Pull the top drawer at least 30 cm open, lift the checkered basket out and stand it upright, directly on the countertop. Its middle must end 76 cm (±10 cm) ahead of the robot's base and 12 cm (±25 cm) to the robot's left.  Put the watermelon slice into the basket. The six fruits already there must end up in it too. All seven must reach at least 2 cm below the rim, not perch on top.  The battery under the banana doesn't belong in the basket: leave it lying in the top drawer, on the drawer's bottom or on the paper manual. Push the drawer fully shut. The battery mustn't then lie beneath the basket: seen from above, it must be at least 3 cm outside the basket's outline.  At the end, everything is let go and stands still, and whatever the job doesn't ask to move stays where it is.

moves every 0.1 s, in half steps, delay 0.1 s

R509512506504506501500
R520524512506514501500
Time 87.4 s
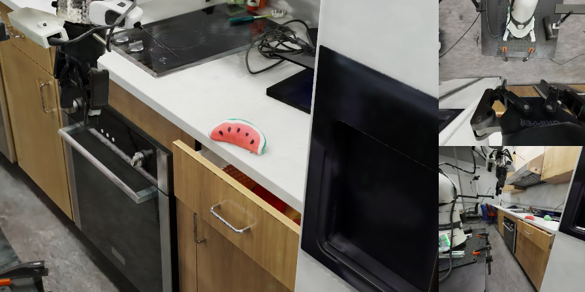C532 R448654505486598486443504582088e361569448

R548558528516534503489
R571588544524552505489
R591616555529566508484
R603630559533574510492
R608636562533576510485
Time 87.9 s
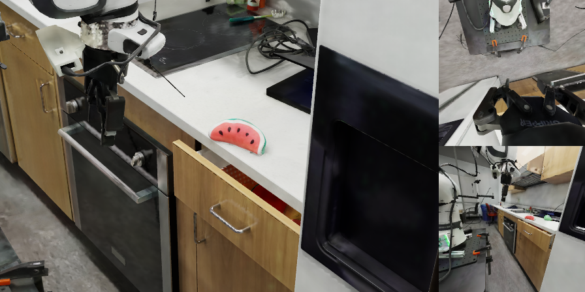C532 R460668512484599505468490594069e370567454

R612636563533578510491
R614636565533578510484
R614634563531580510491
R616636561531578510485
R618634564531578508492
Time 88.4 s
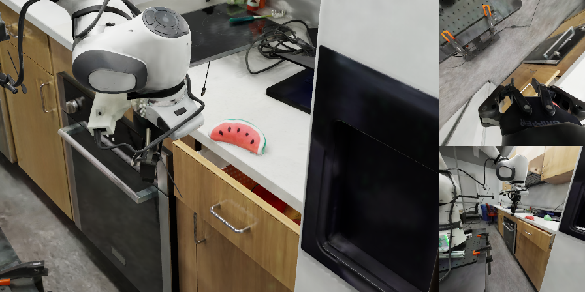C532 R477690523487594533514469594050e392564465

R623634567531574508485
R628636566529572506492
R623628561526564505488
R613618557522558502494
R593592547516544501493
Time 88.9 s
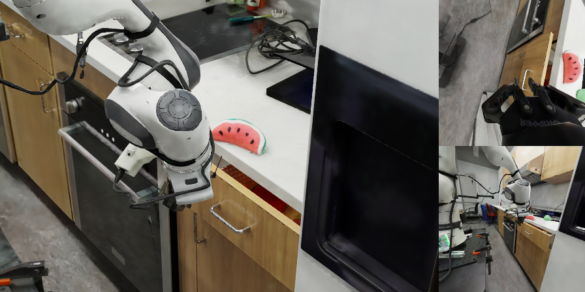C532 R495713533504584554557454568031e417571480

R575566535512532500500
R553536523509518498500
R538514514505510497500
R527500507503504494500
R519494506
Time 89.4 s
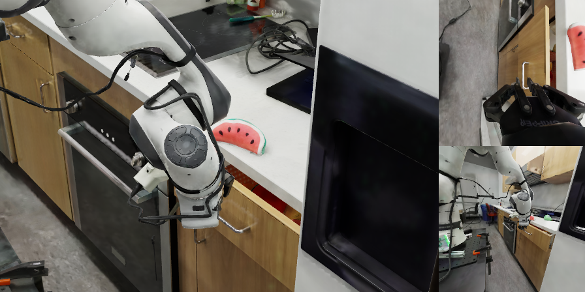C532 R504724538511581558568452555026e429580488

R515494505
R513496505
R511496504
R511496504
R511496504
R511496504
R511496504
R512498502
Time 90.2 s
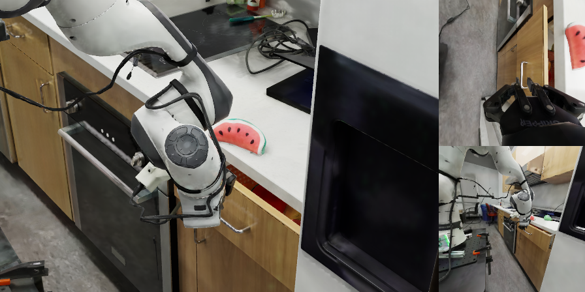C532 R505724538512580558568450554026e429580487

R508500502
R504502501
hold
hold
hold
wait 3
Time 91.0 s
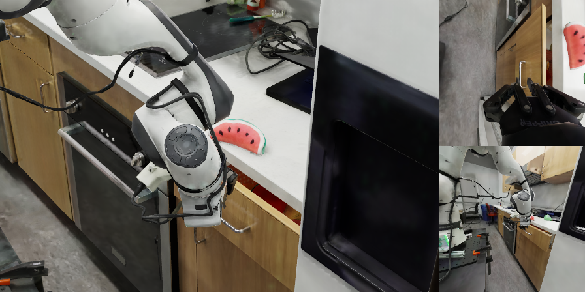C532 R506724538513580559567449554026e430580488

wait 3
R506516511500502500500
R510534522
R514554533500504502500
R517568540
R517570540
R517566540
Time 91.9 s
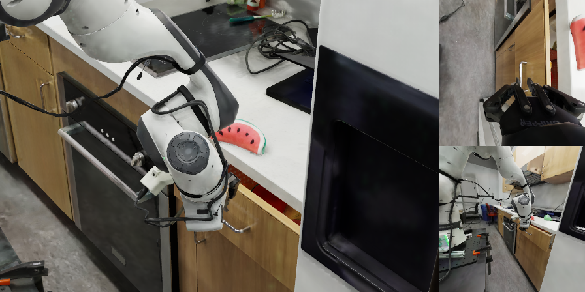C532 R508730543514580559569450552026e434585491

R517556536
R516548534
R512530523498500498473
R509516514498500498473
R507504507498500498476
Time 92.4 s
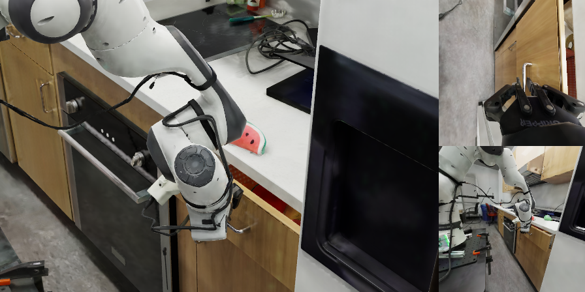C532 R510740549514580559569450552013e440592495

R504500503498500498486
R500500500496500499491
R500500500496500499491
R500500500496500499491
hold
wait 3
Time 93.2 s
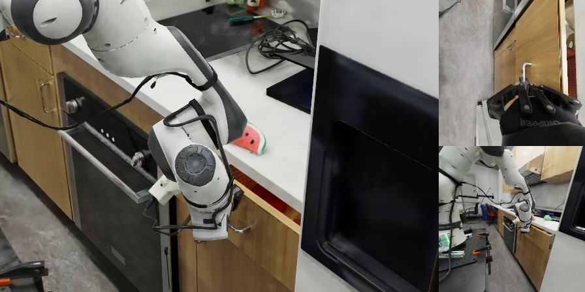C532 R510740549514580558569450552009e440593496

hold
hold
hold
hold
hold
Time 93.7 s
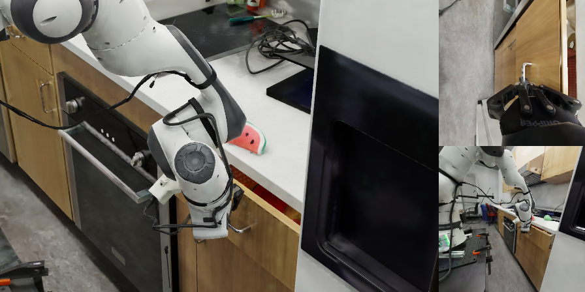C532 R510740549515581557569450553009e440593496

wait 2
R485500491
R473500481
R450500464
R429500447
R395500422
R369500401
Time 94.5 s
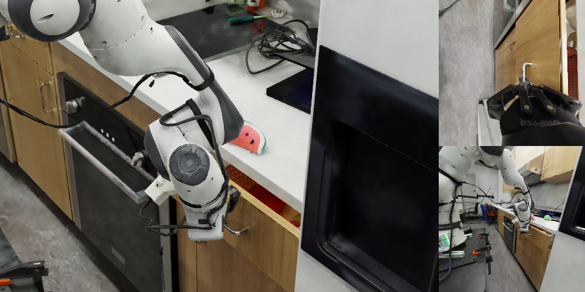C532 R507740547516580557569450552009e439591496

R351500387
R340500381
R338500379
R340500381
R343500384
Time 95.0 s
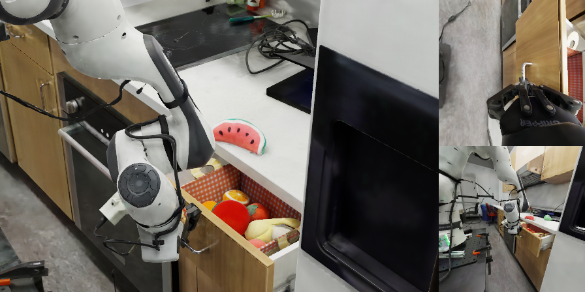C532 R486740531515581557570450552009e432583490

R347498387
R356498394
R365498400
R387498419
R409498435
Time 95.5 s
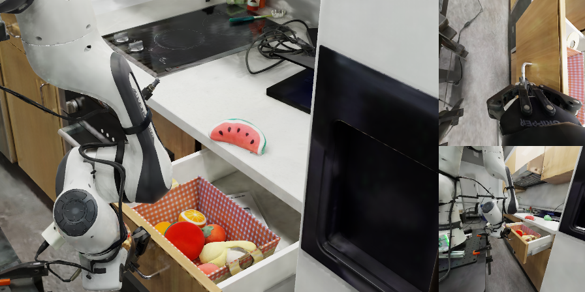C532 R463740513514581557570451552009e426576483

R430498452
R446498463
R464498477503498494514
R474498487503498494511
R483498493503498494510
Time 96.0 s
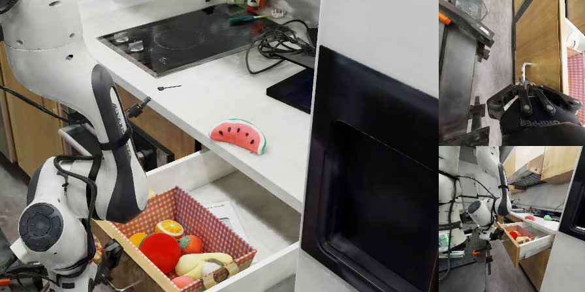C532 R453740505513581557570452552013e424574479

R492496498503498494500
R496494499503498494500
R496494499503498494500
R496494499503498494500
R496494499503498494500
R496494499503498494500
R496494499503500494500
R496496499
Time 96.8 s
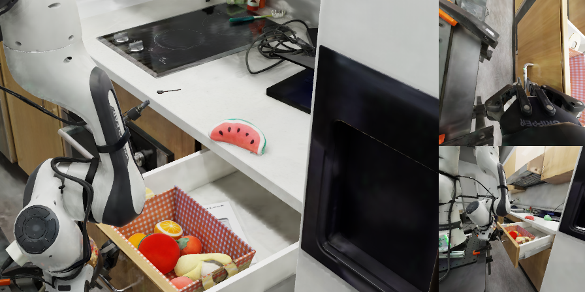C532 R452740504513581557570451553019e424574479

R496496499
R498496502
R498496502
R498496502
R498496502
R498496502
R498496502
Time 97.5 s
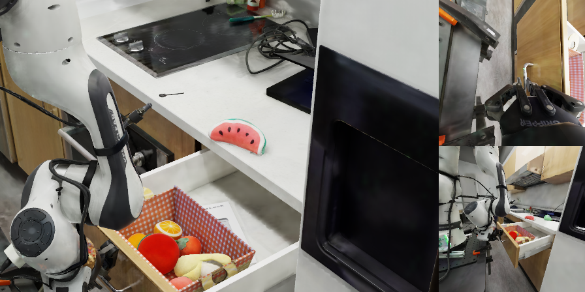C532 R452740504514580558569450552019e424574478

R498496502
R496482491
R493468482
R499446473497498507500
R504428468493496515500
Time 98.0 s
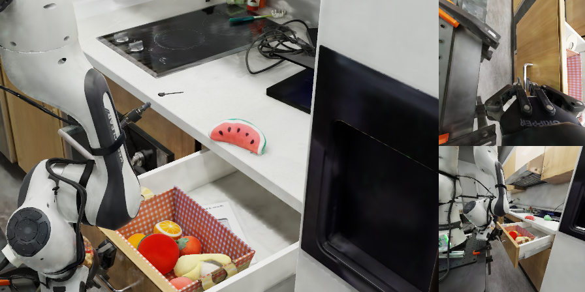C532 R451738503515580558569450552019e421573477

R516412469487498524500
R525402474484500529500
R532396480482502531500
R534396480479502533500
R544406484476500528505
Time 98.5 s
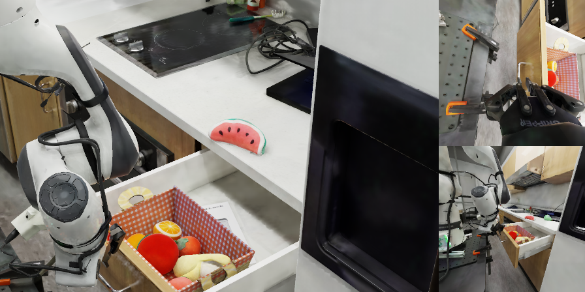C532 R453724499496586551574469559019e403566468

R553418488473498523505
R588436507466488506523
R623454526459476492519
R649468541452466485535
R668480549449462480526
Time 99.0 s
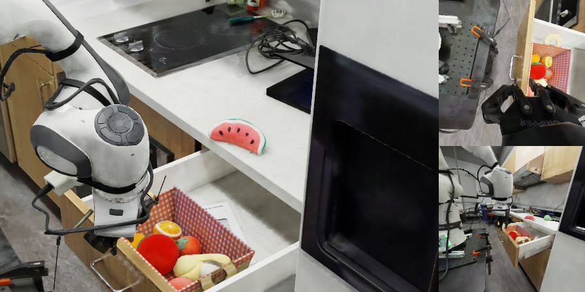C532 R465711498490593534569482570040e393564465

R666494549451464480530
R658506545455468481521
R630516536466476487517
R604518529473484491508
R571518520483492495505
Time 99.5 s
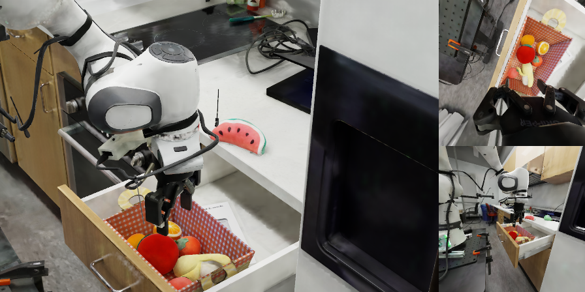C532 R489706505498600506549495587078e403566471

R548516514488498498500
R530512512492500498500
R524510511
R520508510
R520508510
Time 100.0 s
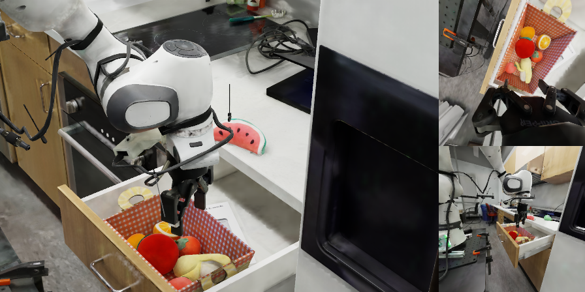C532 R494707506500600502546498589081e408567473

R520508510
R520508510
R520508510
R518508510
R513508507
R508506502
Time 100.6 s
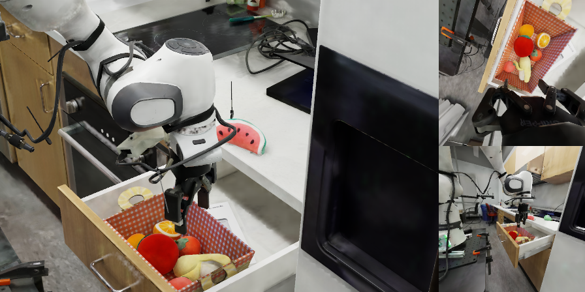C532 R496708507500600501546499589081e410568473

R505502497
R503500496
R501498496
hold
hold
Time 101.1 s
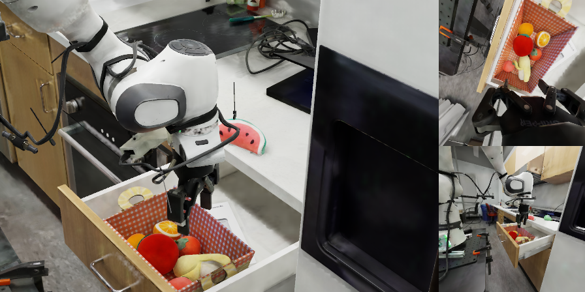C532 R496709507500600500547500588081e412568474

hold
R502518502503494496500
R502538509505488493500
R507576516509476483500
R506610522512466478500
R502620519510470482495
R501618516508478489495
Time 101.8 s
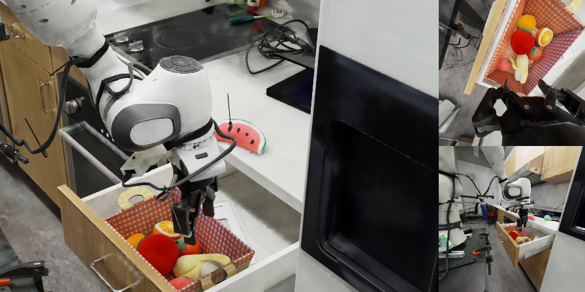C532 R498720510509599504535492593080e419572477

R505606515505488495500
R509598514505492497500
R516580513505496497500
R518568512505496497500
R515544509505498497460
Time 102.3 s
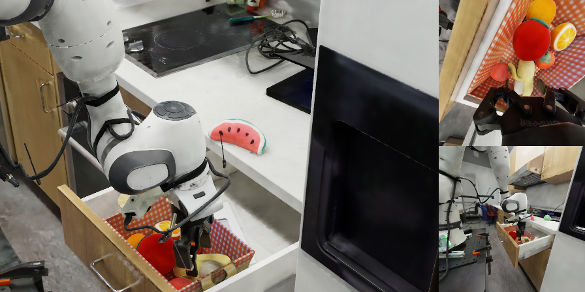C532 R498737511511599506531491595076e432580482

R511522508502498498460
R507508505502498498460
R507498505503498496460
R504496503502498498460
R502498500502498498460
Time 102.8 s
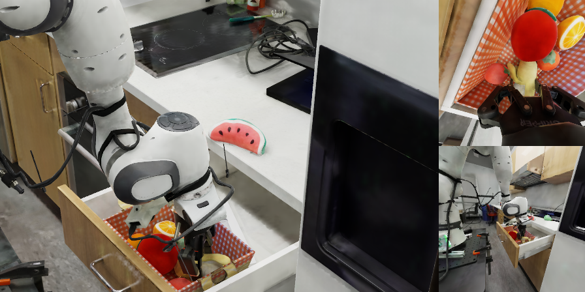C532 R500741512511599506530491595056e436584484

R502498500502498498460
hold
hold
hold
hold
hold
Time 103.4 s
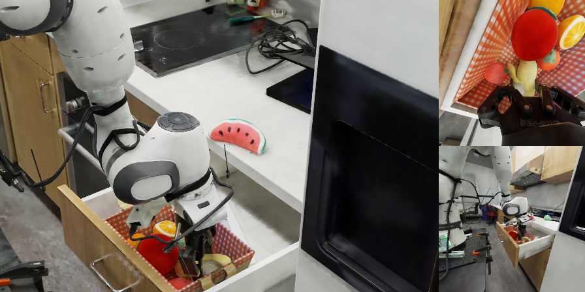C532 R500741512511599507530490595055e436584484

hold
hold
hold
hold
hold
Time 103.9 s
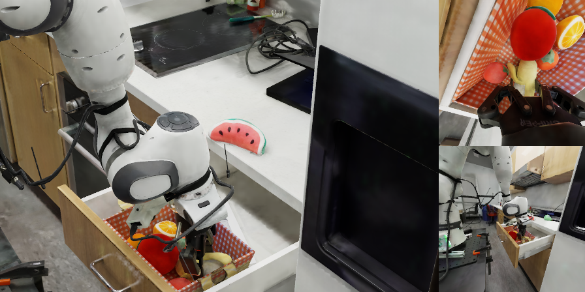C532 R500741513511599507529490595055e436584484

hold
hold
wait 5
R500478500
R502458500
R499422506500498500490
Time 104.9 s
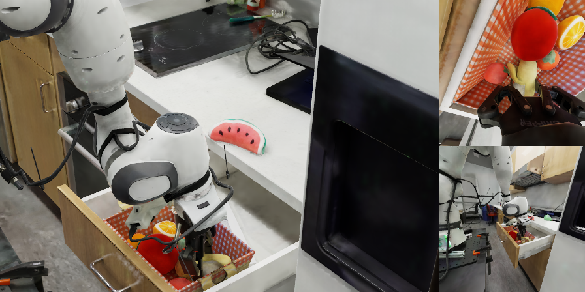C532 R500741512512599508529489595055e435583483

R490390510498494502490
R458376537492474511490
R429372560484456517490
R409396578482440519490
R404420585483430515490
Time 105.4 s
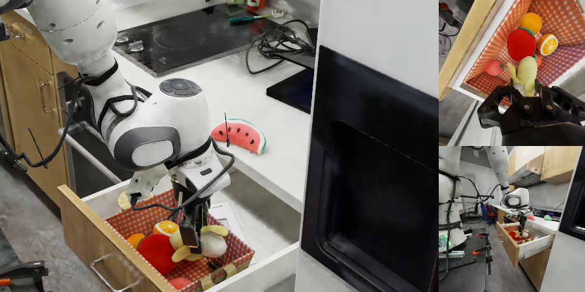C532 R496726519506600506517493598055e425576481

R412458576486426509490
R422486566489424504490
R440506547492432500490
R453516534494440501490
R471528521494458499490
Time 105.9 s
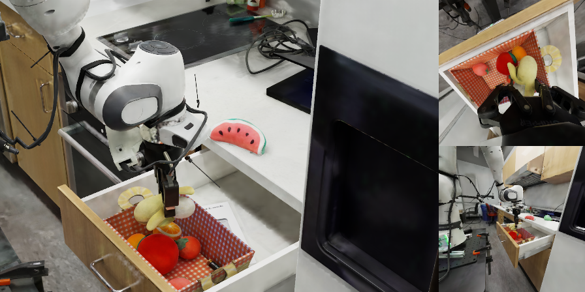C532 R480720535500600503472497596055e417572483

R485540515496474499490
R496550509496486497490
R503554505496492497490
R507540503496496497525
R510524502496498497525
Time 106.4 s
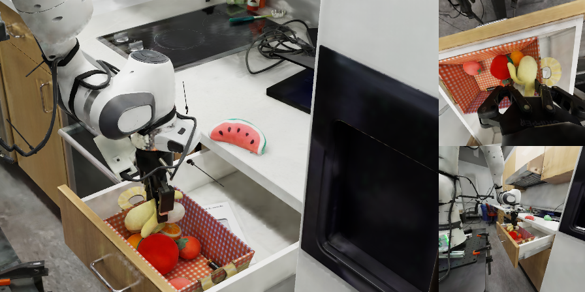C532 R475728537498600502457498590055e420574486

R514510503496500497525
R516502503497500495518
R518498503497500495509
R515498505
R513500505
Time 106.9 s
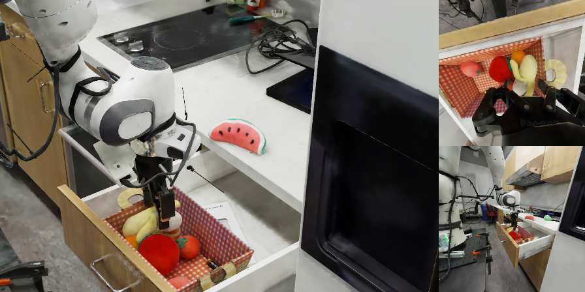C532 R475729537498600502457498590080e422575486

R514500503
R514500503
R514500503
R514500503
R514500503
R513500505
R509500504
R506502503
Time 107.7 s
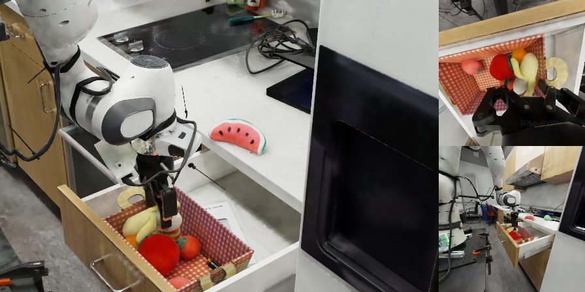C532 R476729537500600501457499590080e421575487

hold
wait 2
R502480500
R500458500
R516424483500496498500
R530392463503492494500
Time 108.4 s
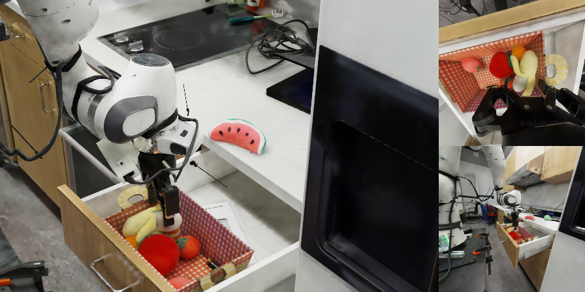C532 R478727538501600501457500590080e420574486

R562408424509482487491
R584438392512476482491
R585474376514474482489
R581498379514474480500
R559506408511478484495
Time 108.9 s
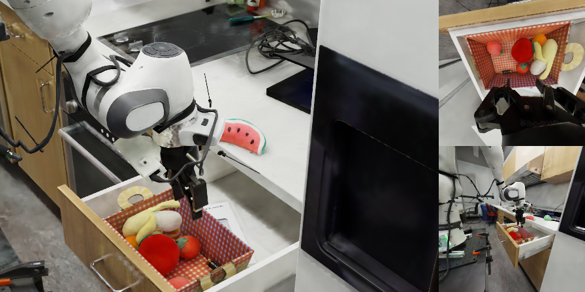C532 R494716525511599507448500585068e416571479

R541506437509480487500
R518506471505486493500
R503502493505490497500
R495500503504494499500
R493498505
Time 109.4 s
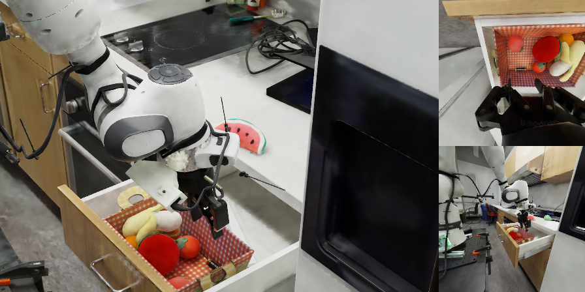C532 R502717515516598511440501580065e419571476

R494498501
R496500497
R496500497
R495500495
R494500497
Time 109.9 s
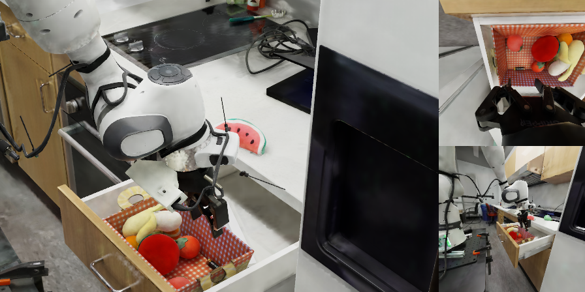C532 R502717515516598512440500580065e419571476

R494500499
R494500499
R494500499
R494500497
R494500497
R494500497
R494500497
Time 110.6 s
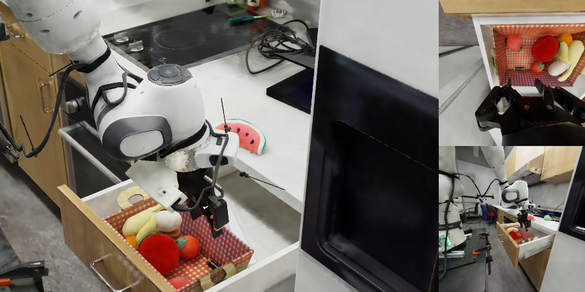C532 R502717515516598513440500580065e419571476

R494500497
R496498497
hold
hold
hold
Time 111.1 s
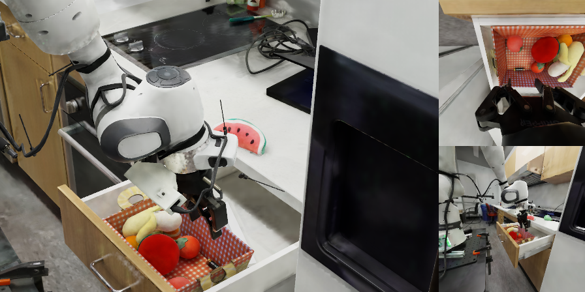C532 R501717515516598513439499579065e419571476

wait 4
R500520502503500496500
R500542502505498493500
R501586506508496489500
R504624511508494489500
R513642515507496493500
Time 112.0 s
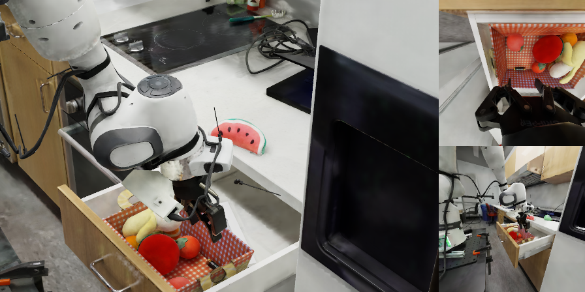C532 R501721515521596516438500579065e423574476

R520646520
R528622524
R533596527
R534576523
R531564520
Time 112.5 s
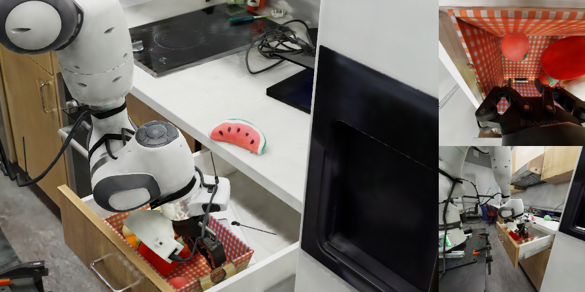C532 R502741517522596519438499578065e441586478

R526546515498498500460
R518534512498498500460
R515524509498498500460
R513518507498498500460
R511518504498500500460
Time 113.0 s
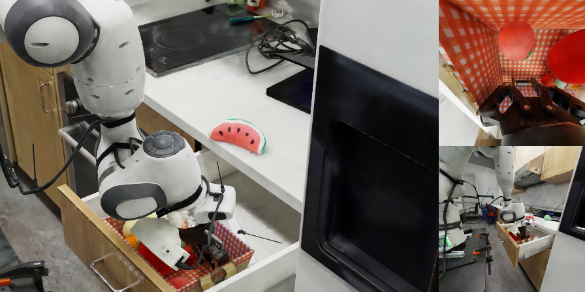C532 R504746519522596519438499578049e445591479

R511518504498500500460
R511518504498500500460
R511518504
R511518504
R511518504
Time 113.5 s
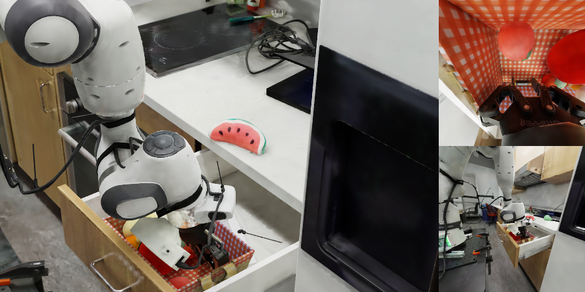C532 R504746519522596519437499578049e445591479

R508518502
R504518499
R503518496
R501518496
R501518496
R501518496
R501518496
R501518496
R501518496
R495498493
R492480488
R487452485
R483424482
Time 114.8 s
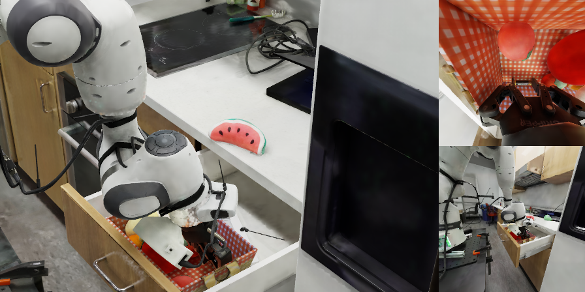C532 R505746520523595519437500578049e444590480

R481380484497504506490
R476346487494504511490
R506340503494506511490
R531346516494508511490
R571396534494506509490
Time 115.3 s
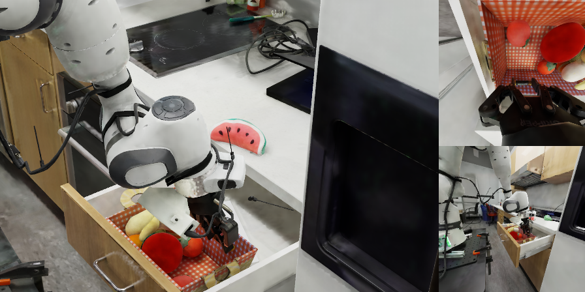C532 R509727520522596517438500578049e433580479

R605448547497504507490
R606522541497504506490
R595580535495502505490
R570628526495502507490
R552650524495502505490
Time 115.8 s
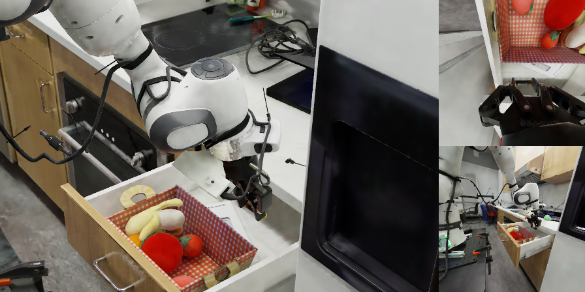C532 R525721528520597517439499579049e434582482

R542640523
R539624520
R533596517
R532572514
R528554512
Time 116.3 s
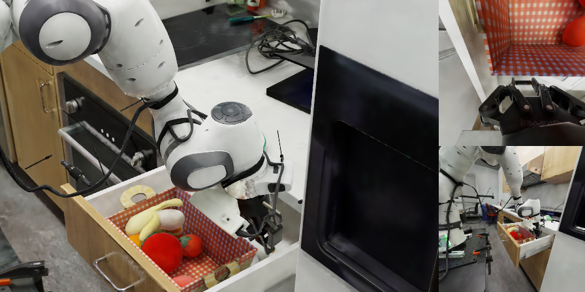C532 R529742531519597516439499579049e447596488

R525544509
R517530505498502500517
R512518502498502500517
R510508500498502500517
R506504499498502500511
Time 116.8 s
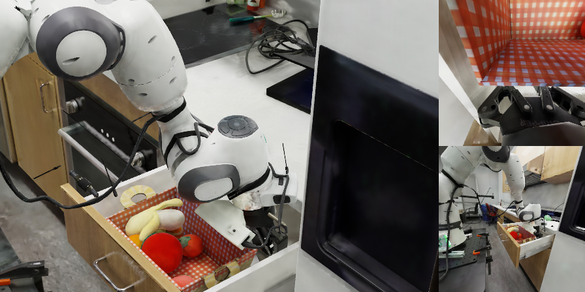C532 R532748532519597516439499579059e451602490

R504502499
R503504496
R503504496
R503504496
R503504496
R503504496
R501504496
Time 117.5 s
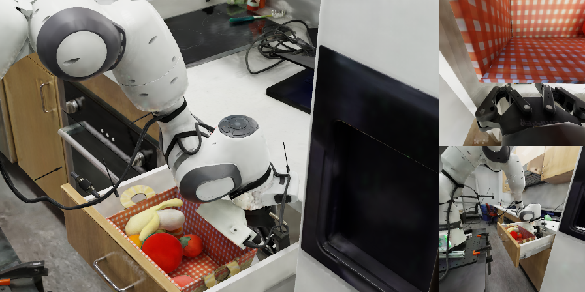C532 R533748532519597516439499579065e451603490

R500504498
hold
hold
hold
hold
hold
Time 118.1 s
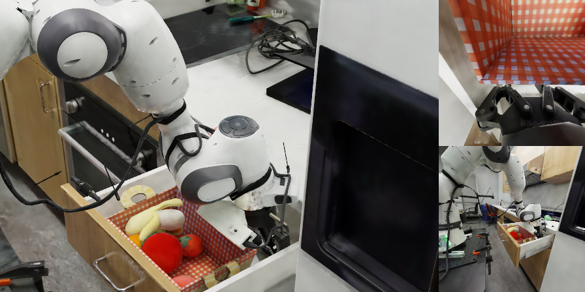C532 R533749532519597515439500580065e451603490

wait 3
R494482497
R491464494
R480418486
R468376477
R453336468
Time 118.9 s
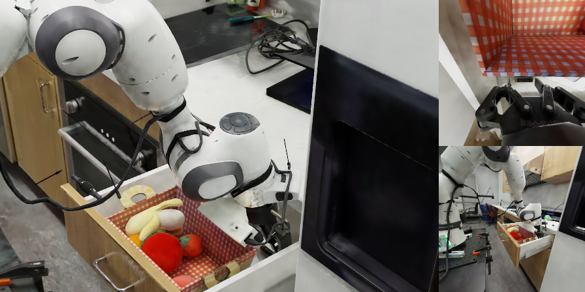C532 R534745533520597515439500580065e449600489

R440314462
R437306469501512506500
R438306482502524511500
R443318511504538513500
R448330539505546515500
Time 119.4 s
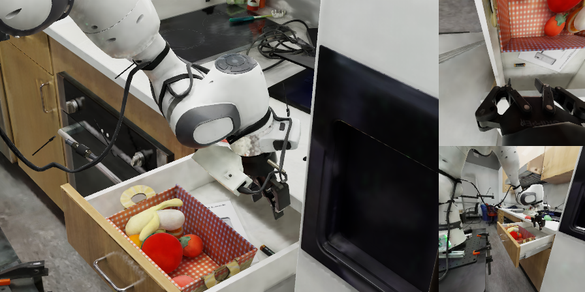C532 R531714531519597514446498584065e435583484

R449370563505558515505
R456406577503564515505
R464442591503570515508
R468466600503572515500
R473476609503574515509
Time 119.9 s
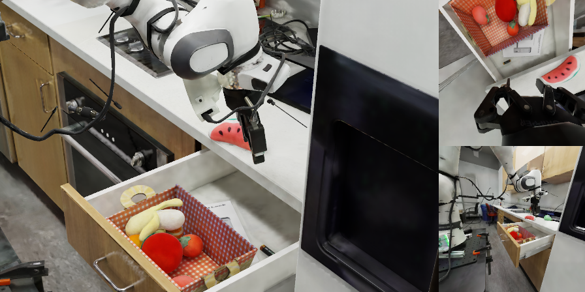C532 R524692545516598511483492598072e422575485

R477482616503574515505
R482484621503574515509
R486486622503574515500
R491488610501568515508
R493490598501560515500
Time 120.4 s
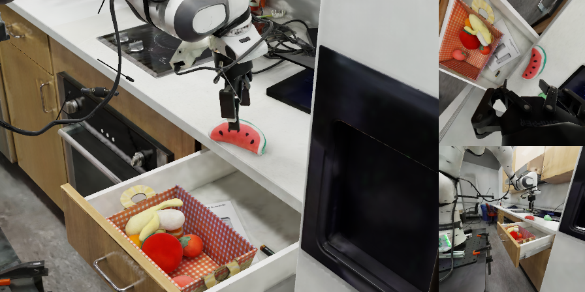C532 R518687567511599507531489594084e422578493

R498494575500546510500
R499498557500534508500
R502500533501520506500
R501502516501510506500
R498502508501504506500
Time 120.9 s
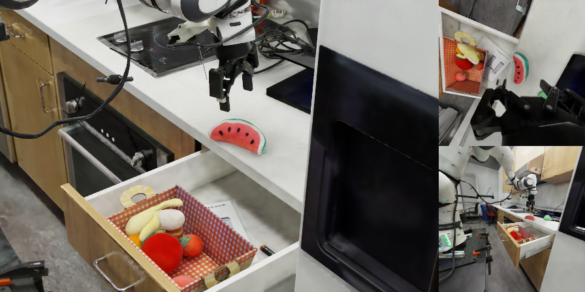C532 R517685579509599505555491583087e425583500

R497502504
R495502505
R493502507
R493502507
R491502506
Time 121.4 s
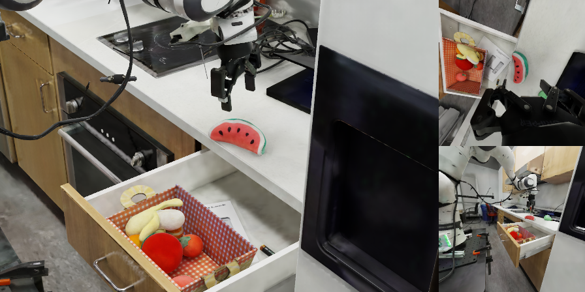C532 R518685579509599504556491582087e425584501

R491502506
R491500506
R491500506
R491502506
R491502506
R491502506
R491502506
R491502506
R491502506
R493500507
R495500507
R495500505
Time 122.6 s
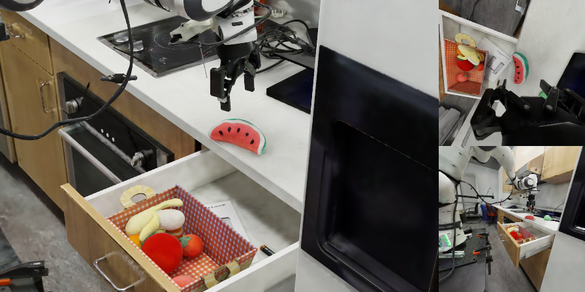C532 R518685579508600504557492582087e425584501

R495500505
R495500505
R495500505
R495500505
R495500503
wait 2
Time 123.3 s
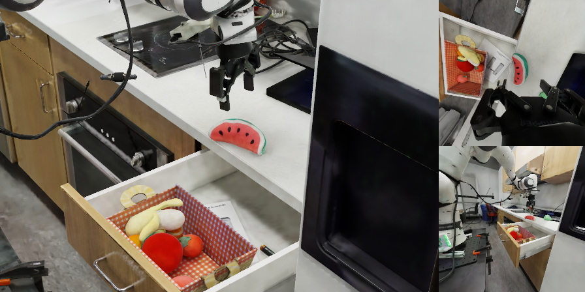C532 R517685579507600505557492582087e426584501

hold
R503520505499492504500
R508540510495490507500
R515570515492486511500
R523590519491486513500
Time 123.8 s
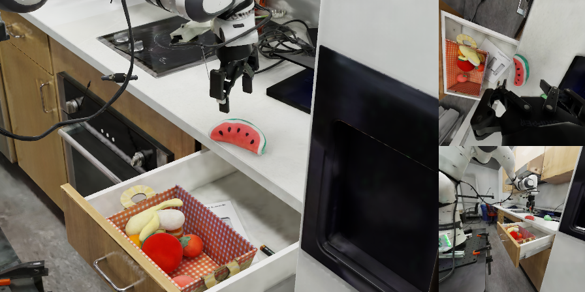C532 R517688580505600503554495584087e427586502

R523600517494490509500
R522600512497494506500
R517582507
R515566509
R515536509505500497460
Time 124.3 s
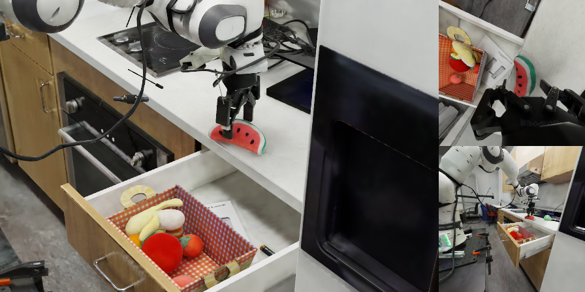C532 R518706581499600498550502587087e434595508

R515514509505500497460
R513500507505500497460
R511496506505500497460
R509496504505500497460
R509500504505500497460
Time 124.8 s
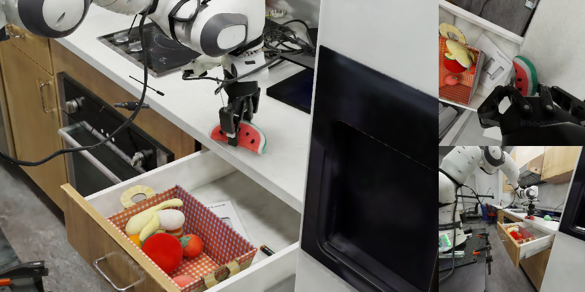C532 R518709582499600498550502587052e435598510

R508500502505500497460
R508500502505500497460
R508500502505500497460
R508500502
R508500502
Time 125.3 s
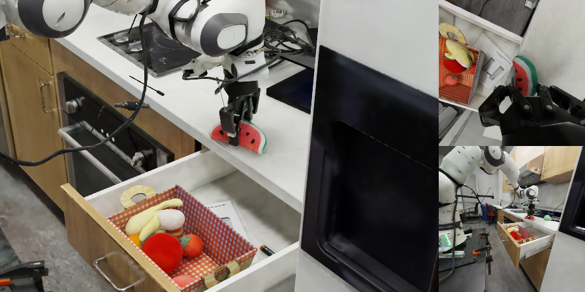C532 R519709582499600499550502587049e435598510

R506500501
R500502498
R498502498
R496502497
R496502497
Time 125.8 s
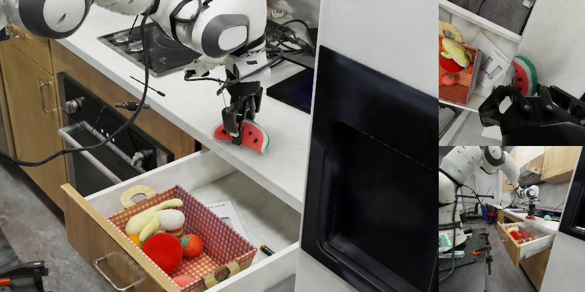C532 R520709582500600500550499587049e435598509

R496502497
R496502497
R494502497
R496500497
R496500497
R496498497
R496498497
R496498497
R496498497
R496498497
R496498497
R496498497
R496498497
R496498497
hold
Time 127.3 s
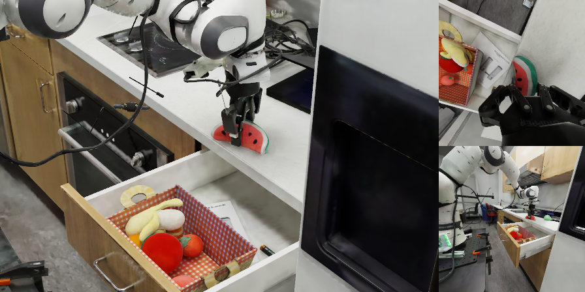C532 R520709582500600501550499587049e435598509

hold
hold
hold
R498476498
R496454497
R486444457500490500490
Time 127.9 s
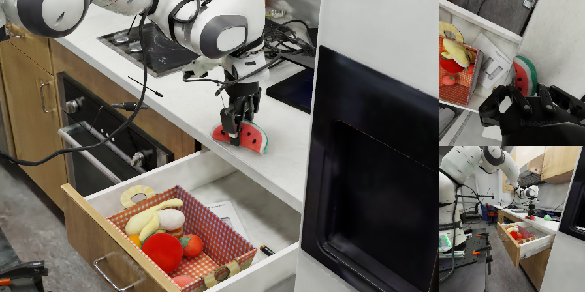C532 R519708582501600501550499587049e434596508

R474442415498478502490
R459466364498466502490
R453488332498458502490
R446506316498454500490
R441514311498452500490
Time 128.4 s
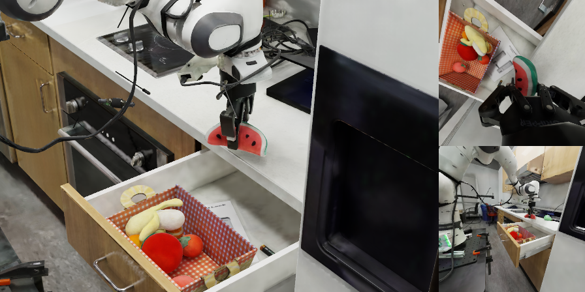C532 R516703565500600501534499594049e430586499

R441516313498450498490
R442514317498450498490
R444526326501448496490
R449538333501448496490
R457580373501464496490
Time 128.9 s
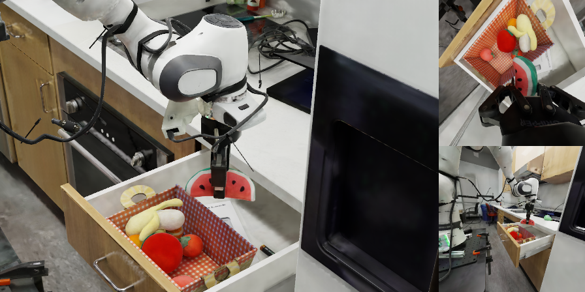C532 R507709530498600501504499600049e423575485

R466616412499478496490
R481628453498490498490
R494632480
R511614496
R520598504
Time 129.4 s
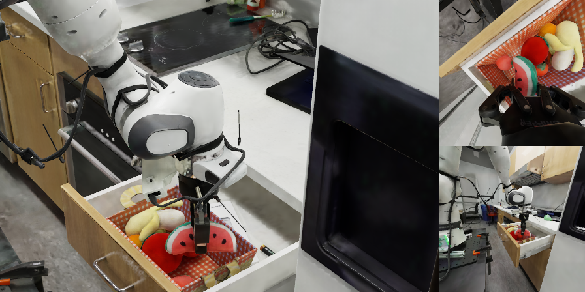C532 R498728514499600500491500600049e426576483

R525580507
R529568510
R532546512502500498524
R534528515502500498524
R534516515502500498524
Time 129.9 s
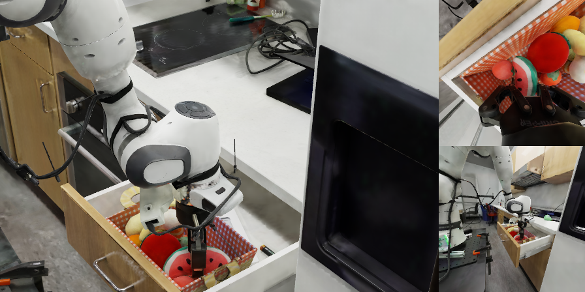C532 R496740513499600500491500600052e434583487

R532510512502500498518
R530510512500500498509
R528510512
R528510512
R528510512
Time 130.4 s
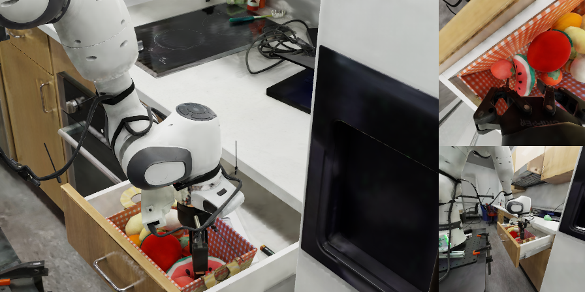C532 R497741513499600500491500600074e435583487

R528510512
R525510509
R515510507
R507508503
R502504500
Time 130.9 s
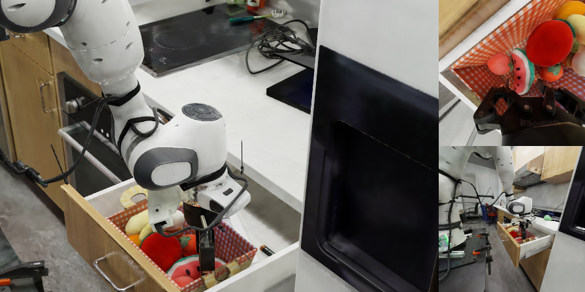C532 R500742514501600500491500600074e436585488

hold
R496496497
R496496497
R496496497
R496496497
R496496497
R496496497
R496496497
R496496497
R496496497
R496496497
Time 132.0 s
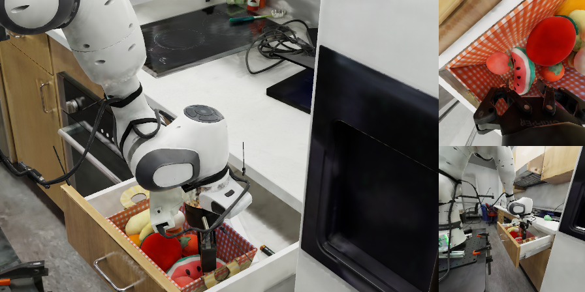C532 R501743515500600500491500600074e437586488

R496496497
R496496499
R496496499
R496496499
R496496499
R496496499
R496496499
R498496500
R498496500
R498496500
R498496500
R498496500
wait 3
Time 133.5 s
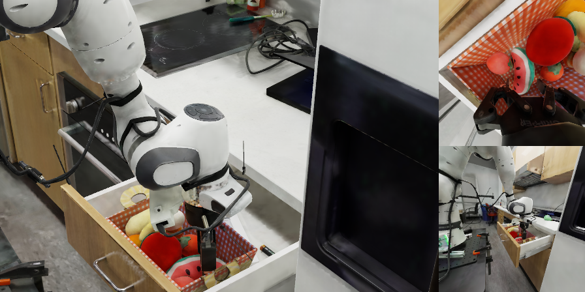C532 R501742515500600500491500600074e436585488

hold
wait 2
R500480500
R500458500
R501410504
R502368509
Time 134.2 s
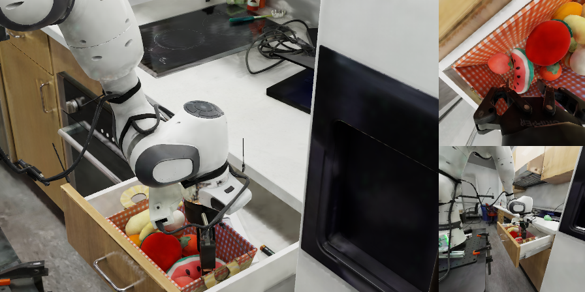C532 R501738515500600500491500600074e433583487

R506374520498522502493
R507396526493542503493
R510436534487562504486
R518470542483572505491
R530492547480578506484
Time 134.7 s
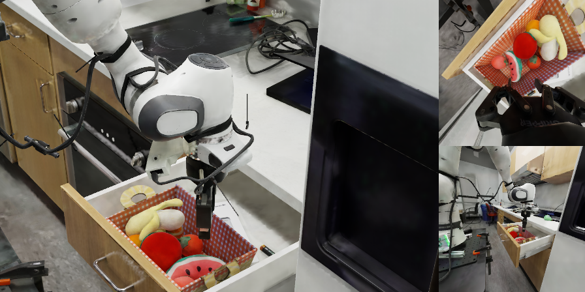C532 R501719519497600499511502599061e423575484

R539502548478580506491
R548508548476582506485
R554514549476582506492
R552516547479576504488
R550518546481568504494
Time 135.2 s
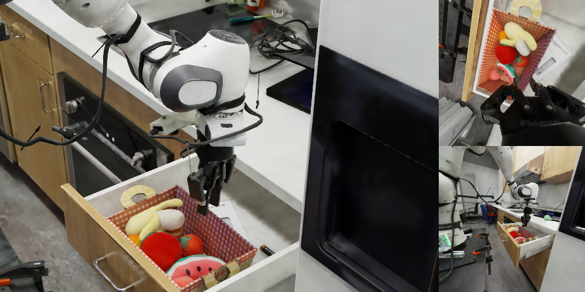C532 R502715528489599492556513582039e424578490

R544520537483554503493
R539520528487542502500
R533520517490528500500
R527520507492518500500
R524520503494510501500
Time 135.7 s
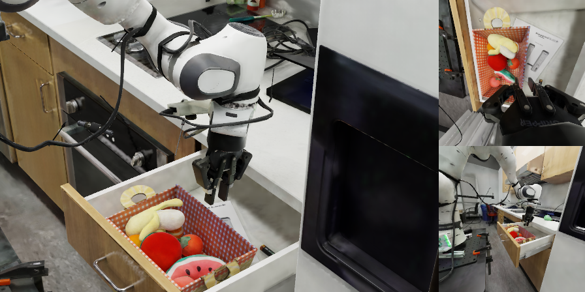C532 R506715534484598489575519563032e428582495

R522520502494508499500
R520518502496506499500
R520518502496506499500
R520518502496506499500
R520518502496506499500
R520518502496506499500
R520518502496506499500
R516518501496504499500
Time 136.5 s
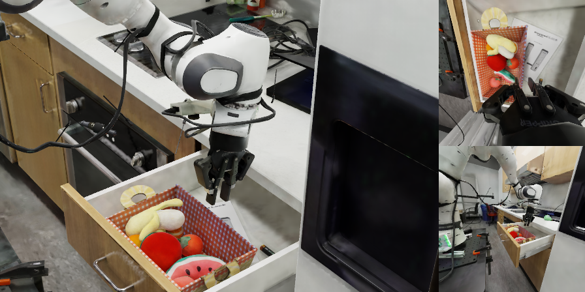C532 R507715534484598489577520561032e429583496

R512514500
R508508500
R504502499
R504498499
R502496498
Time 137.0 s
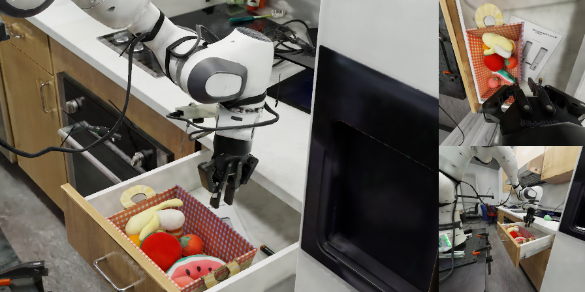C532 R508718534483598488578520560032e431585497

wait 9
R495520495
R487540493
R483564491
R482580490
R483582495
R484578497
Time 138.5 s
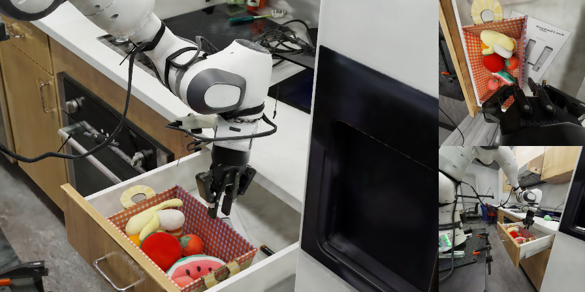C532 R506726532482597486578523559032e433588499

R489552504505498497468
R493530507505500497468
R496512509505500497471
R496504509507500497481
R496504509507500497491
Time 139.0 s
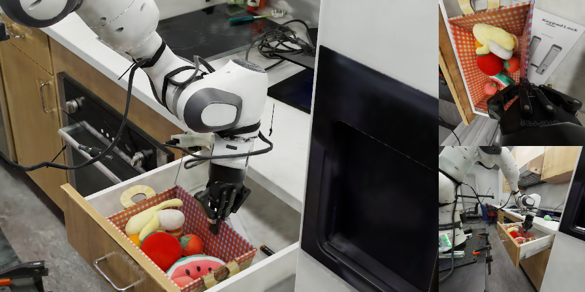C532 R506732531483597485577523559008e435591501

R494504509505500497494
R494504509505500497494
R494504509505500497494
R494504509
R494504509
R494502509
R495502507
R493502507
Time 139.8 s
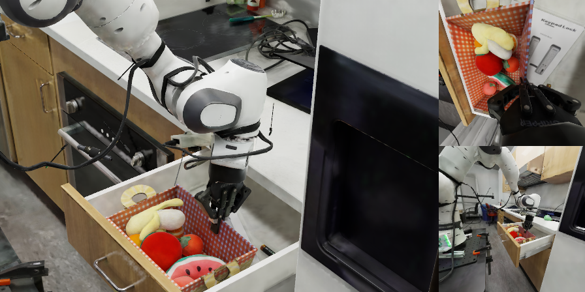C532 R506732532484598486578521559006e435591501

R493502507
R493502507
R493502507
R493502507
R491502506
R491502506
R491502506
R491502506
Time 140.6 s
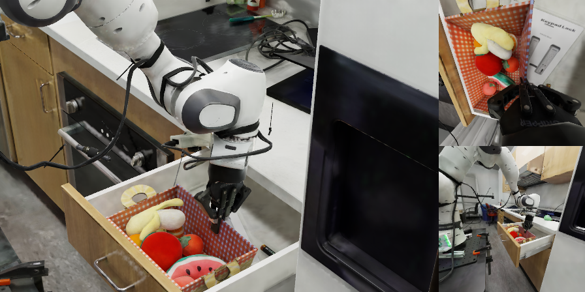C532 R506732532485598486578521560006e434590501

R491502506
R493482507
R492462509
R493412513
R493364513
R492322511
R491296506
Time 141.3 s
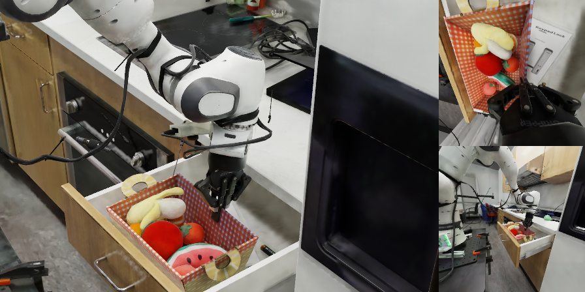C532 R506724535485598488578519560006e431587499

R488310520497478504494
R483336533493456503494
R474372550493430503494
R465400564492412500494
R462422570492402500494
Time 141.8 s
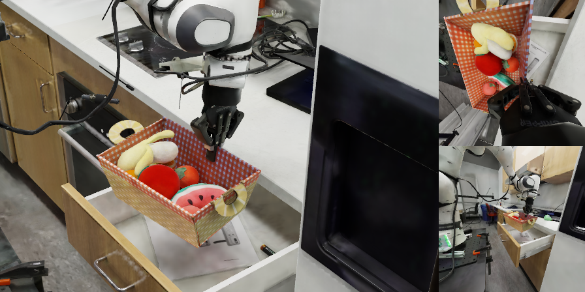C532 R503694545488599488564517575006e421577493

R462432570492398500494
R465448573492396500494
R471460574492396500494
R474472572490396500494
R478478571492394498494
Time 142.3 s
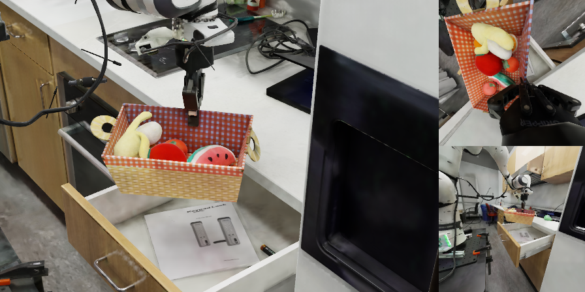C532 R493687563499599483507517598006e416576495

R485482568493394497494
R489486565494394497494
R493488556494396497494
R497492548494396497494
R503494539495394495494
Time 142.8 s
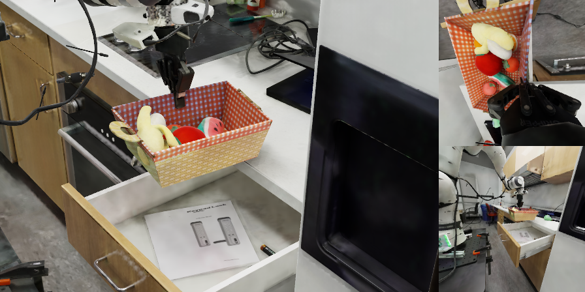C532 R486685578510599486445517582006e413576497

R506496534495394493494
R510496531495394493494
R515494525496394491494
R526492521496394491494
R535492519496394489494
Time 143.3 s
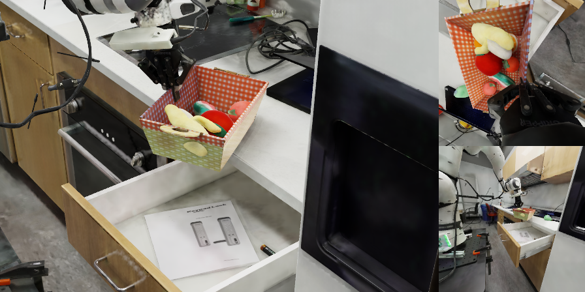C532 R483687588518598496407518531006e413576497

R545490519496396489494
R551492518496396489494
R559494522498400489494
R562498526498404491494
R557506523499422494494
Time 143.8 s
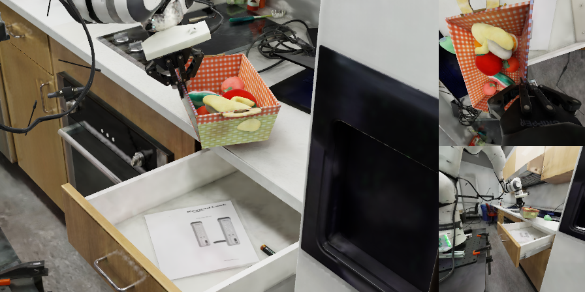C532 R489687593521597508408522469006e415576496

R549510522501440496494
R539518522500462498494
R530524522500478498494
R524528521500486498494
R523530519502492498494
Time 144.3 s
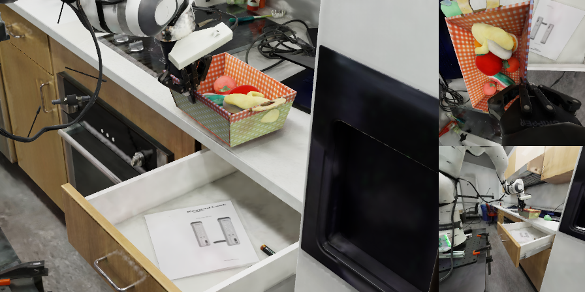C532 R493692594519597514421523444006e420578496

R524520515500494498494
R522512510498494498494
R523506507498494498494
R523504507498494498494
R523504507498494498494
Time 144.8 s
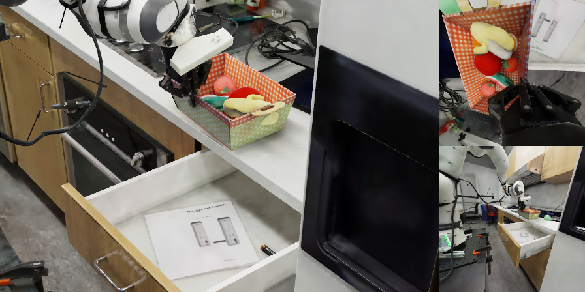C532 R493694595519597515421524444006e421579498

R523504507498494498494
R521504506498494498494
R523504507498494498494
R521504506
R520504504
R518504503
R516504501
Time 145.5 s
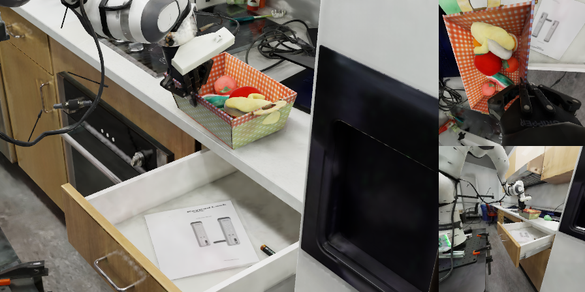C532 R494694596519597515422524443006e422580498

R514504501
R513504498
R509504498
R509504496
R507504495
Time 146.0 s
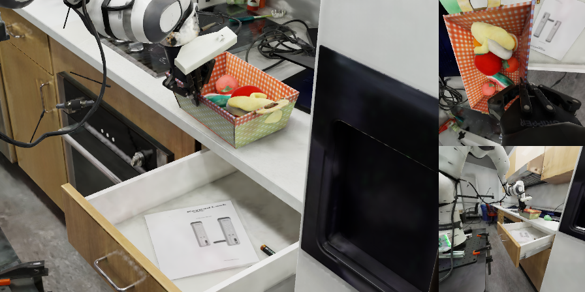C532 R495694597519597516422525442006e422580498

R507504495
R507504495498500500540
R507504495498500500540
R507504495498500500540
R505502495498500500532
R505500497498498498522
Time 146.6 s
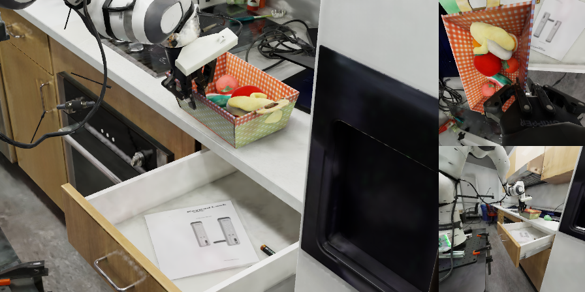C532 R495695596519597516422524442031e423581499

R505498497498498498513
R503498496
R503498496
R503498496
R503498496
R503498496
R503498496
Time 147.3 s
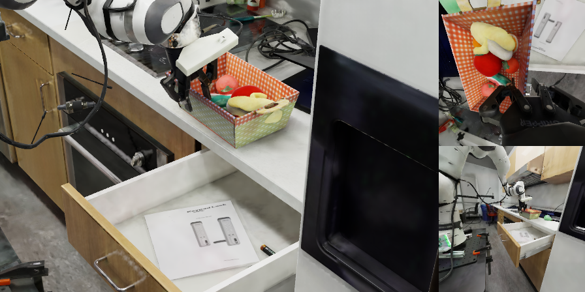C532 R496695596519597515423524441048e423581499

R503498496
hold
hold
hold
hold
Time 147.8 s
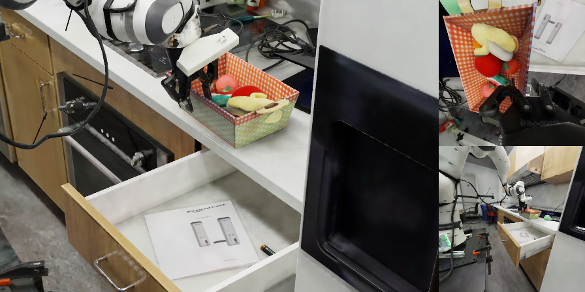C532 R496695596519597515423525441048e422580498

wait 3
R494478497
R489456494
R475426471500508502500
R457404447497514504500
R434436399496536511492
R415478359497554516492
R405520331496566520488
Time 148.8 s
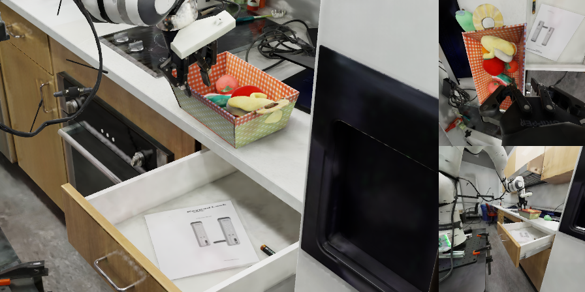C532 R494684591521597514419525448043e417575493

R404542314496572520494
R404548312498574520488
R405544316499576518493
R406540323501576516489
R406538327501576515494
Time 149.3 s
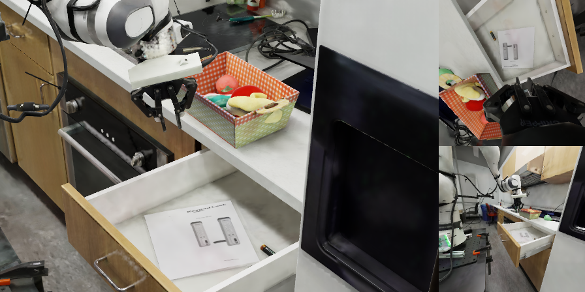C532 R481692561513599502402513486026e405568482

R407538329502574513489
R407538329502574513494
R409538331502576513489
R411538332502576513494
R414542336502578513488
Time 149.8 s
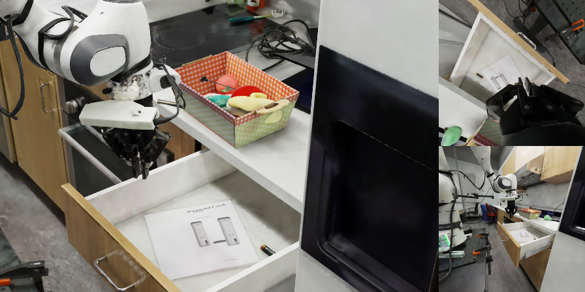C532 R468700530503600496405505530011e393564472

R417546339502578513493
R435572363505572505493
R453598387506568499500
R472614423507556495500
R487620453507548495500
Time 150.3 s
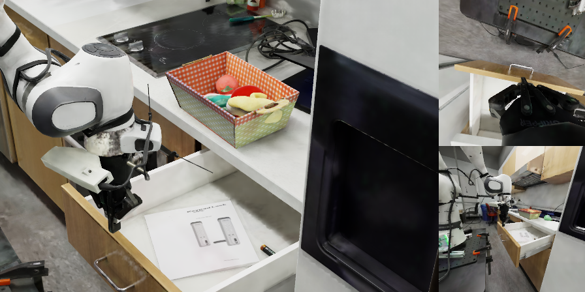C532 R458714502499600498428501569000e390564467

R504600480507534497500
R513582498504524501500
R512554502502516502500
R509532504502512502500
R508518502500510502500
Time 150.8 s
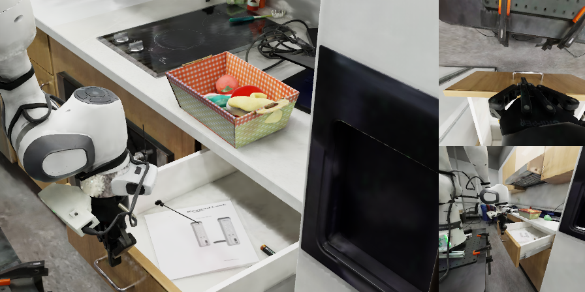C532 R459726500501600500437500577000e403566473

R504510499500508502500
R500506498500508502500
R499506496500506502500
R499506496500506502500
R497506495500506502500
R497506495500506502500
R497506495500506502500
R497506495500506502500
R497506495500506502500
R497506495
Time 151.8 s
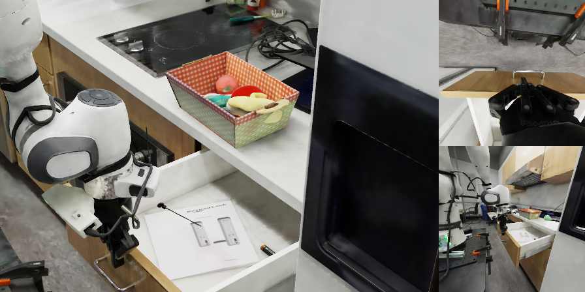C532 R460727501501600500438500578000e406567474

R498506498
R498504500
hold
hold
hold
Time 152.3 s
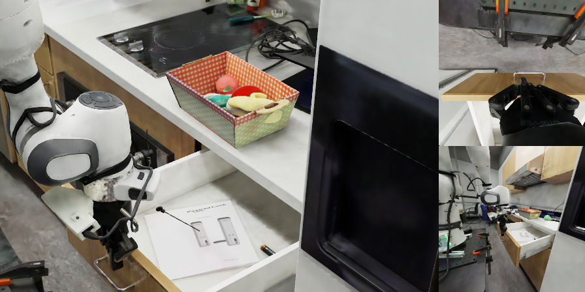C532 R460728500500600500440500580000e406567474

hold
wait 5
R510500510502500498500
R521500516503500496500
R530502522505498495500
R534504525505498493500
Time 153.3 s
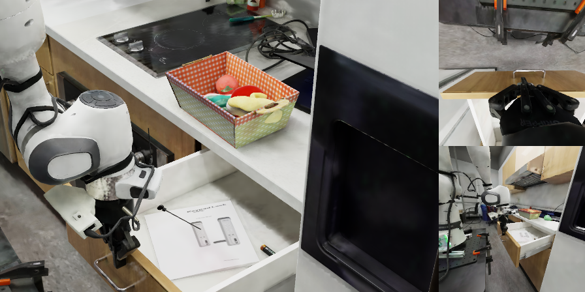C532 R461728501501600501441500580000e407567474

R548504536508496491500
R561504544509496487500
R577504556509494485500
R587506564511494484500
R607508578514496478500
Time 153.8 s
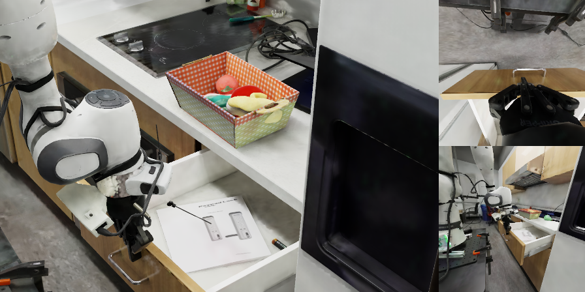C532 R469728508507600506441500581000e412569477

R623512589519496475500
R635514600522494472500
R643516603522494470500
R647518604522496470500
R647520604522496470500
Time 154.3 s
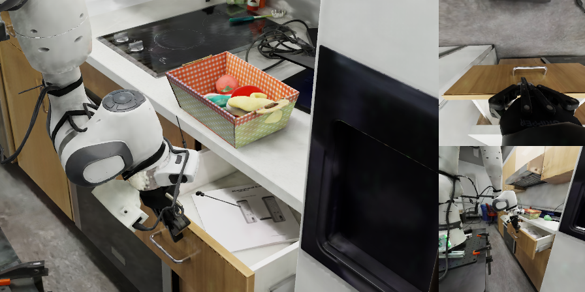C532 R492729526525595519441499581000e427578482

R647522604522496470500
R647522604523494468500
R637522594520494469500
R626520586518492473500
R599516566512492478500
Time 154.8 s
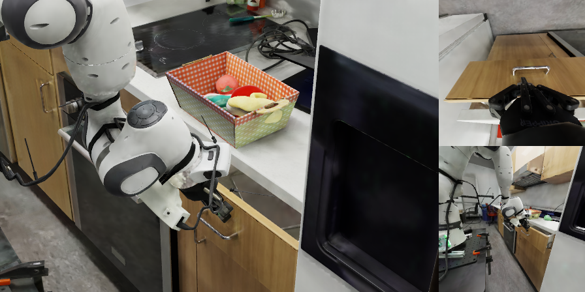C532 R513731542541586531442498582000e441589487

R577510552507492483500
R559504540503492486500
R548500534502492490500
R542498533500490490500
R541496532500490492500
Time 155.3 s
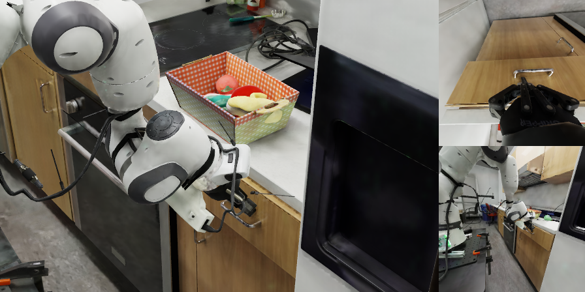C532 R525733550547581535443497582000e449599489

R541496532500490492500
R541496532498490491500
R532496525497490493500
R523496519497490493500
R516496511495490495500
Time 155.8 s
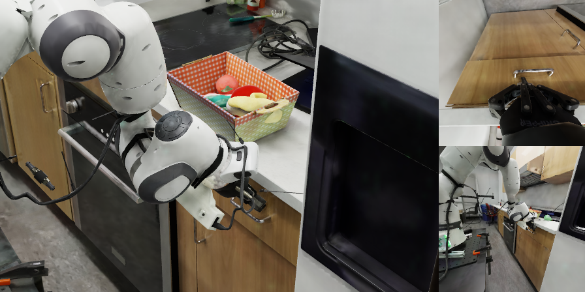C532 R530733554549579537443497582000e450602490

R511496508495490495500
R509496508495490495500
R509494508495490495500
R509494508495490495500
R509494508495490495500
R509494508495490495500
R509494508495490495500
R509494508496492497500
R509494508496496497500
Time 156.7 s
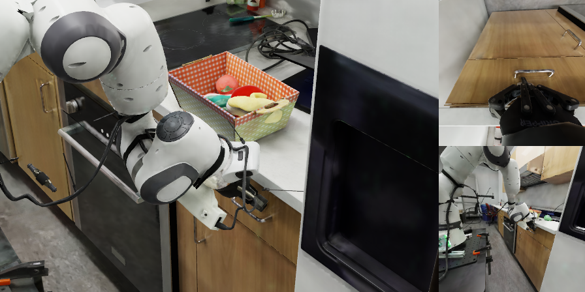C532 R530734554549579537441498581000e451602491

R509494508
R509494508
R498486500498496498515
R487480491498498498515
R475470481500498500532
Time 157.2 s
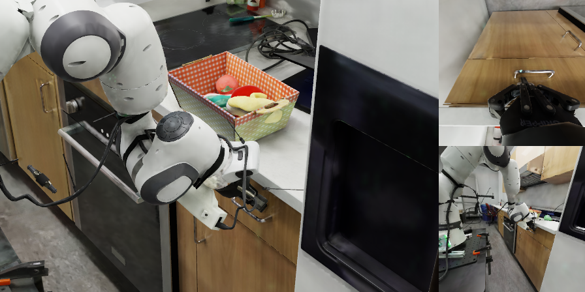C532 R530734554549579537440499580007e450602491

R463462472500498500523
R448454461500498500539
R438452451500500500532
R429452445500500502540
R425454445499500504534
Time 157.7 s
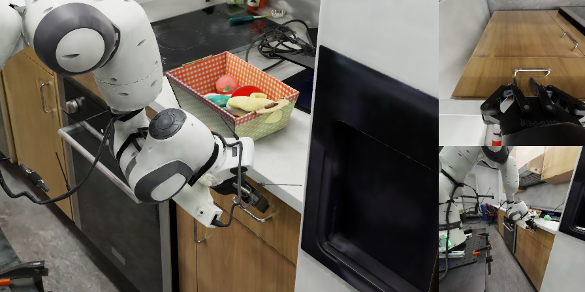C532 R528730552550578538439501579045e448599489

R428456449499500504538
R432458452501502504529
R445466461501502504520
R457474471501502504511
R466482477
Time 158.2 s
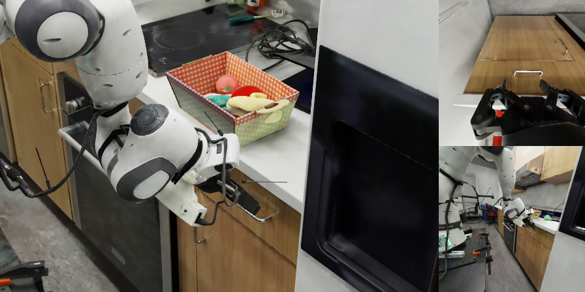C532 R521725546550578537439501579087e445592486

R471486482
R475488483
R475488483
R477488483
R477488483
R477488483
R477488483
R476488485
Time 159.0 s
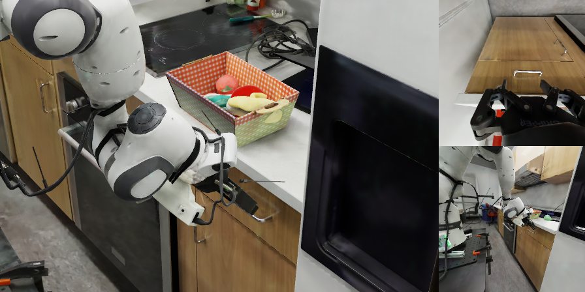C532 R519724545549579537439501579088e444591485

R478488486
R484488489
R489492494
R493494497
R493496497
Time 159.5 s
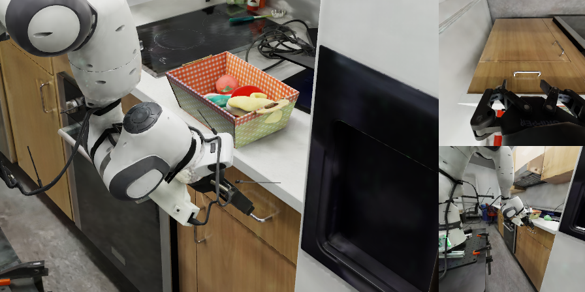C532 R518723544549579537439500580088e443590484

R493496497
R493496497
R494496497
R494496497
R494496497
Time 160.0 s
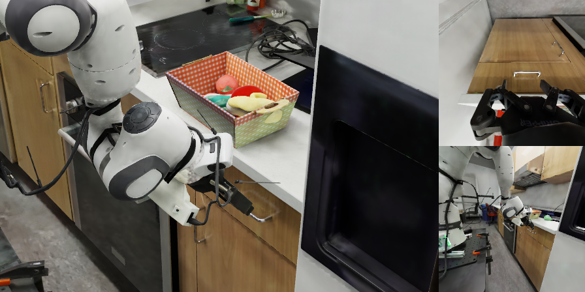C532 R517723544549579537439500580088e442589484

R496496497
R496496497
R496496497
R496498497
R496498497
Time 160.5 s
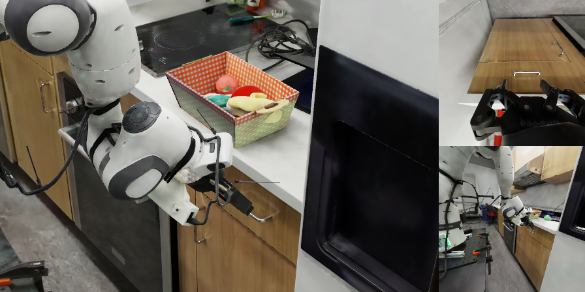C532 R517723544549579537439500580088e442589484

R496498497
hold
hold
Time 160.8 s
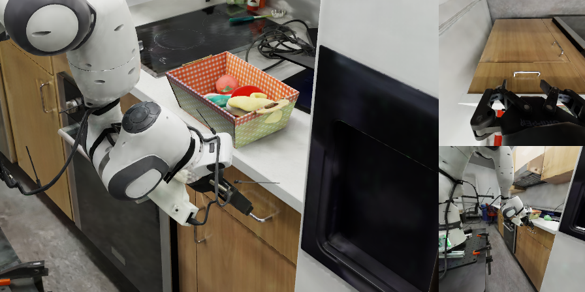C532 R517723544549579537439500580088e442589484

done
